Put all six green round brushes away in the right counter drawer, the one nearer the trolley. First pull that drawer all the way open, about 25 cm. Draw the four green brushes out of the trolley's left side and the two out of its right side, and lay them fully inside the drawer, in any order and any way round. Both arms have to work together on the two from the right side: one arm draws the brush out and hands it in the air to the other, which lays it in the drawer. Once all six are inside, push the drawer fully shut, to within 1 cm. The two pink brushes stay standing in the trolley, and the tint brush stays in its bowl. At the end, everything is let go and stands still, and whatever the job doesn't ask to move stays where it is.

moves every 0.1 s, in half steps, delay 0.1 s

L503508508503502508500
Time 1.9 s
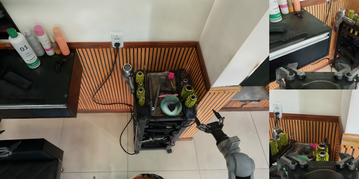C560 R592729353474528592596498528102e608737197 L362727320541557572587501450102e384700193

L508514515505504515500
L520524526510506525500e509494484
L524530534514508533500e513496482
L532538533514512536500
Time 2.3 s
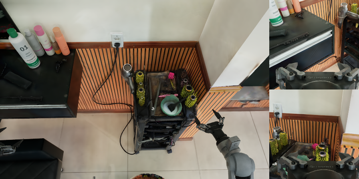C560 R592729353474528592596498528102e608737197 L363731326532558575583520448102e385701192

L532536536514512536500
L532534536515510534500
L532532536515510534500
L532534536515510534500
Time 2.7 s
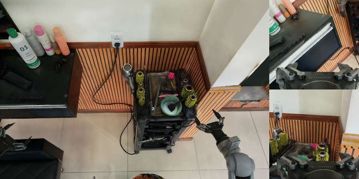C560 R592729353474528592596498528102e608737197 L367738333522557579571547447102e388703190

L532532539515510534500
L532534536514510533500
L532534536514510533500
L532534536515510534500
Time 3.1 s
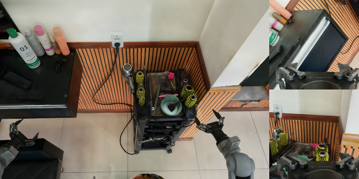C560 R592729353474528592596498528102e608737197 L371744341512553584552569450102e389704189

L532534536515510534500
L532534536514510533500
L532532536514510533500
L523520523507508519500
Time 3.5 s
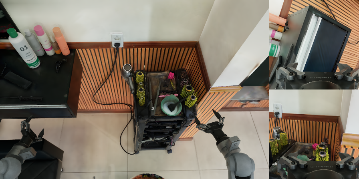C560 R592729353474528592596498528102e608737197 L376750349504545589528585456102e388705191

L518520519505506515500
L513516525510506522500
L517524520508506518500
L508516512505502512500
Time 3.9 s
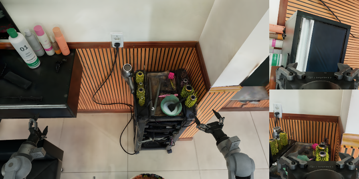C560 R592729353474528592596498528102e608737197 L380753353502540591515590460102e386706193

L505512510504502511500
L508510512505502510500
L506510511503502508500
L505510510503502508500
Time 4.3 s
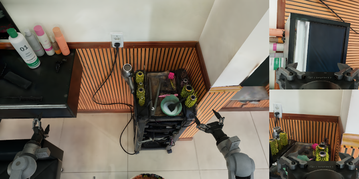C560 R592729353474528592596498528102e608737197 L381755355501538592508592462102e385707195

L503508508503502508500
L503510508502502507500
L503508508503502508500
L502504507
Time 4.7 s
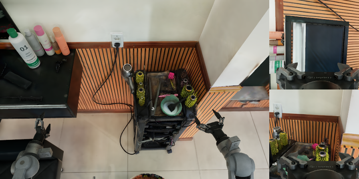C560 R592729353474528592596498528102e608737197 L382756357500535594501594465102e384707197

L502504501
hold
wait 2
L498502511
L497502521
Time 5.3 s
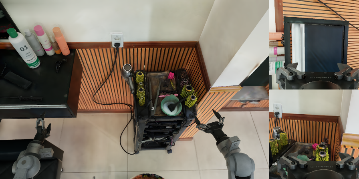C560 R592729353474528592596498528102e608737197 L382757358500535594501594465102e383707199

L496504531
L497508537
L496512531
L497512524
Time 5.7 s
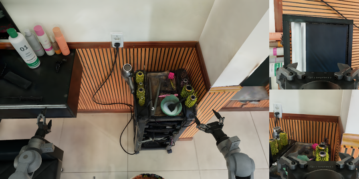C560 R592729353474528592596498528102e608737197 L382758364500535594501594465102e381708204

L498522509
L498526499
L497530492
L498528490
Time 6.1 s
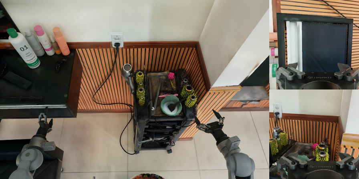C560 R592729353474528592596498528102e608737197 L382761366500534594500594466102e380709206

L499528486
L499526480493498499500
L498526472493498499500
L499526465493500499500
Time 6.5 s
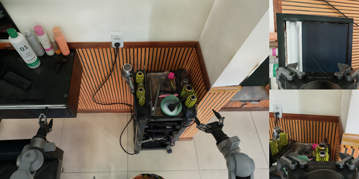C560 R592729353474528592596498528102e608737197 L382761364500533594500594467102e380709205

L500526455
L499526446
L500526433
L499526428
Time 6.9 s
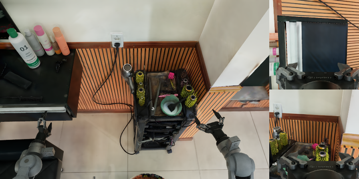C560 R592729353474528592596498528102e608737197 L382761356500533594500594467102e384707198

L499526425494498498500
L500526423494498498500
L499526422493498499500
L499526422493500499500
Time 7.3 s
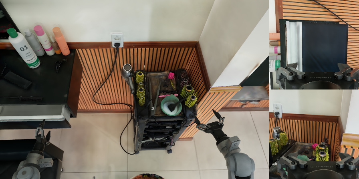C560 R592729353474528592596498528102e608737197 L382761344500533595500595467102e390703187

L499526422493500499500
L499526422493498499500
L499526422493498499500
L499526422493500499500
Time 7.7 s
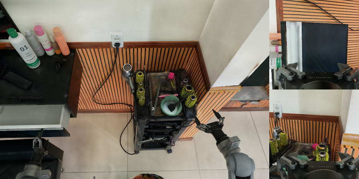C560 R592729353474528592596498528102e608737197 L382761331500532595500595468102e398698177

L499526422493500499500
L499526422493498499500
L499526422492498501500
L499526422492498501500
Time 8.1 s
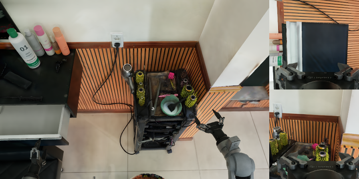C560 R592729353474528592596498528102e608737197 L383761318500532595500595468102e405692170

L499526446493500499500
L500528452491500498500
L499526449493500499500
L499526446493500499500e538490478
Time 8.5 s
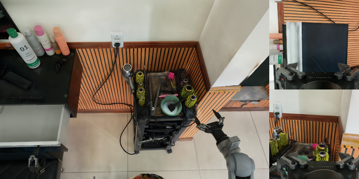C560 R592729353474528592596498528102e608737197 L383761310500532595500595468102e410688166

L499528459493498499500e533500484
L498526466492498501500
L499526467490500499500
L499526465491500498500
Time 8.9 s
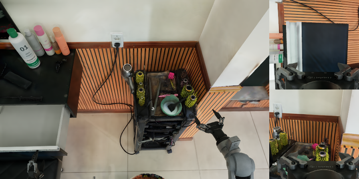C560 R592729353474528592596498528102e608737197 L383760305500532595500595468102e415687163

L499526467493500499500e529508488
L498528469493498499500e532512488
L498526472493498499500
L498526472492500501500
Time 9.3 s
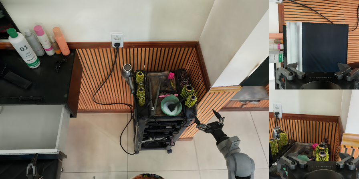C560 R592729353474528592596498528102e608737197 L383760302500532595501595468102e419687162

L498526475492500501500
L498526477492500501500e511502496
L499526480493500499500e511504496
L499526483493500499500
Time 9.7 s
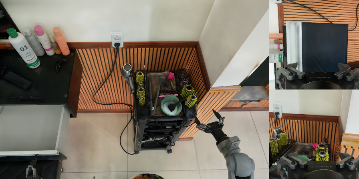C560 R592729353474528592596498528102e608737197 L383760301500532595500595468102e420687161

L498528485493500499500
L498528485493500499500
L498526485492498501500
L499526483492498501500
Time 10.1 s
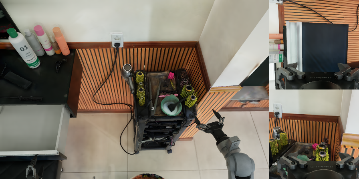C560 R592729353474528592596498528102e608737197 L383760301500532595500595468102e421688161

L499526483493498499500
L499526483491500498500
L499526483491500498500
L498526485492500501500
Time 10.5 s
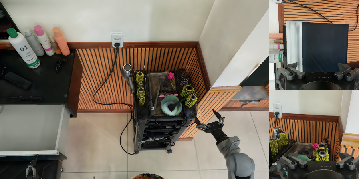C560 R592729353474528592596498528102e608737197 L383760301500532595501595468102e421687161

L498526485492500501500
L498526485492500501500
L498518485493500499500
L499508486493500499500
L498494472493498499500
L499480462
L517476459498502496460
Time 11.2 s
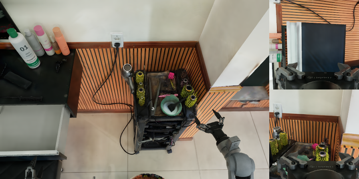C560 R592729353474528592596498528102e608737197 L382759296499536593501593464102e423683160

L536474462502508494460e537468488
L552482479502512491460e522478493
L563484504503514487476
L575484515505516486488
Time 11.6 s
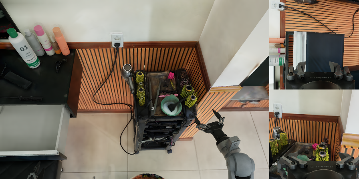C560 R592729353474528592596498528102e608737197 L392755293509533594505594466055e427678158

L575484515505514486500
L573486513503514484500
L575484515503516484500e476484509
L573484516503516484500e470484511
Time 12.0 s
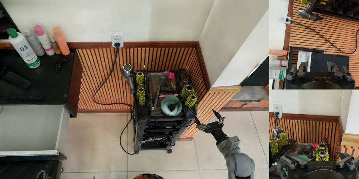C560 R592729353474528592596498528102e608737197 L406752296522529593511594468051e425676159

L573484516502514483500
L574484519499514483500
L574486522496514480500
L571484528494514479500
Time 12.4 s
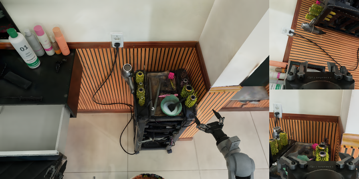C560 R592729353474528592596498528102e608737197 L420750300534526590520592466051e417674162

L569486531491514476500
L566486534487514475500
L563486537484514476500e447510531
L562484541483514474500e448522532
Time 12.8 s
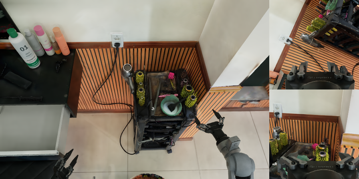C560 R592729353474528592596498528102e608737197 L433748307546527584533583455051e405673169

L560482547483512474500
L557484547480512474500
L558486546480514474500e440534554
L557488544480514474500e451552550
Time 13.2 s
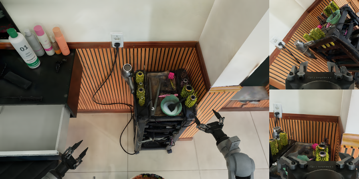C560 R592729353474528592596498528102e608737197 L444746317559529576544568440051e391677180

L553482549480510474500
L553488546478510473500
L553488546480512474500
L550492546479510476500e447526592
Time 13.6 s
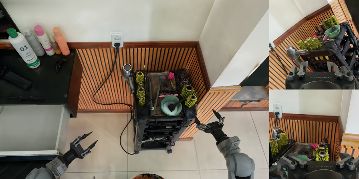C560 R592729353474528592596498528102e608737197 L456743327570526567551547428051e380683196

L550494546480508477500e454522592
L551496548482504479500
L550500546482502481500
L551504545482498484500
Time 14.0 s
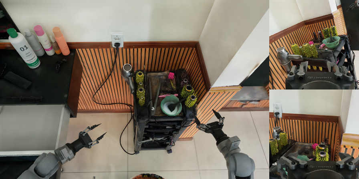C560 R592729353474528592596498528102e608737197 L467742337576524561554528421051e370685217

L553506546485494487500
L555508543485492490500
L554512542485488492500
L557514539487486497500
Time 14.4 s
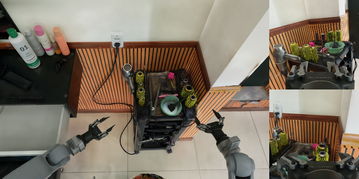C560 R592729353474528592596498528102e608737197 L477744348573524564563514423051e367679243

L559514536487486497500
L560516534489484498500
L559518536489482498500
L562514533489484498500
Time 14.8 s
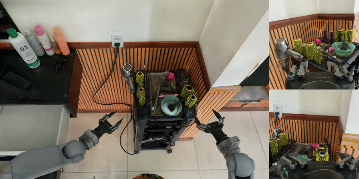C560 R592729353474528592596498528102e608737197 L488747356564529571573507432051e371673270

L556512530489486498500
L540508519493492499500
L530508518496492499500
L523510523494490500500
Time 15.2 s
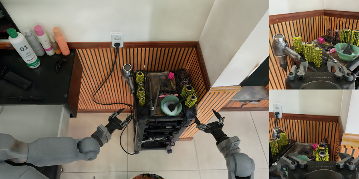C560 R592729353474528592596498528102e608737197 L496750362557533575579503439051e380672289

L527506518496492499500
L520506517496494499500
L516508512496494499500
L509502511
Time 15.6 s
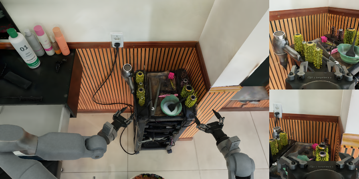C560 R592729353474528592596498528102e608737197 L500750365553535577582501443051e385672297

L509504505e518490521
L506504508497496500500e520486523
L508504509
L511500509498496499500
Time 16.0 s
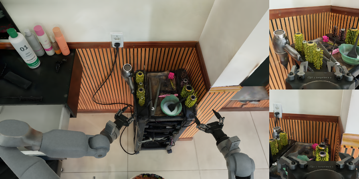C560 R592729353474528592596498528102e608737197 L502751366552536577583500444051e389671301

L508502509
L507502504
Le508494507
hold
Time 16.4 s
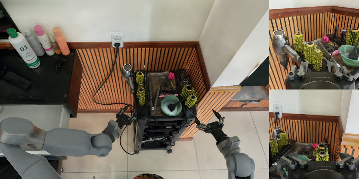C560 R592729353474528592596498528102e608737197 L503751367551536578584499445051e390671302

hold
hold
hold
L505506510
L511510518
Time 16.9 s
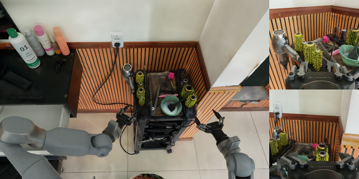C560 R592729353474528592596498528102e608737197 L503752368551536578584499445051e392671304

L521518531
L528524541
L529524546e545502539
L529524546e547500538
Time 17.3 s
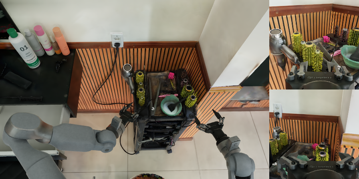C560 R592729353474528592596498528102e608737197 L509756375551536578584499445051e398673309

L529524546
L526524546
L524522539
L519518536e538498523
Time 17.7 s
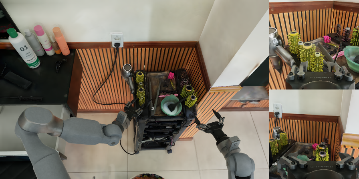C560 R592729353474528592596498528102e608737197 L514760383551536578584499445051e406674315

L514514523e534488519
L507506517
L502504507499500502460
L503502503499500502460
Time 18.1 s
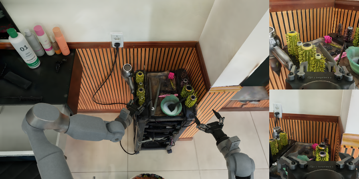C560 R592729353474528592596498528102e608737197 L516763387551537578584499446041e411673318

L504498501500500500460
L502498501501500498470e507490504
L500498500500500500469e507490504
L499498502500500500469
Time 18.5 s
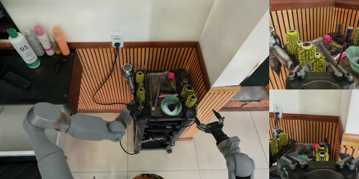C560 R592729353474528592596498528102e608737197 L516763387551537578584499446032e412673319

L502494501
L502490501
L500470500
L499450502
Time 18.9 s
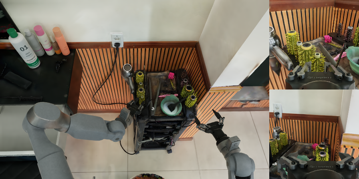C560 R592729353474528592596498528102e608737197 L516761387551537578584499446032e411670318

L503432500
L504426498
L503424497
L503426497
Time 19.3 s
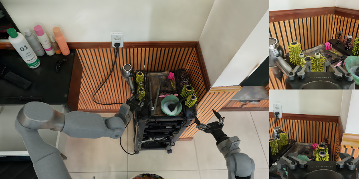C560 R592729353474528592596498528102e608737197 L516747387550537578584499446032e407663315

L504428495
L505426494
L504434495
L504440495
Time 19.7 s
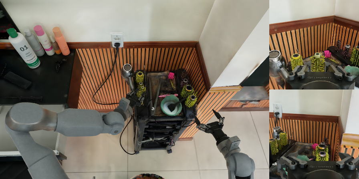C560 R592729353474528592596498528102e608737197 L516732388550537578584499446032e404656311

L502466494
L504482495
L501500496
hold
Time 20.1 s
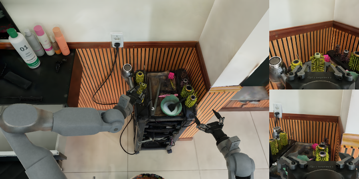C560 R592729353474528592596498528102e608737197 L516727387551537578584499446032e403653309

hold
L501502496
L501502496
hold
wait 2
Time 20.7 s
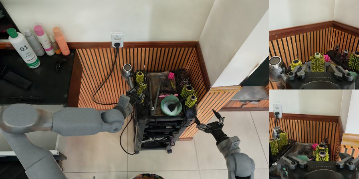C560 R592729353474528592596498528102e608737197 L516727387551537578584499446032e402651308

hold
L488492495498498509490
L475484492498496517490
L458476487499494526490
L442484481498492533490
L433490479499492531490
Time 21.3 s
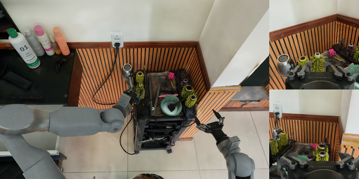C560 R592729353474528592596498528102e608737197 L507724384539547579585513450032e402645305

L432500478498494530490
L429506478496492531490
L431502479498492530490
L433504476498494530490e493482481
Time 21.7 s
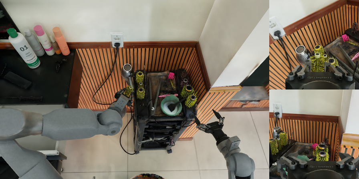C560 R592729353474528592596498528102e608737197 L493724380524555580583531454032e401638300

L432504478498492530490e495484482
L432504478496492529490
L433502479496494531490
L431504479496492531490
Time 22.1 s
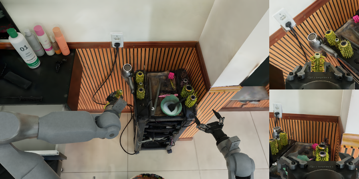C560 R592729353474528592596498528102e608737197 L478725375506561579577548457032e401633296

L431504479498492530490
L431504479498494530490
L432504478496494531490
L431504479496492531490e543450490
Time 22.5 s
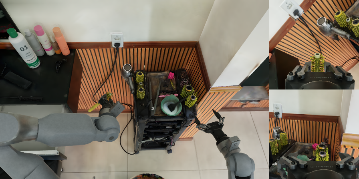C560 R592729353474528592596498528102e608737197 L464725371488562577567563460032e404627294

L432504481498492530490e553442488
L429502481498494530490
L428504479496494529490
L429506481496494526490e549458490
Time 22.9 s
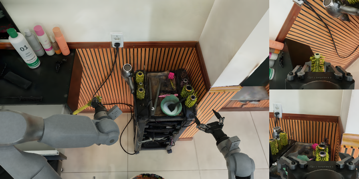C560 R592729353474528592596498528102e608737197 L450726366471560575554575461032e413619292

L432508481497494524490e560452489
L429506481496494523490
L428510479494494522490
L428510482496496520490e536476492
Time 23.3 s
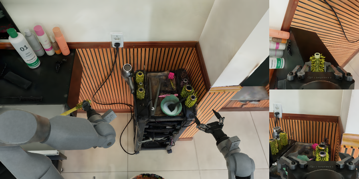C560 R592729353474528592596498528102e608737197 L436727362459556572543581461032e420613291

L431512482494498519490e545472491
L428510482494496516490
L428512482494496513490
L428514482492496515490e514496502
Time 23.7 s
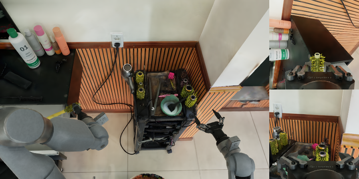C560 R592729353474528592596498528102e608737197 L422730359451554569534584459032e425610290

L429514481494496516490e523494507
L431512485495498514490
L428520482494498513490
L429526484492498512490
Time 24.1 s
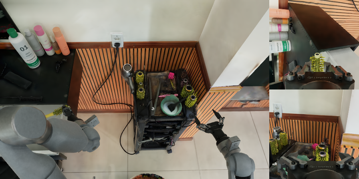C560 R592729353474528592596498528102e608737197 L408732356445551566527586456032e426611291

L430528486491500511490e510510516
L432530493491500511490e511508518
L430530498491502511490
L433536500489504506490
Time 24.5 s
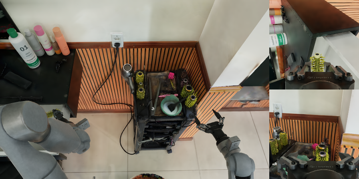C560 R592729353474528592596498528102e608737197 L395738354442551563520584450032e425613294

L432538502490504505490
L437540506492506503490e496522523
L438544507490508502490e497522524
L438544510489508504490
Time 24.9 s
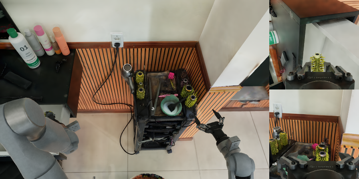C560 R592729353474528592596498528102e608737197 L383747355445555563515580443032e422618298

L437544509489508504490
L438544513489508501490
L436544513487508499490
L437540517487508499490
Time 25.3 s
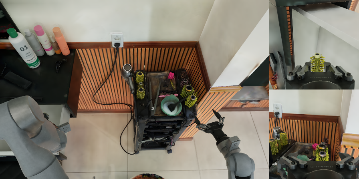C560 R592729353474528592596498528102e608737197 L372757357449561561512575435032e419623301

L435540517487508499490e475526507
L436540521486510498490e473524506
L435538520483510498490
L438534526481510497490
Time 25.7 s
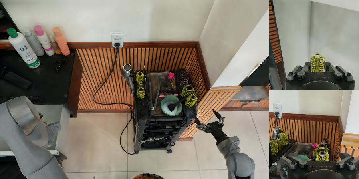C560 R592729353474528592596498528102e608737197 L361766360455570556508566425032e416627303

L441530525484510497490
L455516522490506499490
L463516515490504499490
L471518518490506496490e483516501
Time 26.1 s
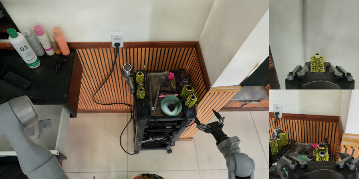C560 R592729353474528592596498528102e608737197 L353772364461577551506557418032e414631305

L468514515491504498490e480516499
L473510513494504498490
L481510513496504499490
L483506507
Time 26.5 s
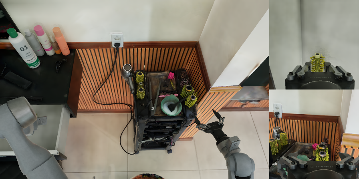C560 R592729353474528592596498528102e608737197 L348775366464580548505553415032e412634305

L488506505497502500490
L489508504496502499490
L485506505496502499490
L485506505496502499490
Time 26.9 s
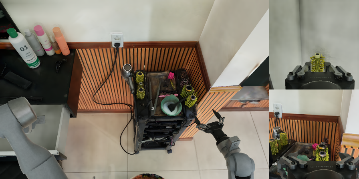C560 R592729353474528592596498528102e608737197 L347776367465582546505551414032e411635306

L485506505494502500490
L490504502497502500517
L495500503502502501517
L496500502502500501515
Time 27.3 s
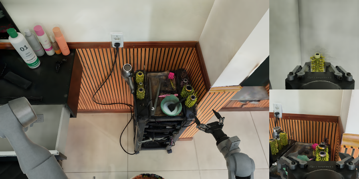C560 R592729353474528592596498528102e608737197 L345776368466583545504549413042e411636306

L497502497499500502506
L498502496
hold
hold
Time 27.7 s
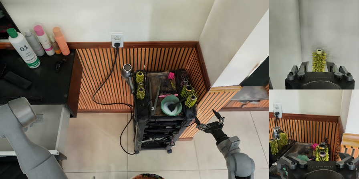C560 R592729353474528592596498528102e608737197 L345776368466582545504549413048e411636306

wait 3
L509494492503498497500
L520486483507498495500
L535472472511496494500
L545468460514494491500
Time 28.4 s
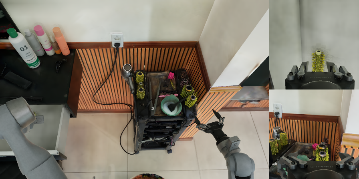C560 R592729353474528592596498528102e608737197 L348773365467581548505553415048e410632303

L554466462513494488500
L556466464513494488500
L558462471513494488518e489454445
L561462473512496486518e489456443
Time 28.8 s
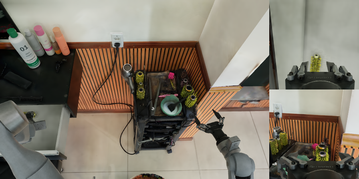C560 R592729353474528592596498528102e608737197 L359766358471578555513560421052e410623295

L561460482513496485513
L563460483513496485500
L563458489510496485500
L562456493510496485500
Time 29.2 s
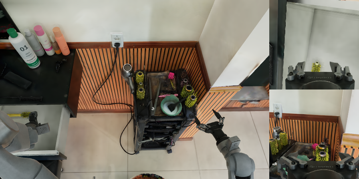C560 R592729353474528592596498528102e608737197 L370757355477576561521565427065e409615285

L562456499512496484500e498468445
L562458496512496484500e496470444
L562458496512496484500
L562456496512496486500
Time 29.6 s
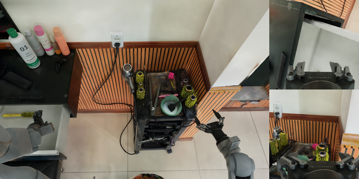C560 R592729353474528592596498528102e608737197 L382749354483573566530568433065e410609275

L561456497512496486500
L565460498512498484500
L568464501510498482500e492486448
L571466504509498484500e490490451
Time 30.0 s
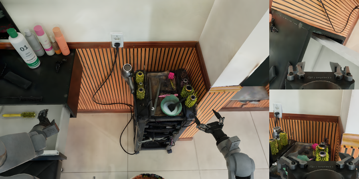C560 R592729353474528592596498528102e608737197 L394741354489569571539569439065e411605266

L576474508507498482500
L576480508506498481500
L575488512504500480500
L575492515504500480500
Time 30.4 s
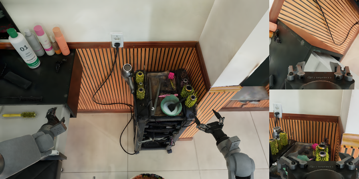C560 R592729353474528592596498528102e608737197 L409737355496567574548566442065e409604261

L575498518501502480500
L576504519500502482500
L572508521500502482500e462528510
L572508521500502482500e458534511
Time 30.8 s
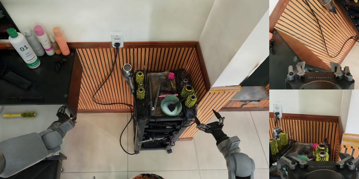C560 R592729353474528592596498528102e608737197 L424738359506567574556559442065e405608262

L569508521500500479500
L571506522501500480500
L570506524500500482500
L571506522500502482500
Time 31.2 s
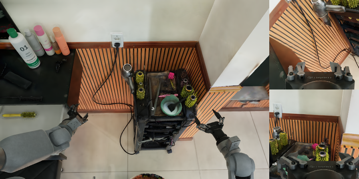C560 R592729353474528592596498528102e608737197 L438741362516566573564550442065e398614267

L568506522500502482500
L568508522499500480500e474542533
L568506525501500480500e474546536
L568506525501500480500
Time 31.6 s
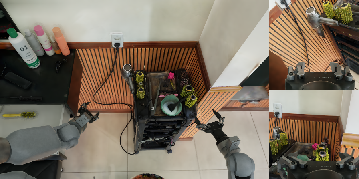C560 R592729353474528592596498528102e608737197 L452743366525564573569541441065e395621274

L568506522500500482500
L570504524500500482500
L570506524500502482500
L567508524500502482500e496542544
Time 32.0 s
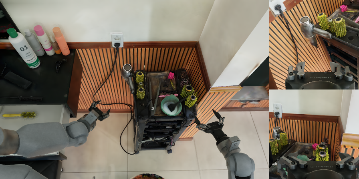C560 R592729353474528592596498528102e608737197 L467745369534560572574531440065e394629284

L567508524500500482500e499546544
L567506524499498480500
L568504525500500482500
L568504525500500482500
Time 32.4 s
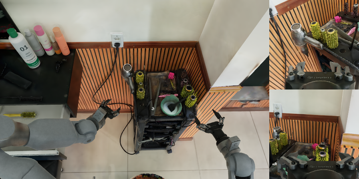C560 R592729353474528592596498528102e608737197 L481747373542556572577520439065e396637293

L567508524500500482500
L566506525500500482500e516546543
L563510531500500482500e516548543
L562510535500500482500
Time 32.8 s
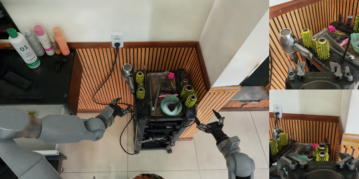C560 R592729353474528592596498528102e608737197 L496750377550550571578509439065e400644303

L555516543500500484500
L549516551501500487500
L542518558501498490500
L535516557502498491500
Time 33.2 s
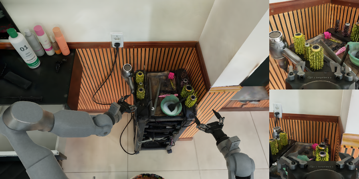C560 R592729353474528592596498528102e608737197 L507754385555546570578501438065e406652311

L521510542501498493500
L514510536
L516508533
L516508530
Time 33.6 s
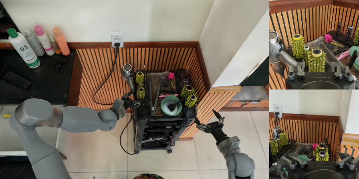C560 R592729353474528592596498528102e608737197 L512757392556544570579499438065e410657315

L512506526e506520508
L510504522e503520505
L505502515
L504500514
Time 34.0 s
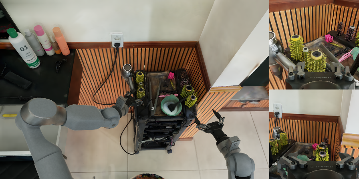C560 R592729353474528592596498528102e608737197 L514759396556544571579499439065e413660317

L505502512
L507502514
L507502514
L507502514
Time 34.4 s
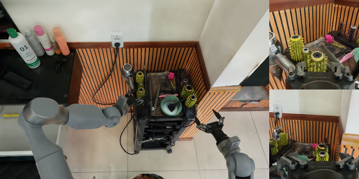C560 R592729353474528592596498528102e608737197 L515760397556544571579499438065e414661318

L502500510
L499500507
L499498504
L499498504
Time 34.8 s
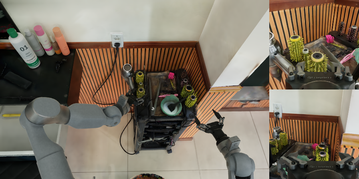C560 R592729353474528592596498528102e608737197 L515760398556544571579499439065e415662319

L500496503
L500496503
L500498503
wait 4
L500498500501500498460
L500498500501500498460
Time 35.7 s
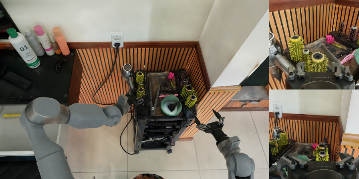C560 R592729353474528592596498528102e608737197 L516760398556543571579499439056e415662319

L500502500500500500460
L499500502500500500464
L499500502500500500466
L500500500500500500466
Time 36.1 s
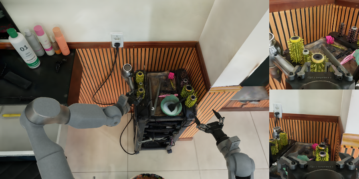C560 R592729353474528592596498528102e608737197 L516760398556543571579499439035e414662319

L500486500500500500466
L500472500
L499444502
L500426503
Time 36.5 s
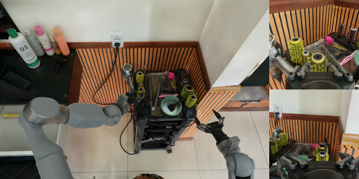C560 R592729353474528592596498528102e608737197 L515756398556544571579499439035e413659317

L502418501
L503420500
L503420500
L506418500e474472472
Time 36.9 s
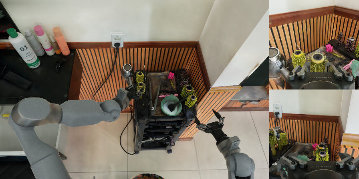C560 R592729353474528592596498528102e608737197 L515741399555544571579499439035e409651312

L506420500e474476472
L504420498
L504438498
L504454498
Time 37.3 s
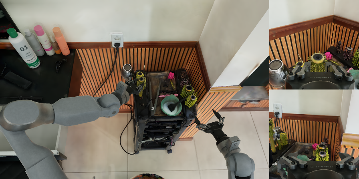C560 R592729353474528592596498528102e608737197 L515726399555543571579499439035e406646308

L503480497
L504488498
L504494498
L504494498
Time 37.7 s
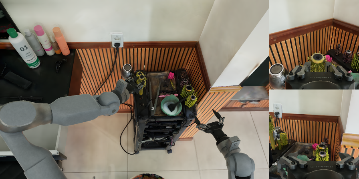C560 R592729353474528592596498528102e608737197 L515725399555543571579499439035e405645307

L503494500
hold
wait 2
L488494492499500507490
L476490485498500514490
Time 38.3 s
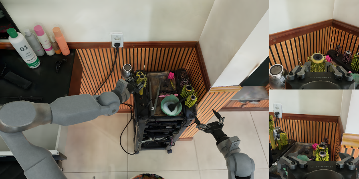C560 R592729353474528592596498528102e608737197 L515724398555545571579500438035e404643305

L457488476497498521490
L441494467496496529490
L435498465498496530490
L435502465498498527490
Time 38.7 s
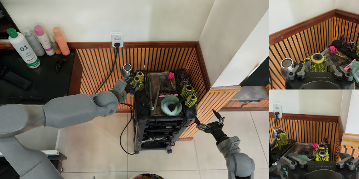C560 R592729353474528592596498528102e608737197 L504721392544555571579514440035e402636299

L432508465498498527490
L434506466498498527490
L435506465496498529490
L434506466496496529490e489482470
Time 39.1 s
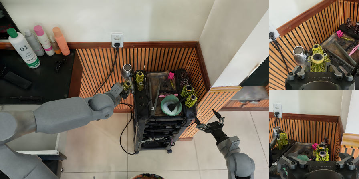C560 R592729353474528592596498528102e608737197 L490722385531565570575528440035e400629292

L435506468498496527490e494478471
L437506466498498527490
L434504466498498527490
L434506466498498527490
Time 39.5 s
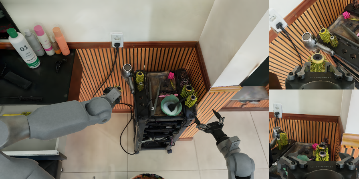C560 R592729353474528592596498528102e608737197 L477723378516571569569541441035e401623286

L434506466496498529490e533444465
L435506465496496529490e548432463
L433502468498496530490
L430508465496498529490
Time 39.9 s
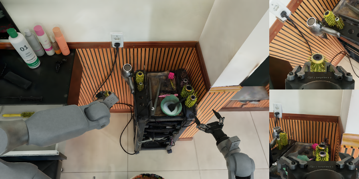C560 R592729353474528592596498528102e608737197 L464723371500574567561554441035e407614279

L432508465498498527490e546452469
L433506468498498527490e563444467
L431506469496498526490
L429510472497498524490
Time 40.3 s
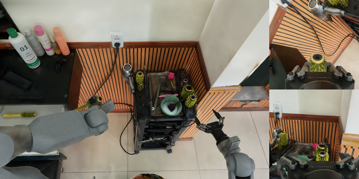C560 R592729353474528592596498528102e608737197 L451724364485574565551563441035e415606274

L427512474499498523490e548468481
L429514475497498521490e560464480
L426512478496498520490
L428516479497498516490
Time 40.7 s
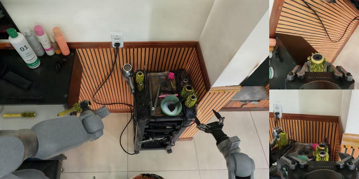C560 R592729353474528592596498528102e608737197 L437726360473572564541569440035e423601271

L427518484497498513490e534486495
L428520485497500513490e542484497
L425516488497500513490
L425520485496498510490
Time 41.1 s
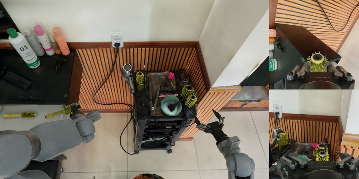C560 R592729353474528592596498528102e608737197 L423729357467571563534571438035e426599270

L427522487496498510490e504502511
L428526485496500510490e508504518
L428528488496500510490
L428530488495500509490
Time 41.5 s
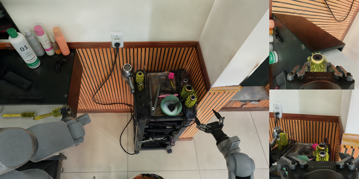C560 R592729353474528592596498528102e608737197 L409734355462569562529572437035e426600273

L430530492493500508490
L427530495493500508490
L429534496493502508490
L429536496493502508490
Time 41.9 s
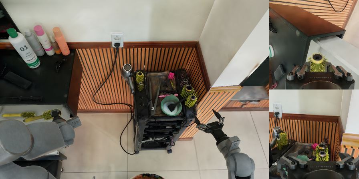C560 R592729353474528592596498528102e608737197 L396740354460570559524570433035e423603278

L430540498491502508490
L433540500491502508490
L435540502492502506490
L433542500490504505490
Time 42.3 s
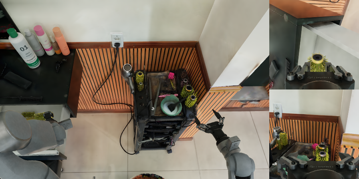C560 R592729353474528592596498528102e608737197 L384748353458572556519567428035e420608284

L432542499490504505490
L431542500489504506490
L435544499489504506490
L433542500489504506490e470536522
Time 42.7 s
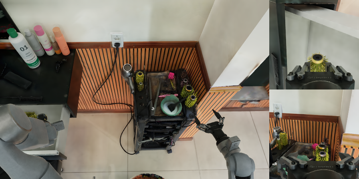C560 R592729353474528592596498528102e608737197 L372757353458575552514562422035e417615290

L433542497488506505490e469536518
L432540499488506505490
L435542499486506504490
L440538498489504504490
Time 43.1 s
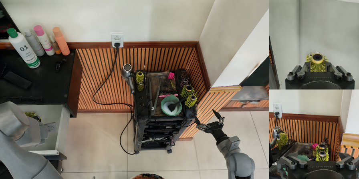C560 R592729353474528592596498528102e608737197 L361767353459579546509554416035e412621295

L455524500495502503490
L464520498493502502490
L469522496493504502490
L466518497493504502490
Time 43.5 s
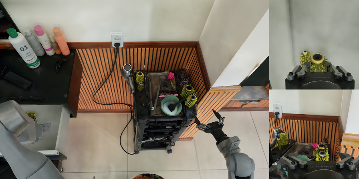C560 R592729353474528592596498528102e608737197 L354772353460581543507550413035e410626298

L471516496493502502490
L476510500
L484510500e486510498
L486508498497502500490e487508497
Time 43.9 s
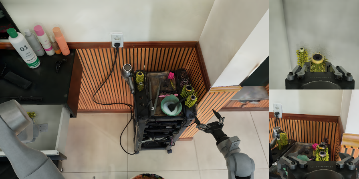C560 R592729353474528592596498528102e608737197 L350774352460582541505547412035e409629300

L486508498
L483506501497502503490
L484510497
L486508498496502502490
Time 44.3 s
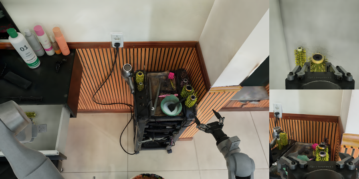C560 R592729353474528592596498528102e608737197 L348776352460582540504545411035e408630300

L490504499497500500518
L493500499499500502518
L496498499502500501516
L496500499502500501506
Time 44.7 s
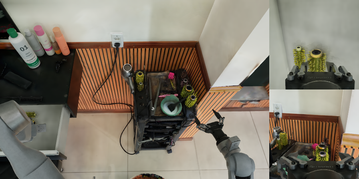C560 R592729353474528592596498528102e608737197 L348776353460583540504545411050e408631300

L495502496
L497502497
hold
hold
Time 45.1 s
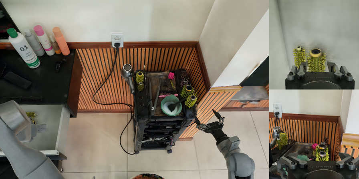C560 R592729353474528592596498528102e608737197 L347776352460582540504545411051e408630300

hold
L510490495503498500500
L521480491506498500500
Re528470490 L539464489511496496500
Re536458486 L552456487515494495500
R498506499 L562454487514494493500
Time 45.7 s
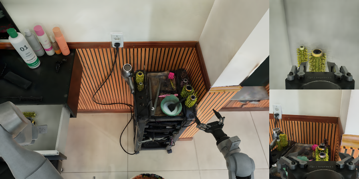C560 R591729353474528592596498528102e610734196 L353769350459579545507552415051e408625295

L563458489512496492500
Re529464491 L564456497514496491500e498460451
Re537452488 L562460496514496491500e495464448
R500504497 L568460504512498489500
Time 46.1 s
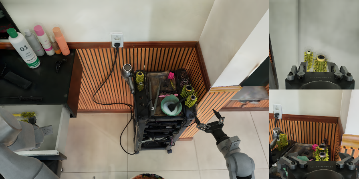C560 R591729353474528592596498528102e614730195 L364760349462577551513559420051e409617287

L567462505511498488500
Re527464494 L567460511511498488500
Re532458494 L567462511511498488500
L568460514511500488500e495476451
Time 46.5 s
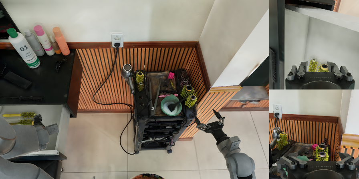C560 R592729353474528592596498528102e617726194 L377753351467576556520564425051e410611278

L566460512511498488500e492480448
L568462514510498485500
Re524466497 L569462512510500485500
Re527462497 L566460512511498488500
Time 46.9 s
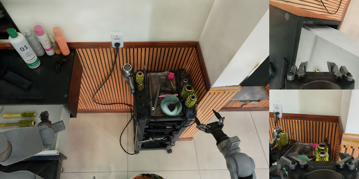C560 R592729353474527593596499527102e619723194 L389745353473574561527567430051e410607270

R498504499 L569462512511498488500
L570466514509500487500
L569468515509498487500
L571474519508498485500e480506477
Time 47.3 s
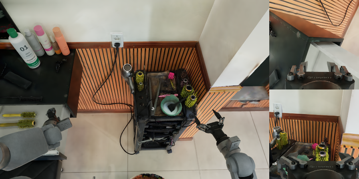C560 R592730353474528592596498528102e621720193 L402738356478573565535568436051e409605264

Re518474500 L575480520508498485500e473512485
Re518474500 L575486520507498482500
L577490522504498483500
L571498522502496483500
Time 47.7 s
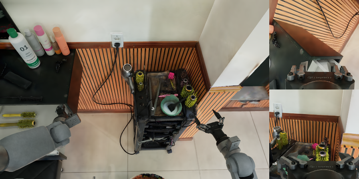C560 R592730353474528592596498528102e623717193 L416736359484572568545566440051e406607264

L573502526503496484500
L570506526502496483500
L571508525502496483500
Re511482502 L569504531503496481500
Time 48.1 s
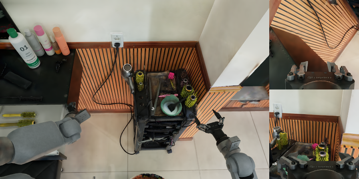C560 R592730353474528592596498528102e623717193 L430737364490573568555561442051e404611270

Re513482501 L571506528503496481500e489528540
L569506528502496483500
L570508526500496482500
L569506531502496483500
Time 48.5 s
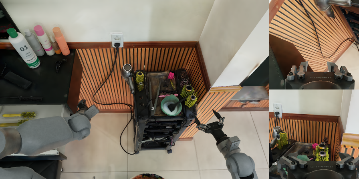C560 R592730353474528592596498528102e624715193 L444740369498573568564553445051e403616279

L570506529502496483500
L571506528502496483500
L570506529502494483500
L570506529502494483500e507532546
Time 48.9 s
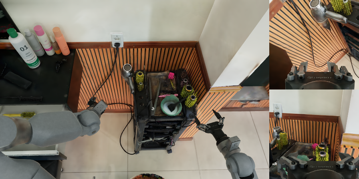C560 R592730353474528592596498528102e625715193 L458742374504573568573545448051e406620288

L570506529502496483500e506534542
L570506526501496480500
Re507490501 L569506528503496481500
R499500502500500500465e509490502 L569506528502494483500
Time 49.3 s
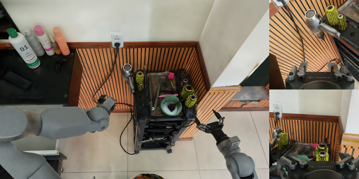C560 R592729353474527593596499527102e625714193 L472744379511571569580535451051e409626297

R499502502498500499465 L570508526502494483500
R499510510496502499474 L572504531502496483500
R500518518493504499492 L569508528502496483500
R498534533486506498500 L570504529503494481500
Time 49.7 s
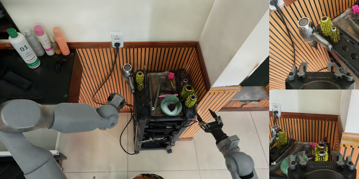C560 R592731354476531592597498526068e628713197 L486746384517569570585525454051e414631305

R499546544480510499500 L570508526500494482500e520540538
R497546553481510497500e567466593 L570506529500496482500e519542536
R495548554481508497500e569448603 L569508531502494483500
R495552554483506496500 L563512537502494483500
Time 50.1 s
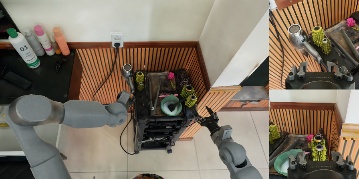C560 R592741364483543589598501518068e638708213 L500749389523566571590514458051e419639312

R497550556486506495500 L558518543502496483500
R498548557487506497500 L541524554502494483500
R500544555490504496500e534430610 L535528557500494484500
R504528535495502496500e516464564 L517516539499496492500
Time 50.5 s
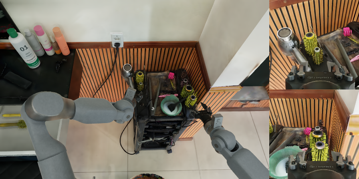C560 R590750375487551585599502515068e646701232 L509754398528563572592504461051e424647318

R508524533497502495500 L514514536501498493500
R503528537 L518518540502498491500
R501522538499504502500 L517522539501498493500
R502514525 L514516533e505534512
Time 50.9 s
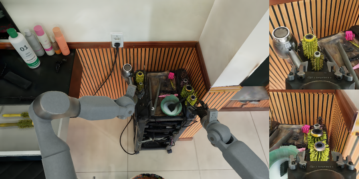C560 R590755382488553584599500514068e646705240 L512759405530562573593499463051e426653321

R504508517 L510510528e505530510
R505508510e504490514 L509512521
R505508507e507482514 L508508518
R508506507 L509506514
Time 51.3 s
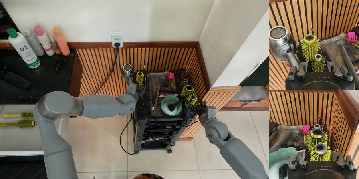C560 R589756384488553584599500514068e645709243 L513761409530561573593499463051e428657323

R506506505 L508506512
R505506504 L508504512
R506506502 L508504509
R506504502e505484507 L508504509e497520503
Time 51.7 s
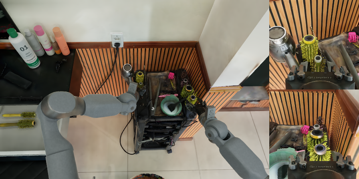C560 R589757385488553584599500513068e645708244 L514763411530561573593499463051e429659324

R504504501e506482508 L508504507e495522503
R507502501 L503502505
R506504500 L502496504
R508502499 L503496503
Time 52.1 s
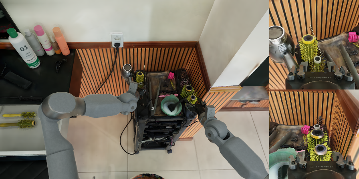C560 R589757386488553584599500513068e645707245 L515764412530561573593499463051e428662324

R506502500
L502496501
hold
hold
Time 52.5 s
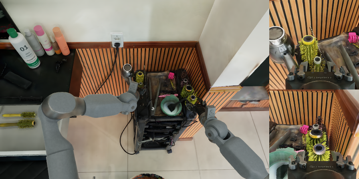C560 R590757385489553584599500513068e646706245 L515764412530561573593499463051e428662324

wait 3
R500500500500500500460 L500498500500500500460
R500500500500500500460 L500498500500500500460
R500500500500500500460 L500498500500500500460
R500500500500500500462 L500500500500500500470
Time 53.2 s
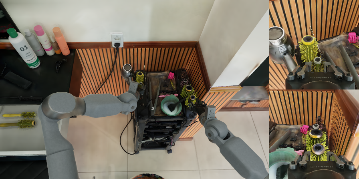C560 R590757385489553584599500513037e646706245 L515764412530561573593499463031e428661324

R500500500500500500464 L500500500500500500470
R500500500500500500464 L500500500500500500470
R500484500500500500464 L500486500
R500470500 L500472500
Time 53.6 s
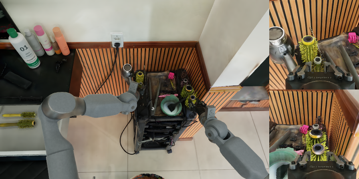C560 R590757385489554584599500513037e646705245 L515763412530561573593499462031e428660324

R499442502 L502448501
R499426502e512458505 L503436500
R497416503e512454505 L503428500e478474486
R497418503 L501428498e478478486
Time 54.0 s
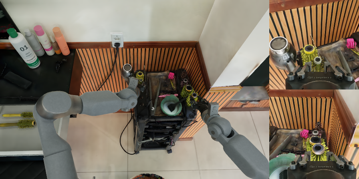C560 R591745385489554583599501512037e647700245 L515751412530561573593499463031e425655322

R497420503 L501430498
R499416504 L503428500
R499416504 L503430500
R497416503e505470507 L503430500
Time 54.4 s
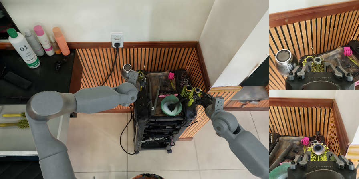C560 R590731385489554583599501513037e649694246 L515737412530561573593499463031e422649318

R497422503e505470507 L503436500
R502432501 L500442500
R499458502 L500466500
R499474502 L500482500
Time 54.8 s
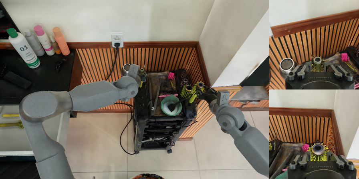C560 R591719385489554584599500513037e649691247 L515725412531561573593499462031e421644316

R497488500
R496492502e502490501
R496496502e502490501
hold
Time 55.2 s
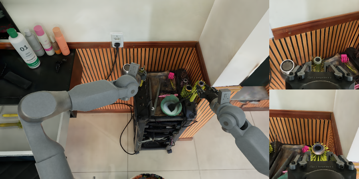C560 R590718386489553584599500513037e649690247 L515725412530561573593499462031e420643315

hold
hold
hold
hold
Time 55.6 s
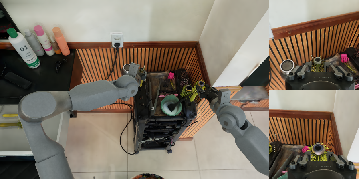C560 R590718385489553584599500513037e649689247 L515725412530561573593499463031e420642315

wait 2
R498498499 L494490492499498504490
L486482483501498508490
R497494497 L474474469500500516490
R495492496500498500490 L459478456497500521490
R491490492e504478493 L447486457496500523490
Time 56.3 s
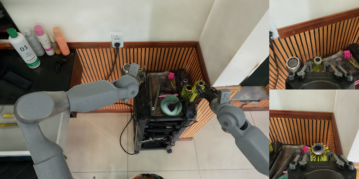C560 R589717385488553584599500514037e650688247 L508720406522565573593508464031e419638312

R489488491502498501490e504476493 L443500456496500523490
R484488488500496503490 L439508457496498523490
R479490487 L443508456496498523490
R476488487502496504490 L443506459499500523490
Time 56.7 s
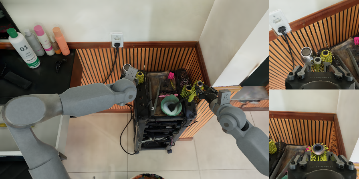C560 R587715383486553584599501515037e650685246 L496720398510570571591523465031e416632307

R471484488503494505490 L442506457499500523490
R468492485502492504490 L440506456496500523490
R462496486500492506490 L443506456496500523490
R458500484499492507490 L440504459496498523490
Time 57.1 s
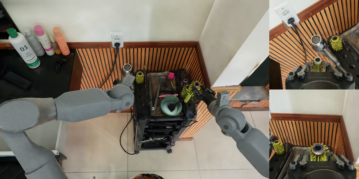C560 R580713380480551584598505520037e650684245 L484720389498572570586537465031e415627302

R454500483499490507490 L440508456496498523490e511462472
R448502481499488507490 L440504459496498523490e513458469
R445502481499488510490 L440504459497500524490
R441502480499488510490 L440504459497500524490
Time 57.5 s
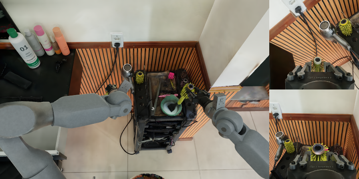C560 R570712377471550582596510527037e650685246 L472721381485572568579550465031e416620297

R441504480499488510490 L440508456496500523490
R435504478499486510490 L440506456496498523490e523460470
R437506477499486510490 L440506456496498523490e532456469
R436504476498486511490e499508510 L440504459497500524490
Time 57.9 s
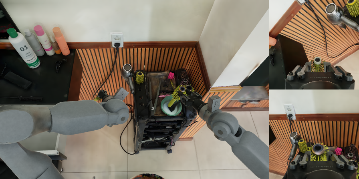C560 R558712373460547579592517536037e650688247 L460721372473570566571561464031e418615292

R437504477499486510490 L438508459496498523490
R436500479499486510490 L438510459496498523490e530470478
R436502479499486510490 L437508463496500523490e537468476
R436500479501486511490 L435510465496500523490
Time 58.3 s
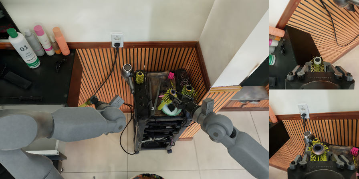C560 R545713369450544574586523545037e649691250 L447722364461567563560571463031e422610288

R437500477501488511490 L433512468496500520490
R437504477499488510490 L434516472494500519490
R435504478499486510490 L432518475494500519490e521488494
R435504478499486510490 L431520479496502517490e525488495
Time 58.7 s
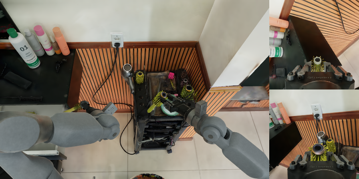C560 R533712365440540570580529552037e647697254 L434725359452563561550577461031e425608286

R437502477501488508490e490524526 L429520481496502517490
R436500479502488510490e489522528 L431524482494500516490
R435498480503486508490 L432528483494500513490
R435500480503488508490 L431528485494502513490e511504512
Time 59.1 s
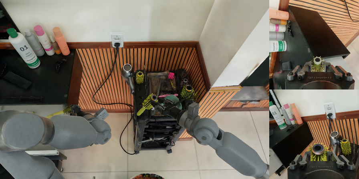C560 R520712361432535565573533559037e645703260 L420729356446558560540581458031e426607287

R436498482503488508490 L429528484492502515490e519502514
R435498480505488510490 L429528484491502513490
R436498482505490510490 L431530485489502512490
R436500482503490508490 L432532483488502511490e507510517
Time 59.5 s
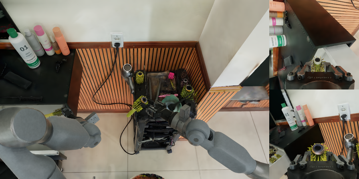C560 R508711357426528561567534566037e640711266 L407734354442556559532582452031e427609289

R436498482506490508490 L432534486489502509490e514508517
R437496484506492508490e473530534 L431532488488504508490
R437498484506492508490e470530535 L431534488485504508490
R435496486509492508490 L430534486483502507490e508508515
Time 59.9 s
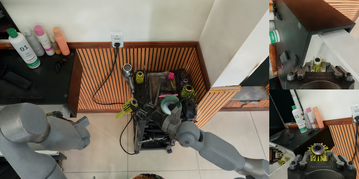C560 R495710354421521557561534572037e634719272 L394740351441558555525579444031e427611292

R435496486508492507490 L434536488482504505490e517506517
R435496486508492507490 L434534490482506505490
R435494489509492508490 L433536489480506504490
R435496489509492508490 L433536489480504504490
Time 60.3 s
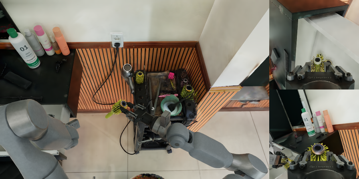C560 R482709351417513554555531577037e627726279 L382748349442564550520571432031e427613295

R435496489510494506490 L433536489480504504490e510518525
R437494487510494506490 L435538489479506503490e512520529
R435494486510494506490 L433536489479506506490
R435494489510494506490e446538519 L434536490479506506490
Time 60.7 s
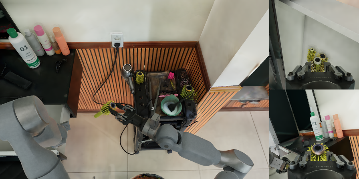C560 R470707349415504552551527582037e617733284 L369757346442570542516560421031e427617299

R435494489510492506490e443538517 L438540489478506504490
R435498489510494506490 L437540487478506504490
R437500490510494506490 L437540487478506504490
R441500488508494507490 L440538487478506504490
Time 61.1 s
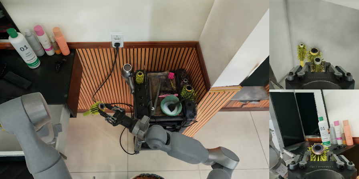C560 R457706347412496548546521586037e607738288 L358766343442575532511546412031e426623305

R451498495506496505490 L448534492480506504490e483534520
R463498494506496502490 L460524494486504504490e481526513
R477500496 L467520495490504502490
R486500498502498501490e484510500 L473518498490504502490
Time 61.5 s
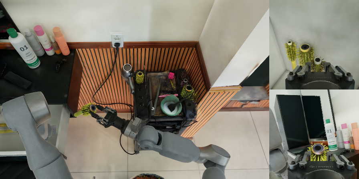C560 R450705345411492545543519588037e601741291 L350772342442578526506536407031e424629308

R487498499e486510498 L474516493490502502490
R492500501502500501490 L480512499493502502490
R494498500 L481508497495502503490
R493502499 L484508497496502502490
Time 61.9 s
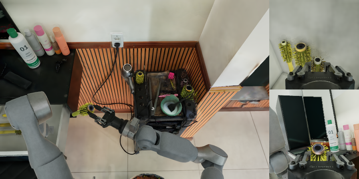C560 R448705345411490545543518589037e599742291 L347775341442578522505531405031e424632310

R491502498 L487508497494502500490
R496502499 L489506498
R493500499502500501490 L487506499496502502490
R490500499 L487506497
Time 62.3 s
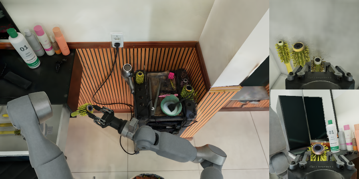C560 R447704345411490545543517589037e598742291 L345776341442579521504528404031e423634311

R491502498 L490504496496500502517
L494500498499500502518
L497498503500502500515
L497500500500500500506
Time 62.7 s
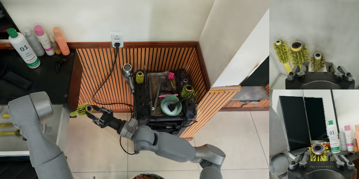C560 R446705345411489544542517589037e597742292 L344777340442579520503527404047e423634312

hold
hold
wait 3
L510490495502500494500
L519478490506502487500
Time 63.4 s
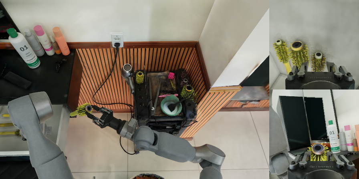C560 R446705345411489544542517589037e597742292 L345776340443580521504528404047e423632310

L533460484511502478500
L542454476515500473500
L549450477517500472500
L554452478515502471500
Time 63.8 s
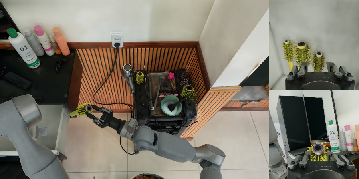C560 R446705345411489544542517589037e597742292 L352767337458586530508536407047e420620298

L556452485517502472508e477440414
L556454488517502472508e477448414
L562458490515502471506
L561458494515502473500
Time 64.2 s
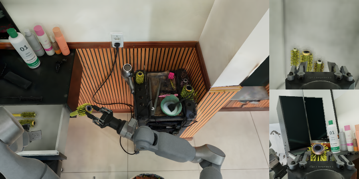C560 R446705345411489544542517589037e597742292 L364758335477589541514544412055e417610283

L562460499515502476500
L564462500514502475500
L565462501515502473500e484480430
L561462503517502475500e481484428
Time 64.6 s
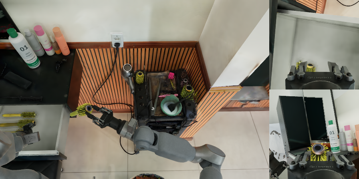C560 R446705345411489544542517589037e597742292 L376750336494586550522550416055e415604270

L564464503517504475500
L567462503514504475500
L564462503514502475500
L564462503515502476500
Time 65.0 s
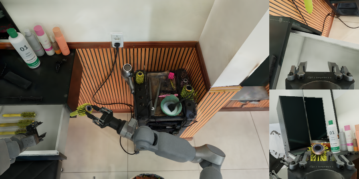C560 R446705345411489544542517589037e597742292 L389742337511580559529555421055e412602257

L564462503517502475500e471506424
L567462503515502473500e463512415
L565460504515502473500
L566460507517504475500
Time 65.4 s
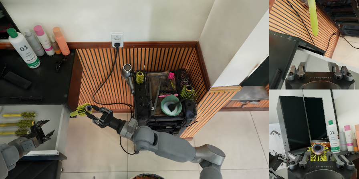C560 R446705345411489544542517589037e597742292 L402734337525569567538557427055e406604243

L564464508515504476500e461528432
L566466512514502475500e452538427
L569466518514502475500
L568470519515504476500
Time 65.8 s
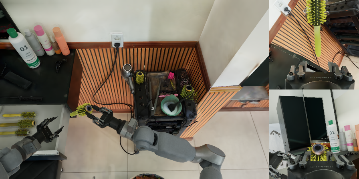C560 R446705345411489544542517589037e597742292 L415728340537557573547557432055e399610233

L568472522515504476500e449550464
L563476523513502479500e446556461
L542482516509502487500
L530494518505502491500
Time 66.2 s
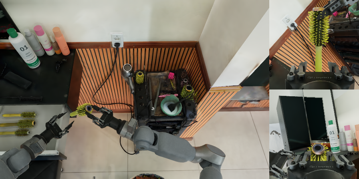C560 R446705345411489544542517589037e597742292 L426724344546545577553556436055e391618228

L527500524504502495500e467538495
L521502524503500497500e467538495
L520498520
L514498515503500497500
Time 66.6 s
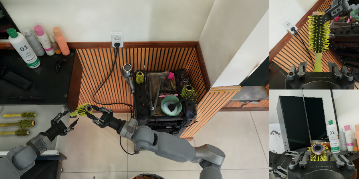C560 R446705345411489544542517589037e597742292 L430724348547542577554555437055e385624228

L511500512
L506504511
L505504512
L506504511
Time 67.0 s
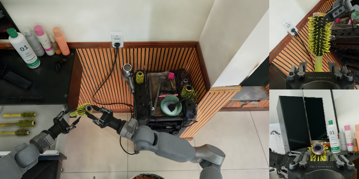C560 R446705345411489544542517589037e597742292 L432725350548541578555555437055e383626229

L505504510
L503504508
L500502506
hold
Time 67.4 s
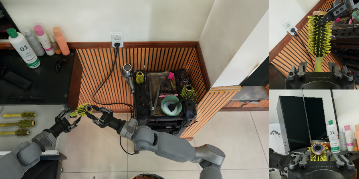C560 R446705345411489544542517589037e597742292 L433726352548541578555555437055e382628231

hold
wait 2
L501502498500500500460
L504504495500500500460
L504504495500500500460
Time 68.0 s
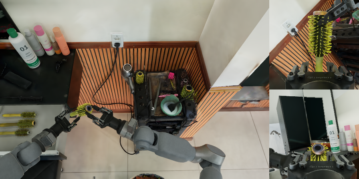C560 R446705345411489544542517589037e597742292 L433726352548541578555555437027e382628231

L504502495500500500474
L500500500500500500481
L500500500500500500481
R500500500500498500535 L501500498500500500481
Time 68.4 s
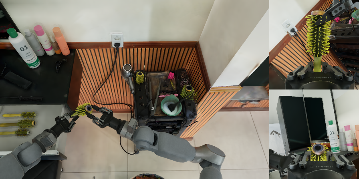C560 R446705345411489544542517589037e597742292 L433726352548541578555555437021e382628231

R500500500500498500535
R506500500500500500530 L500500500
R511500499500500500512 L497500500
R530502487 L479506500496500505490
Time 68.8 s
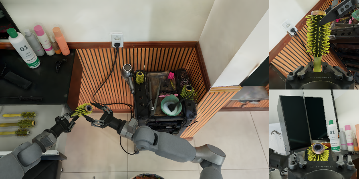C560 R446705345411490544542517589070e599742290 L433726352548541578555555437021e382628231

R548504475 L459512501494498510490
R557506468 L438516504491498516490
R563506465 L431520503488498516490
R566506464e564490439 L422518507490496518490
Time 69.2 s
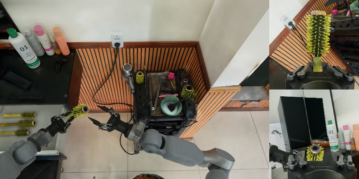C560 R457706339411489544542517589070e609740283 L423730351543551575550555434021e384625231

R566506464e562486435 L424518508490498518490
R555504471 L425520507490498518490
R542504476 L422518507490498518490
R526502485 L425518504490498518490
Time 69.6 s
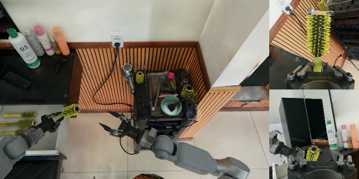C560 R468708334411489544542518589070e619737274 L409735352536561571544556430021e386622233

R514500491 L424518505491498519490
R507498495 L427520505490498518490
R503498497 L425520507490498518490
L427522508491500519490
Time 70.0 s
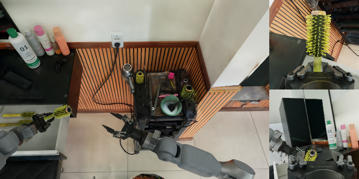C560 R470708333411490544542517589070e622736272 L395739352527570566538555426021e386621237

L428526506491500519490
L431528506490500518490
L432530507491502516490
L433534510493504518490
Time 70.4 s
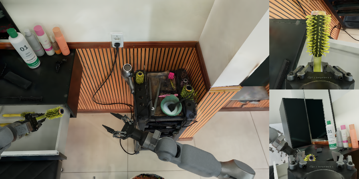C560 R470708333411489544542517589070e622735272 L381745353518577561530554422021e385622243

L434538509493504518490
L440542511493504518490
L444548512493504520490
L457554516493504523490
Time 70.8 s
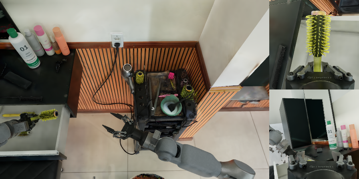C560 R470708333411489544542517589070e622735272 L369754355509583555520553418021e382627250

L467558519493504523490
L483558520493504520490
L491552516494502519490
L498540514497502516490
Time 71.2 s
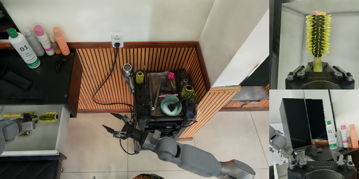C560 R470708333411489544541518589070e622735272 L364766358496586551510551415021e380633257

L501522508499502507490
L503518505498502506490
L501520508498500509490
L501520508499500507490
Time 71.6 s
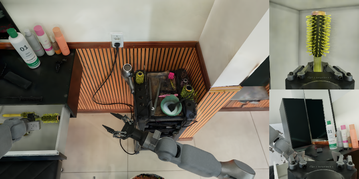C560 R470708333411489544541518589070e622735272 L364771359491586550506550414021e379636262

L503518505499502504490
L502514504499502504490
L498512506499500504490
L498510506499500504490
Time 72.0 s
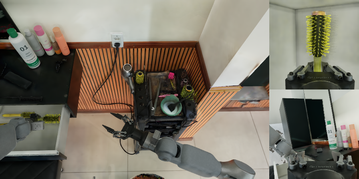C560 R470708333411489544541518589070e622735272 L365774360489587549504549413021e378638264

L498510506499500504490
L499510504499500504490
L499506502500500503516
L499502502500500503516e495508496
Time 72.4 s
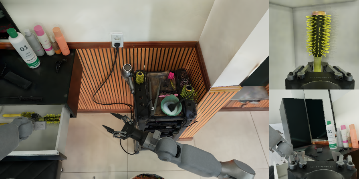C560 R470708333411489544541518589070e622735272 L364776361487587548502549413021e378640266

L499502502500500500513
L503500503501500498505
L500496503
L500496503
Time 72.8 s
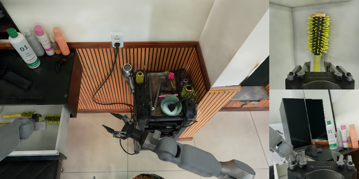C560 R470708333411489544541518589070e622735272 L364776361486586548502549413035e377640265

hold
hold
L510488495
L518478492500498497500
L532462485500496494500
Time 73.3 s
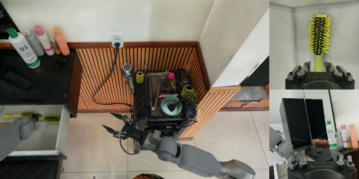C560 R470708333411489544541518589070e622735272 L366774360487586548503549413035e378638264

L540452479500494494500
L547446477501494496500
L548448475501494496500
L549450474501494493500
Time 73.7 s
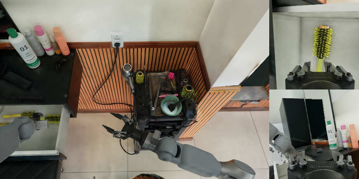C560 R470708333411489544541518589070e622735272 L374763356487586548509550414035e382630258

L548450475501494493500
L550452480500494494500
L551452484499494492500
L557452489501494490529e509482463
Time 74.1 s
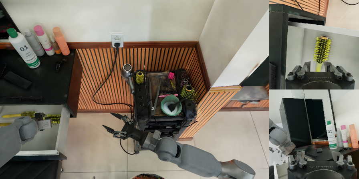C560 R470708333411489544541518589070e622735272 L383753352489587548516549414035e385623251

L556452493501494490529
R512504505498502496500 L564456500501496487521
R522508511494502492500 L561458506501494487506
R541512520491502486500 L563462510501494487500
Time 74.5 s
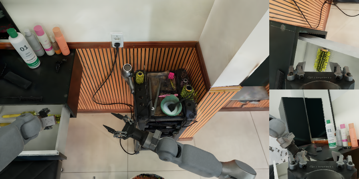C560 R472709333411493544542519589070e625733271 L395744352494588547524547415064e387620246

R554514526492504482500 L565464514501496487500
R562514530491506479500 L565468517501496487500
R564514530489506480500 L566470518499494486500
R566512531490508481500e534460479 L568478519500494484500
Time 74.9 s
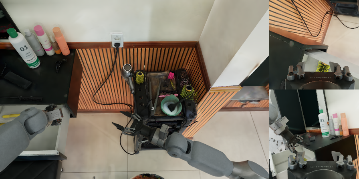C560 R484714338412510546547521585070e632724268 L408737354501588547532544416064e387620246

R566514531492508482500e531462477 L565482522502492486500e510492525
R564516530490510484500 L566488525502490486500e516486533
R567518532490510484500 L566490525503492487500
R566512531492510485500 L566496525505492486500
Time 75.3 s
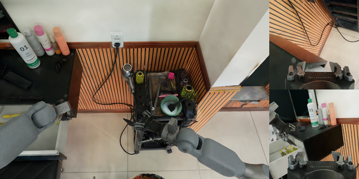C560 R497718344417524550555522581070e639716264 L421734360507587549543542420064e389619251

R569514534492512485500 L569500528505490486500e514492542
R569514534493514486500 L569506528505488486500e528482551
R570514532495514488500 L564508530506488487500
R569516531495514488500 L564514527505488486500
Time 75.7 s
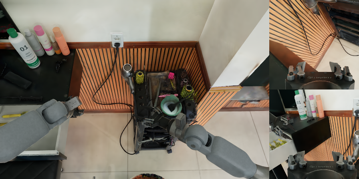C560 R510721350424534555563521574070e644707259 L434734366511583554554541426064e391619260

R570516532495516488500 L566514528505488486500e522498557
R572516531494518489500e517452478 L564514530506488487500e531492559
R570514529495518490500e515452476 L563512531506488487500
R570516529498518490500 L564514530505488486500
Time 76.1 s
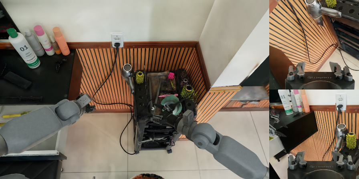C560 R524724355434542562573519565070e647698254 L448736372514579559565537434064e395620271

R569516528497518492500 L565512532506488487500
R570518526495518490500 L563512534509488487500
R572516531495518490500 L565512532508488485500
R570516529495516490500 L563512531505486486500
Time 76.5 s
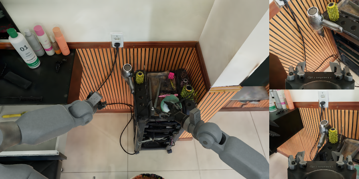C560 R538727361445548568582516555070e649691250 L461739378517575565575533442064e399623283

R571516528497518492500 L563510534506486487500
R573516529497518492500 L563510534506488487500
R571518528495518490500 L563512534508488485500
R573516529495518490500 L562510535508486485500
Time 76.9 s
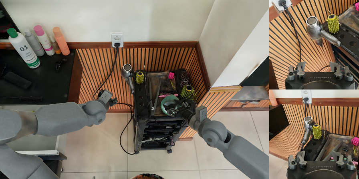C560 R552731366456553572589513544070e650687247 L474741385518569570583528452064e406627295

R569512528497518492500 L562514533506486487500
R572512531497518492500 L562510535506486487500e534540556
R570512529497518492500 L562512535506486487500e533544553
R570514532498518490500 L562510535508486485500
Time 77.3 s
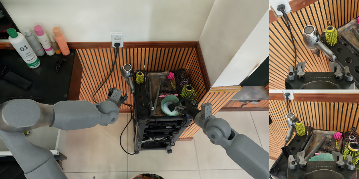C560 R566734372469558575594508532070e650687247 L487743391517564575590521462064e414634306

R566516531497516492500 L563510534508486485500
R561524537495514493500 L562512535508486485500
R557528541497512495500 L562512535508486485500
R549534548497510495500 L559512538506486487500
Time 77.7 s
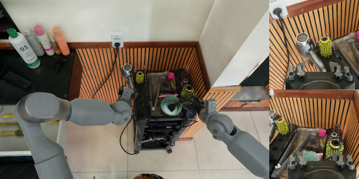C560 R578739379479561577597504523070e649690249 L500745398516558580595513472064e424642316

R544540549497508495500 L558512540506486487500
R539540553497508495500 L546516551508486485500e534562535
R538542551495506496500 L535524557506486487500e525572532
R524544555497504497500 L517530565505486488500
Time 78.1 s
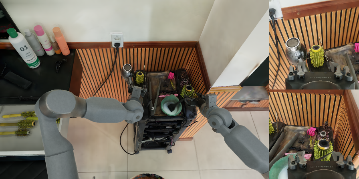C560 R585747388485564576598501518070e647697255 L510749407513553584598505481064e433651323

R516546554e486524543 L512526569505488488500
R505530534e494504532 L499516547504492493500
R506520527 L498514538503494497500e499540507
R499518528 L503516537503496497500e499546507
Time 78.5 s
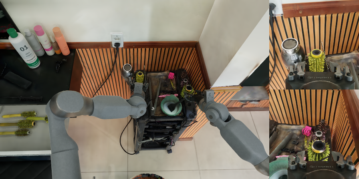C560 R588753396487564575599500517070e645701262 L513753416512550586599501485064e436661326

R496524526 L497522537501496496500
R499518520e496496523 L495514530
R499510513e501484517 L497510524
R502504507 L501512520
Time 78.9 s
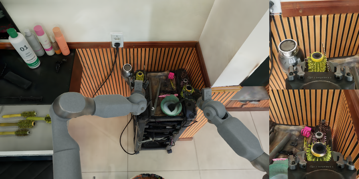C560 R586757400486564575598501517070e644702265 L513756422512549586599499487064e437667327

R503502505 L501512517
R502502504 L499508513e500522503
R499504504 L499508513e497522503
R499504504e502484510 L497510513
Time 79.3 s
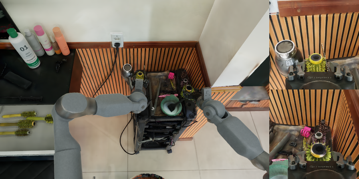C560 R587757400487564575599501517070e644701266 L514758425512549586599499487064e438669327

R502502504e502480510 L495508514
R505500504 L499506510
R503500503 L499506504
L499504502
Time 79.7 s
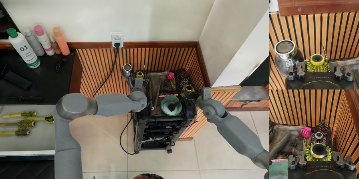C560 R587757401487564575599500517070e644699267 L513759427512549586599499487064e438671328

hold
hold
R502500501500502500460 L499502502500498500460
R502500501500502500460 L500500500500498500460
R499500502500500500460 L500500500498500499460
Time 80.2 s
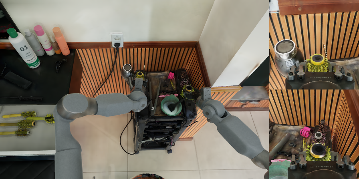C560 R587757401487564575599500516047e644699267 L513759427511549586599499488037e438671328

R500500500500500500460 L500500500498500499465
R500500500500500500460 L500500500500498500465
R500500500500500500460 L500500500500498500465
R500486500 L500490500
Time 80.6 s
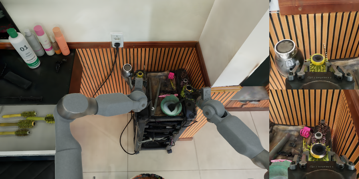C560 R587757401487564575599500516047e644699267 L513759427511549586599499488037e438671328

R500472500 L500480500
R499444502 L502458501
R499424502e507468501 L503442500
R499414504e506464502 L502434501
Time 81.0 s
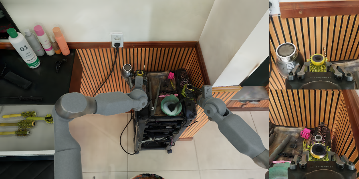C560 R587749401487565575599501516047e645696267 L513753427511550586599499488037e436668327

R499416504 L502434501e477480493
R499422502 L500436500e477484493
R500418503 L502436501
R500416503 L503434500
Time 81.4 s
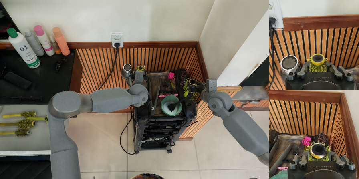C560 R587735401487565575599501516047e646690268 L513741427511550586599499488037e433663326

R500416503 L502432501
R503420503 L500434500
R506420502 L500436500e484484491
R507420504 L500436500e484488491
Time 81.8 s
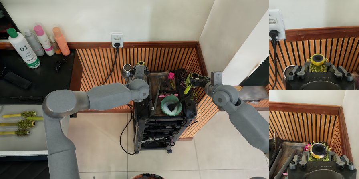C560 R586719401486565575598501517047e646678268 L513728427511550586599499488037e431657324

R509422502 L502440501
R506442502 L502456501
R505462504 L499472502
R503484503 L497488500
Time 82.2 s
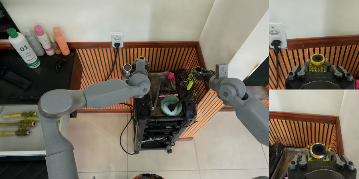C560 R587708401487565575599501517047e646668268 L514720427511550586599499488037e430655323

R502494501 L499492502
L500494500
L500494500
L500494500
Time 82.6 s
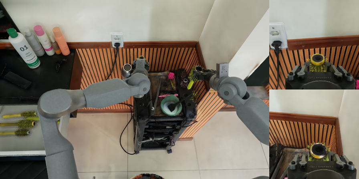C560 R587708401487565575599500517047e646667268 L513720427511550586599499488037e429655323

L500494500
hold
hold
hold
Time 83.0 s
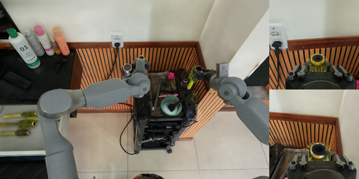C560 R587708401487565575599500517047e646667268 L513719427511549586599499488037e429654322

R498498499 L494492489500500503490
R496498499 L487486478
R493498496 L475478462498502509490
R490498494 L464478447495502512490
R488496495e498478496 L464474444495502512490
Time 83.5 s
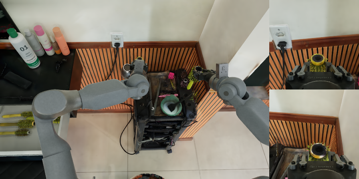C560 R586708400487565575599501516047e646666268 L508715420508551585599504488037e425650320

R485496492e498476493 L461486445494500516490
R485500490500498500490 L457492446494500519490
R478502486 L450502448493502520490
R476500485502496501490 L444506451493502520490
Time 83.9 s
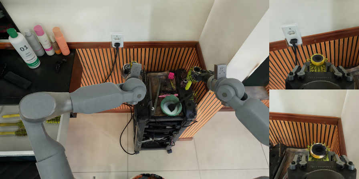C560 R583707399486564575599501517047e646663267 L499712409501556583598516488037e419644315

R472500483 L446510453493500520490
R473500482e500482494 L446512453493500523490
R466498478502496501490e497480495 L446512453493502523490
R464498477 L444512454492502522490
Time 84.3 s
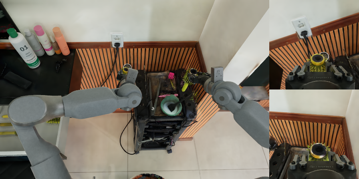C560 R577707395484563576598502519047e646662267 L487713400493559580594530486037e415640311

R461500474499496502490 L443512453492500522490
R457500473499494502490 L443512453493500523490e497462473
R454500473502494501490 L444512454493500523490e502454470
R451498471502494501490 L444510454492500525490
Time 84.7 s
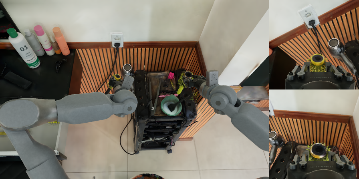C560 R569707390481563575598503522047e645661266 L475715390483562577588544485037e412634306

R447500467500492503490 L444512454490502523490
R447498467500490503490 L444512454492502522490e506456468
R447502464497488503490 L440512453493500523490e517444465
R447502464497488503490e496484502 L443508453493500523490
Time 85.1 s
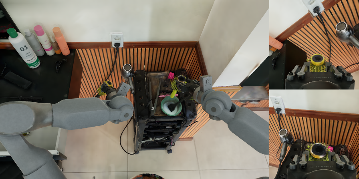C560 R559707383475563573596506528047e645660267 L464716381473562573580557481037e413626300

R445502465497488503490e495482503 L442512454492500522490
R448506465496488502490 L442512454492500522490e523454470
R448508462495486503490 L440514453492500522490e536444465
R448506462495486503490 L439510457493502523490
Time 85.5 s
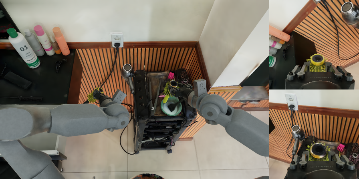C560 R548708376467564569593509536047e644658267 L453718372463561570570568478037e416618294

R448504465496486505490 L438518459492500522490
R445504465496486505490 L438518462492500522490e530466478
R447506467497486503490 L437518466491502519490e536460473
R444506467499486504490 L433516468491502519490
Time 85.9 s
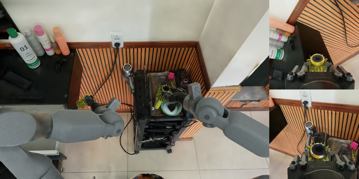C560 R537709369459565564589513544047e644657269 L441721365455559567560576473037e420612290

R444506470499486504490 L431524469490500518490
R444506470500486506490 L434526472491502516490e522484490
R443504471502486507490 L433526473491502516490e529480491
R443506471500488506490e489486519 L430522474491502516490
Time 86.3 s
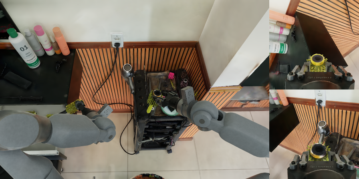C560 R526709363450562560584517552047e642655272 L427725359449557564550580468037e423609287

R442504476502488507490e487486524 L432526475490500515490
R442504476503488508490 L431528472490500515490e510500506
R442506478505488507490 L433530473490502515490e516500509
R440506477505488507490 L431530472490502515490
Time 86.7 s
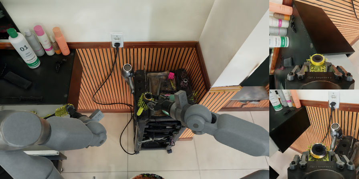C560 R514709359442558558578520559047e640654277 L414730355444556562541583462037e424609288

R439502481508490509490 L433532473488502514490
R439502481508490509490 L434534472485502511490
R438504480506488511490e484520542 L436534470484504510490e510500506
R437502484509490511490e483524544 L436534470484504510490e522496508
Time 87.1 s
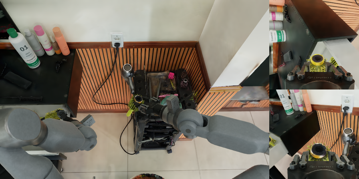C560 R502708356434549556572521566047e636654284 L402736351442556558533582453037e423610289

R437504484508490512490 L434534469481506510490
R435502480509488511490 L436536470479506509490
R439502484509490511490 L434536469479504506490e510500506
R439502484508490509490 L437536472478506504490e519498509
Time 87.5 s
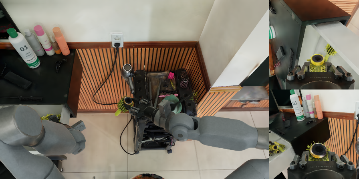C560 R489707354426539555566522572047e632657293 L390743345442562553526576440037e424610289

R439504484508490509490 L436534473475508505490
R438500489509492511490e469536550 L436536473475508502490
R440502487508492512490e468544549 L436536473475506502490
R437500487508490512490 L436538470475506502490e509512521
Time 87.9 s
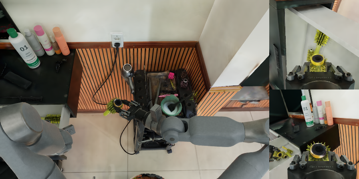C560 R477706351420529553559522577047e625661302 L379751340445570545521564426037e426611291

R438502489509490511490 L439538473475508502490e507516525
R438500489509490511490 L437538472472510502490
R440504487509492511490 L439538473470510501490
R440504487509492511490e457548540 L437538472470508501490
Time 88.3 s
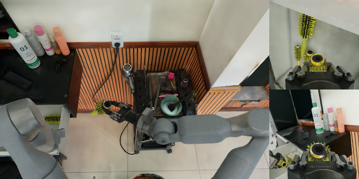C560 R464705349415518549552520583047e617667311 L368760334448579533515547413037e426614295

R440506487506490511490e458554535 L437538475470508501490e483528522
R441500491508492512490 L440540474469510499490e480530523
R448498492508494509490 L443536477472508499490
R458502493505494507490 L450530481476508500490
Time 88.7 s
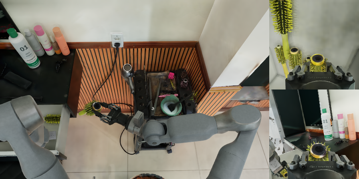C560 R453705346411508545546519587047e609674317 L358769329452586518509526404037e424619300

R469502496505496507490 L459524486482506500490
R483504498e488522508 L474512490490502499490
R491506498e495518503 L477510493492502501490
R493500499502498501490 L478514489489504501490
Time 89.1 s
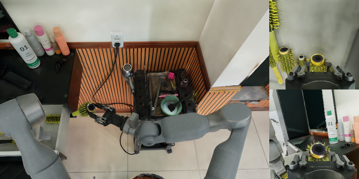C560 R449705346410505543544518588047e605677320 L353773327453588512506516401037e423623304

R493498499 L478514489489504501490
R493502499 L481510491492502501490
R493502499 L482508493492502501490
R496500499 L482506493492502501490
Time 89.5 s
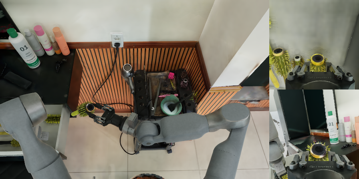C560 R447705345410504542543518589047e604678320 L351775325454588507503509401037e423626306

R496500499 L484506494494502500490e490508502
R496498499502500501490 L484506494494502500490e489508501
R493498499 L491504495497500500518
R494500500500498503490 L494500500499500502518
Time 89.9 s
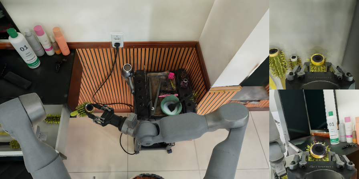C560 R447705345410504543543517589047e603678321 L349777324454589504502506400037e422627306

R496500499 L496500499499500502516
L497500497500500500506
hold
L497500497
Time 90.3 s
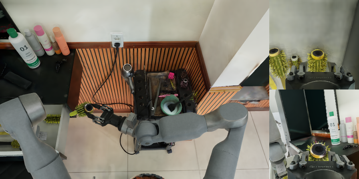C560 R446705345409503542542518589047e603679321 L349776324454589505502506400053e422627306

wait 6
L509488502498498496500
L516476503499498492500
L528454514505498486500
L539444510506496478500
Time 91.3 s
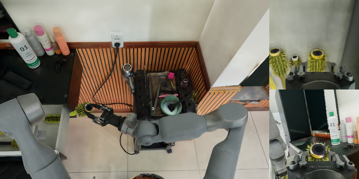C560 R446705345409503542541518589047e603679321 L352772324460592504504506400053e422622302

L545442513508496475500
L545444513510496477500
L550450512513496476500e484450425
L555452513514496475500e477456419
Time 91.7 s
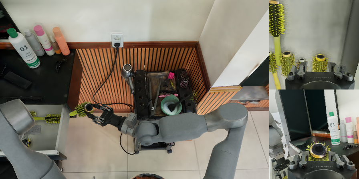C560 R446705345409503542541518589047e603679321 L362761327477597509508512401053e421612289

L558456513518496473500
L558458516521496473500
L562462514521496473500
L563464516522496474500
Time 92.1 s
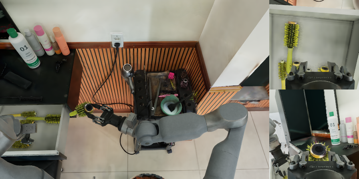C560 R446705345409503542541518589047e603679321 L374753330496597522514523404053e416605273

L563464516525496474500
L566466512525496471500e469492420
L565466514524496473500e466498420
L566466515524496473500
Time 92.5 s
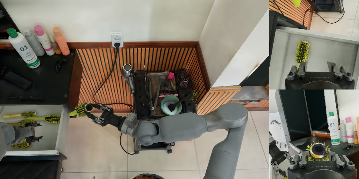C560 R446705345409503542541518589047e603679321 L386745333513591539522536409053e412603259

L566464515525496471500
L565466514524496473500
L563464516525496474500e459520422
L566464515524496473500e452530415
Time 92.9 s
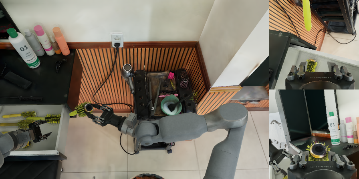C560 R446705345409503542541518589047e603679321 L399738337528579555532547417053e405605246

L568464517522496474500
L566464518522496474500
L568466517521498476500e461538445
L565468517520498477500e456546441
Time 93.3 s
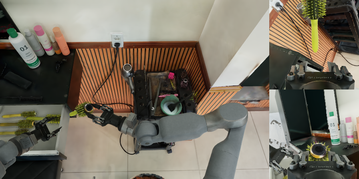C560 R446705345409503542541518589047e603679321 L412731340539563567543552426053e398610234

L567464521520498477500
L566468518518498479500
L543480508511498488500
L537486509508498491500e473536474
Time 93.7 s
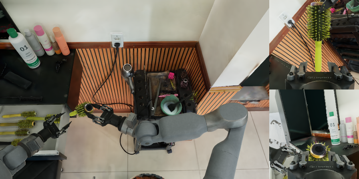C560 R446705345409503542541518589047e603679321 L423725343546549574551554433053e391618227

L537484519509498489500e466544475
L544484517511500488500
L522492508505500494500
L515502510
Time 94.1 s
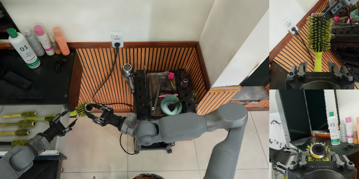C560 R446705345409503542541518589047e603679321 L429723346548542577555555437053e386624225

L511506518e479526503
L510506519e479526506
L507502517
L504502514
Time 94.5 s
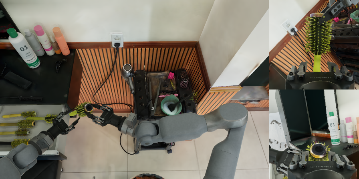C560 R446705345409503542541518589047e603679321 L432724349548542577555555437053e383628226

L504504511
L504504511
L505506512
L504504511
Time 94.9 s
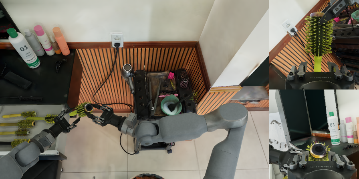C560 R446705345409503542541518589047e603679321 L433726351548542577555555437053e381630228

L500502506
hold
hold
hold
L499500502500500500460
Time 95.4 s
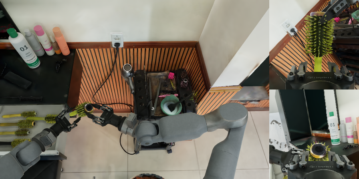C560 R446705345409503542541518589047e603679321 L433726352548542577555555437053e380631228

L499498502500500500460
L500498500500500500460
L500500500500500500476
L499498502502498501481
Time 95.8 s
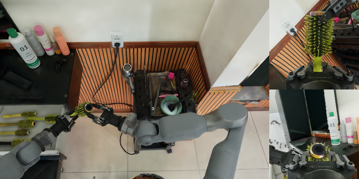C560 R446704345409503542541518589047e603679321 L433726352548542577555555436020e380631228

L499498502502498501481
R500502500500500500527 L500498500500500500481
R500502500500500500527
R504502498500500500524 L497500500
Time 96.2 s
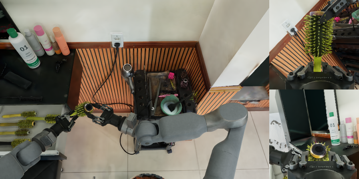C560 R446704345409503542541518589065e603679321 L433726352548542577555555437020e381630228

R510502495500500500508 L497502500
R530502487 L477508496497500503490
R548502478 L463512494495500506490
R560500470 L441518494491498511490
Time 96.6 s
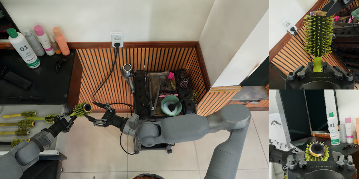C560 R451705343409502542542518589072e608679317 L429727351547544577553555436020e382629228

R564498466 L433520492489498512490
R567498466e571512446 L427520492489500512490
R567498468e572516438 L427522492488500511490
R556498475 L424520492489498512490
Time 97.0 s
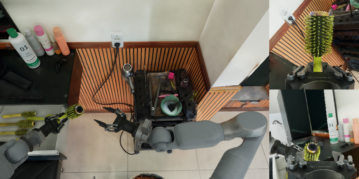C560 R465704336409503542541517589072e620679309 L416731350543554573549554431020e384625228

R544498477 L426520491489498512490
R527502484 L427522489488500514490
R515502492 L427520492488498514490
R507502498 L427518492489498512490
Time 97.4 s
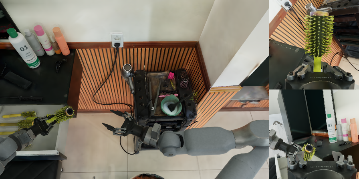C560 R471704333409502542541518589072e627680302 L401735347537563568545552427020e385623230

L427520492489500512490
L428526491488500514490
L431528491488500516490
L435532486488502516490
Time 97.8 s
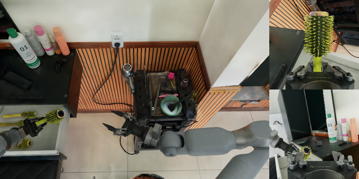C560 R471704333409502542541518589072e628680301 L387740345530572563540550423020e386623233

L437536484487502518490
L441540483486502519490
L445542481486504519490
L450548481484506521490
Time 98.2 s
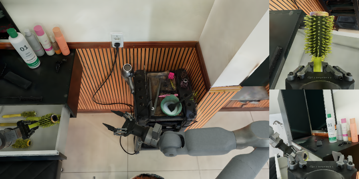C560 R471704333409503542541518589072e628680301 L375748342521581555532547418020e385623238

L453554481483506522490
L463558481482508524490
L470562479481508528490
L488538489488506516490
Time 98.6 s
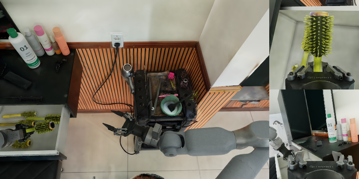C560 R471704333409503542541518589072e628680301 L365760338507590543519541411020e384624245

L504536490488506514490
L496542486486508519490
L505544486486508517490
L505526491492504509490
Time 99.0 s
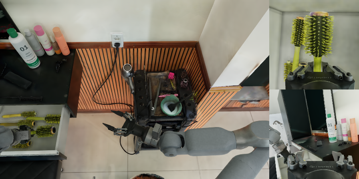C560 R471704333409503542541518589072e628680301 L364767336497594535511535407020e383626251

L505522494493504508490
L501524493492504509490
L507526492492504509490
L505520494493504508490
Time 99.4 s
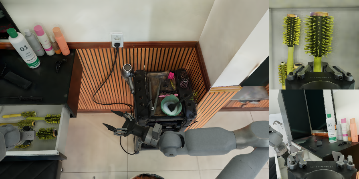C560 R471704333409503542541518589072e628680301 L364771335492595531507531405020e383627255

L505516494495504506490
L502514494495504506490
L505516494493504505490
L505516494495502503490
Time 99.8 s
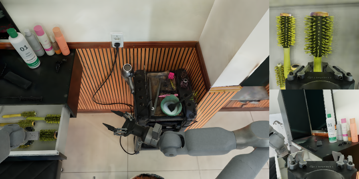C560 R471704333409503542541518589072e628680301 L364774334488596527503528404020e383628258

L503510497
L503506497497502503516
L501504498497502503516
L503504497499502502514
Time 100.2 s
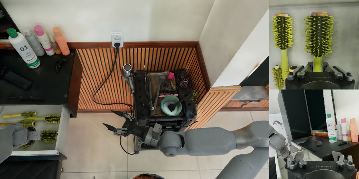C560 R471704333409503542541518589072e628680301 L365775334487596526502526404030e382629259

L501504496500500500505
L501504496
L501502496
hold
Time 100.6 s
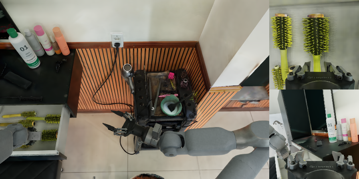C560 R471704333409503542541518589072e628680301 L364775334487596526502527404035e382629259

hold
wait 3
L501486498
L501470498503500500500
L500432500508502499500
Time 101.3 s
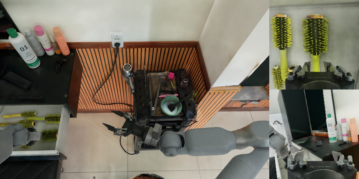C560 R471704333409503542541518589072e628680301 L365773333487596527502527404035e385626257

L500404494511502499500
L498392487516500500500
L501396477516500500500
L503420466514502499465
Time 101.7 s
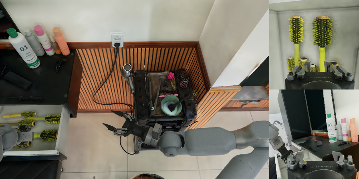C560 R471704333409503542541518589072e628680301 L364752331487592536502536407035e393614245

L503436460517502499465
L503454447517500499476e538476417
L503458442518500497495
L506468436518500497500
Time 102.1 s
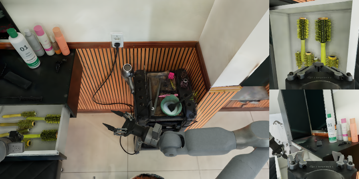C560 R471704333409503542541518589072e628680301 L364740322489587548501548412000e402608229

L503474433520500499500
L508482430518502497500
L504482429518500497500
L502498430518500497500
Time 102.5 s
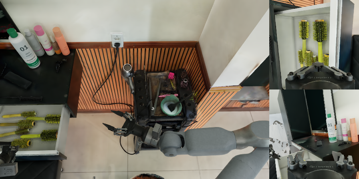C560 R471704333409503542541518589072e628680301 L365735308490580560501560420000e409608214

L503516433518500497500
L503538444517498496500
L501552456515498498500
L503562463513500498500
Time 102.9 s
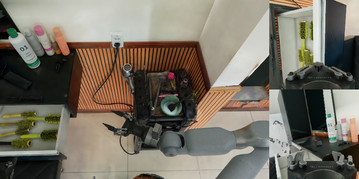C560 R471704333409503542541518589072e628680301 L365741296491572569501570428000e408613204

L498564466510500498500
L494556500506498500500
L492546533
L497524543
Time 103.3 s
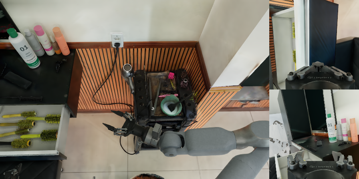C560 R471704333409503542541518589072e628680301 L365753296491568572502573431000e399622202

L497506537
L494498537
L496498544
L497498558
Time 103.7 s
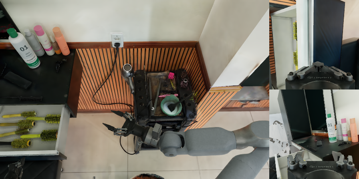C560 R471704333409503542541518589072e628680301 L365755303491569572503572431000e393626205

L497494574
L498492581e467520532
L498492578e467520535
L497494577
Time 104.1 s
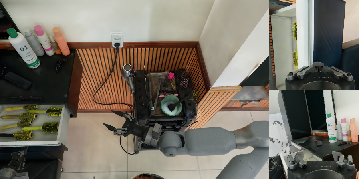C560 R471704333409503542541518589072e628680301 L365755318491569572503573431000e387630209

L497496577
L497494577
L497494577
L495494578
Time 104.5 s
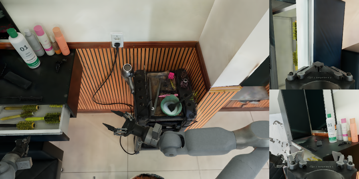C560 R471704333409503542541518589072e628680301 L365755332491569572502572431000e380637215

L495492578
L494492577e473528540
L494492577e476530543
L494492577
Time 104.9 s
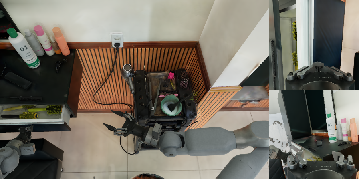C560 R471704333409503542541518589072e628680301 L365755347491569572502572431000e375644222

L494492577
L493492563
L493492547
L492498533
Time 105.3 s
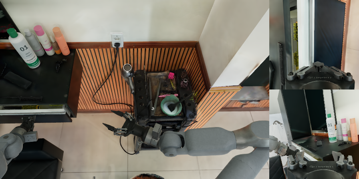C560 R471704333409503542541518589072e628680301 L365754359492569572502573431000e371652228

L494498532
L494496532
L494496532
L493496526
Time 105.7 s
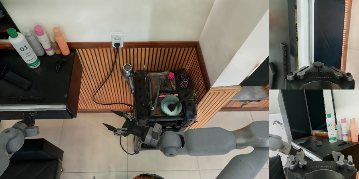C560 R471704333409503542541518589072e628680301 L365755365491569572502573431000e369656231

L494496519
L494496510
L493496505
L494490492
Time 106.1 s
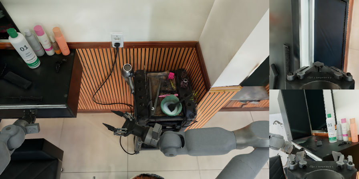C560 R471704333409503542541518589072e628680301 L365754367492569572502573431000e369657231

L494482479
L499472459502500501540e520442475
L502464446502502501540e529428467
L504460440499502502540
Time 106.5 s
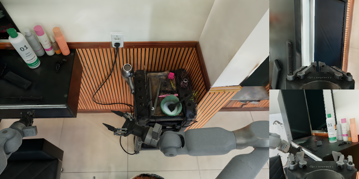C560 R471704333409503542541518589072e628680301 L364748360491567573502574433026e372649227

L504460440498500499534
L505458449501502498521
L504460450500502500511
L502474467
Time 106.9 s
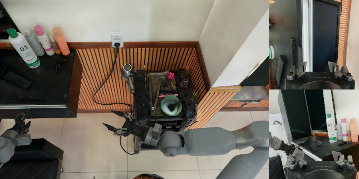C560 R471704333409503542541518589072e628680301 L364740349491568573502573432059e378638219

L503486484
L502496494
hold
hold
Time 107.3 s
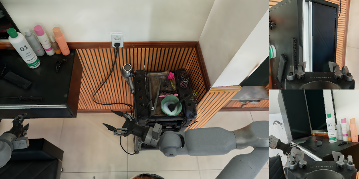C560 R471704333409503542541518589072e628680301 L364739347492568573502573432059e381635216

hold
hold
hold
hold
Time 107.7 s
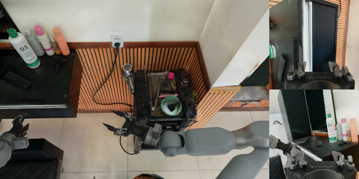C560 R471704333409503542541518589072e628680301 L364739347492568573501573432059e381635216

hold
hold
hold
hold
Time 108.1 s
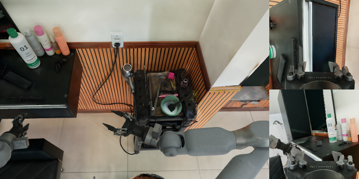C560 R471704333409503542541518589072e628680301 L364739347492568573501573432059e381635216

hold
hold
hold
hold
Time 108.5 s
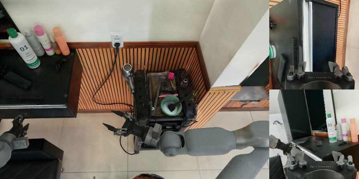C560 R471704333409503542541518589072e628680301 L364739347492568573501573432059e381635216

done
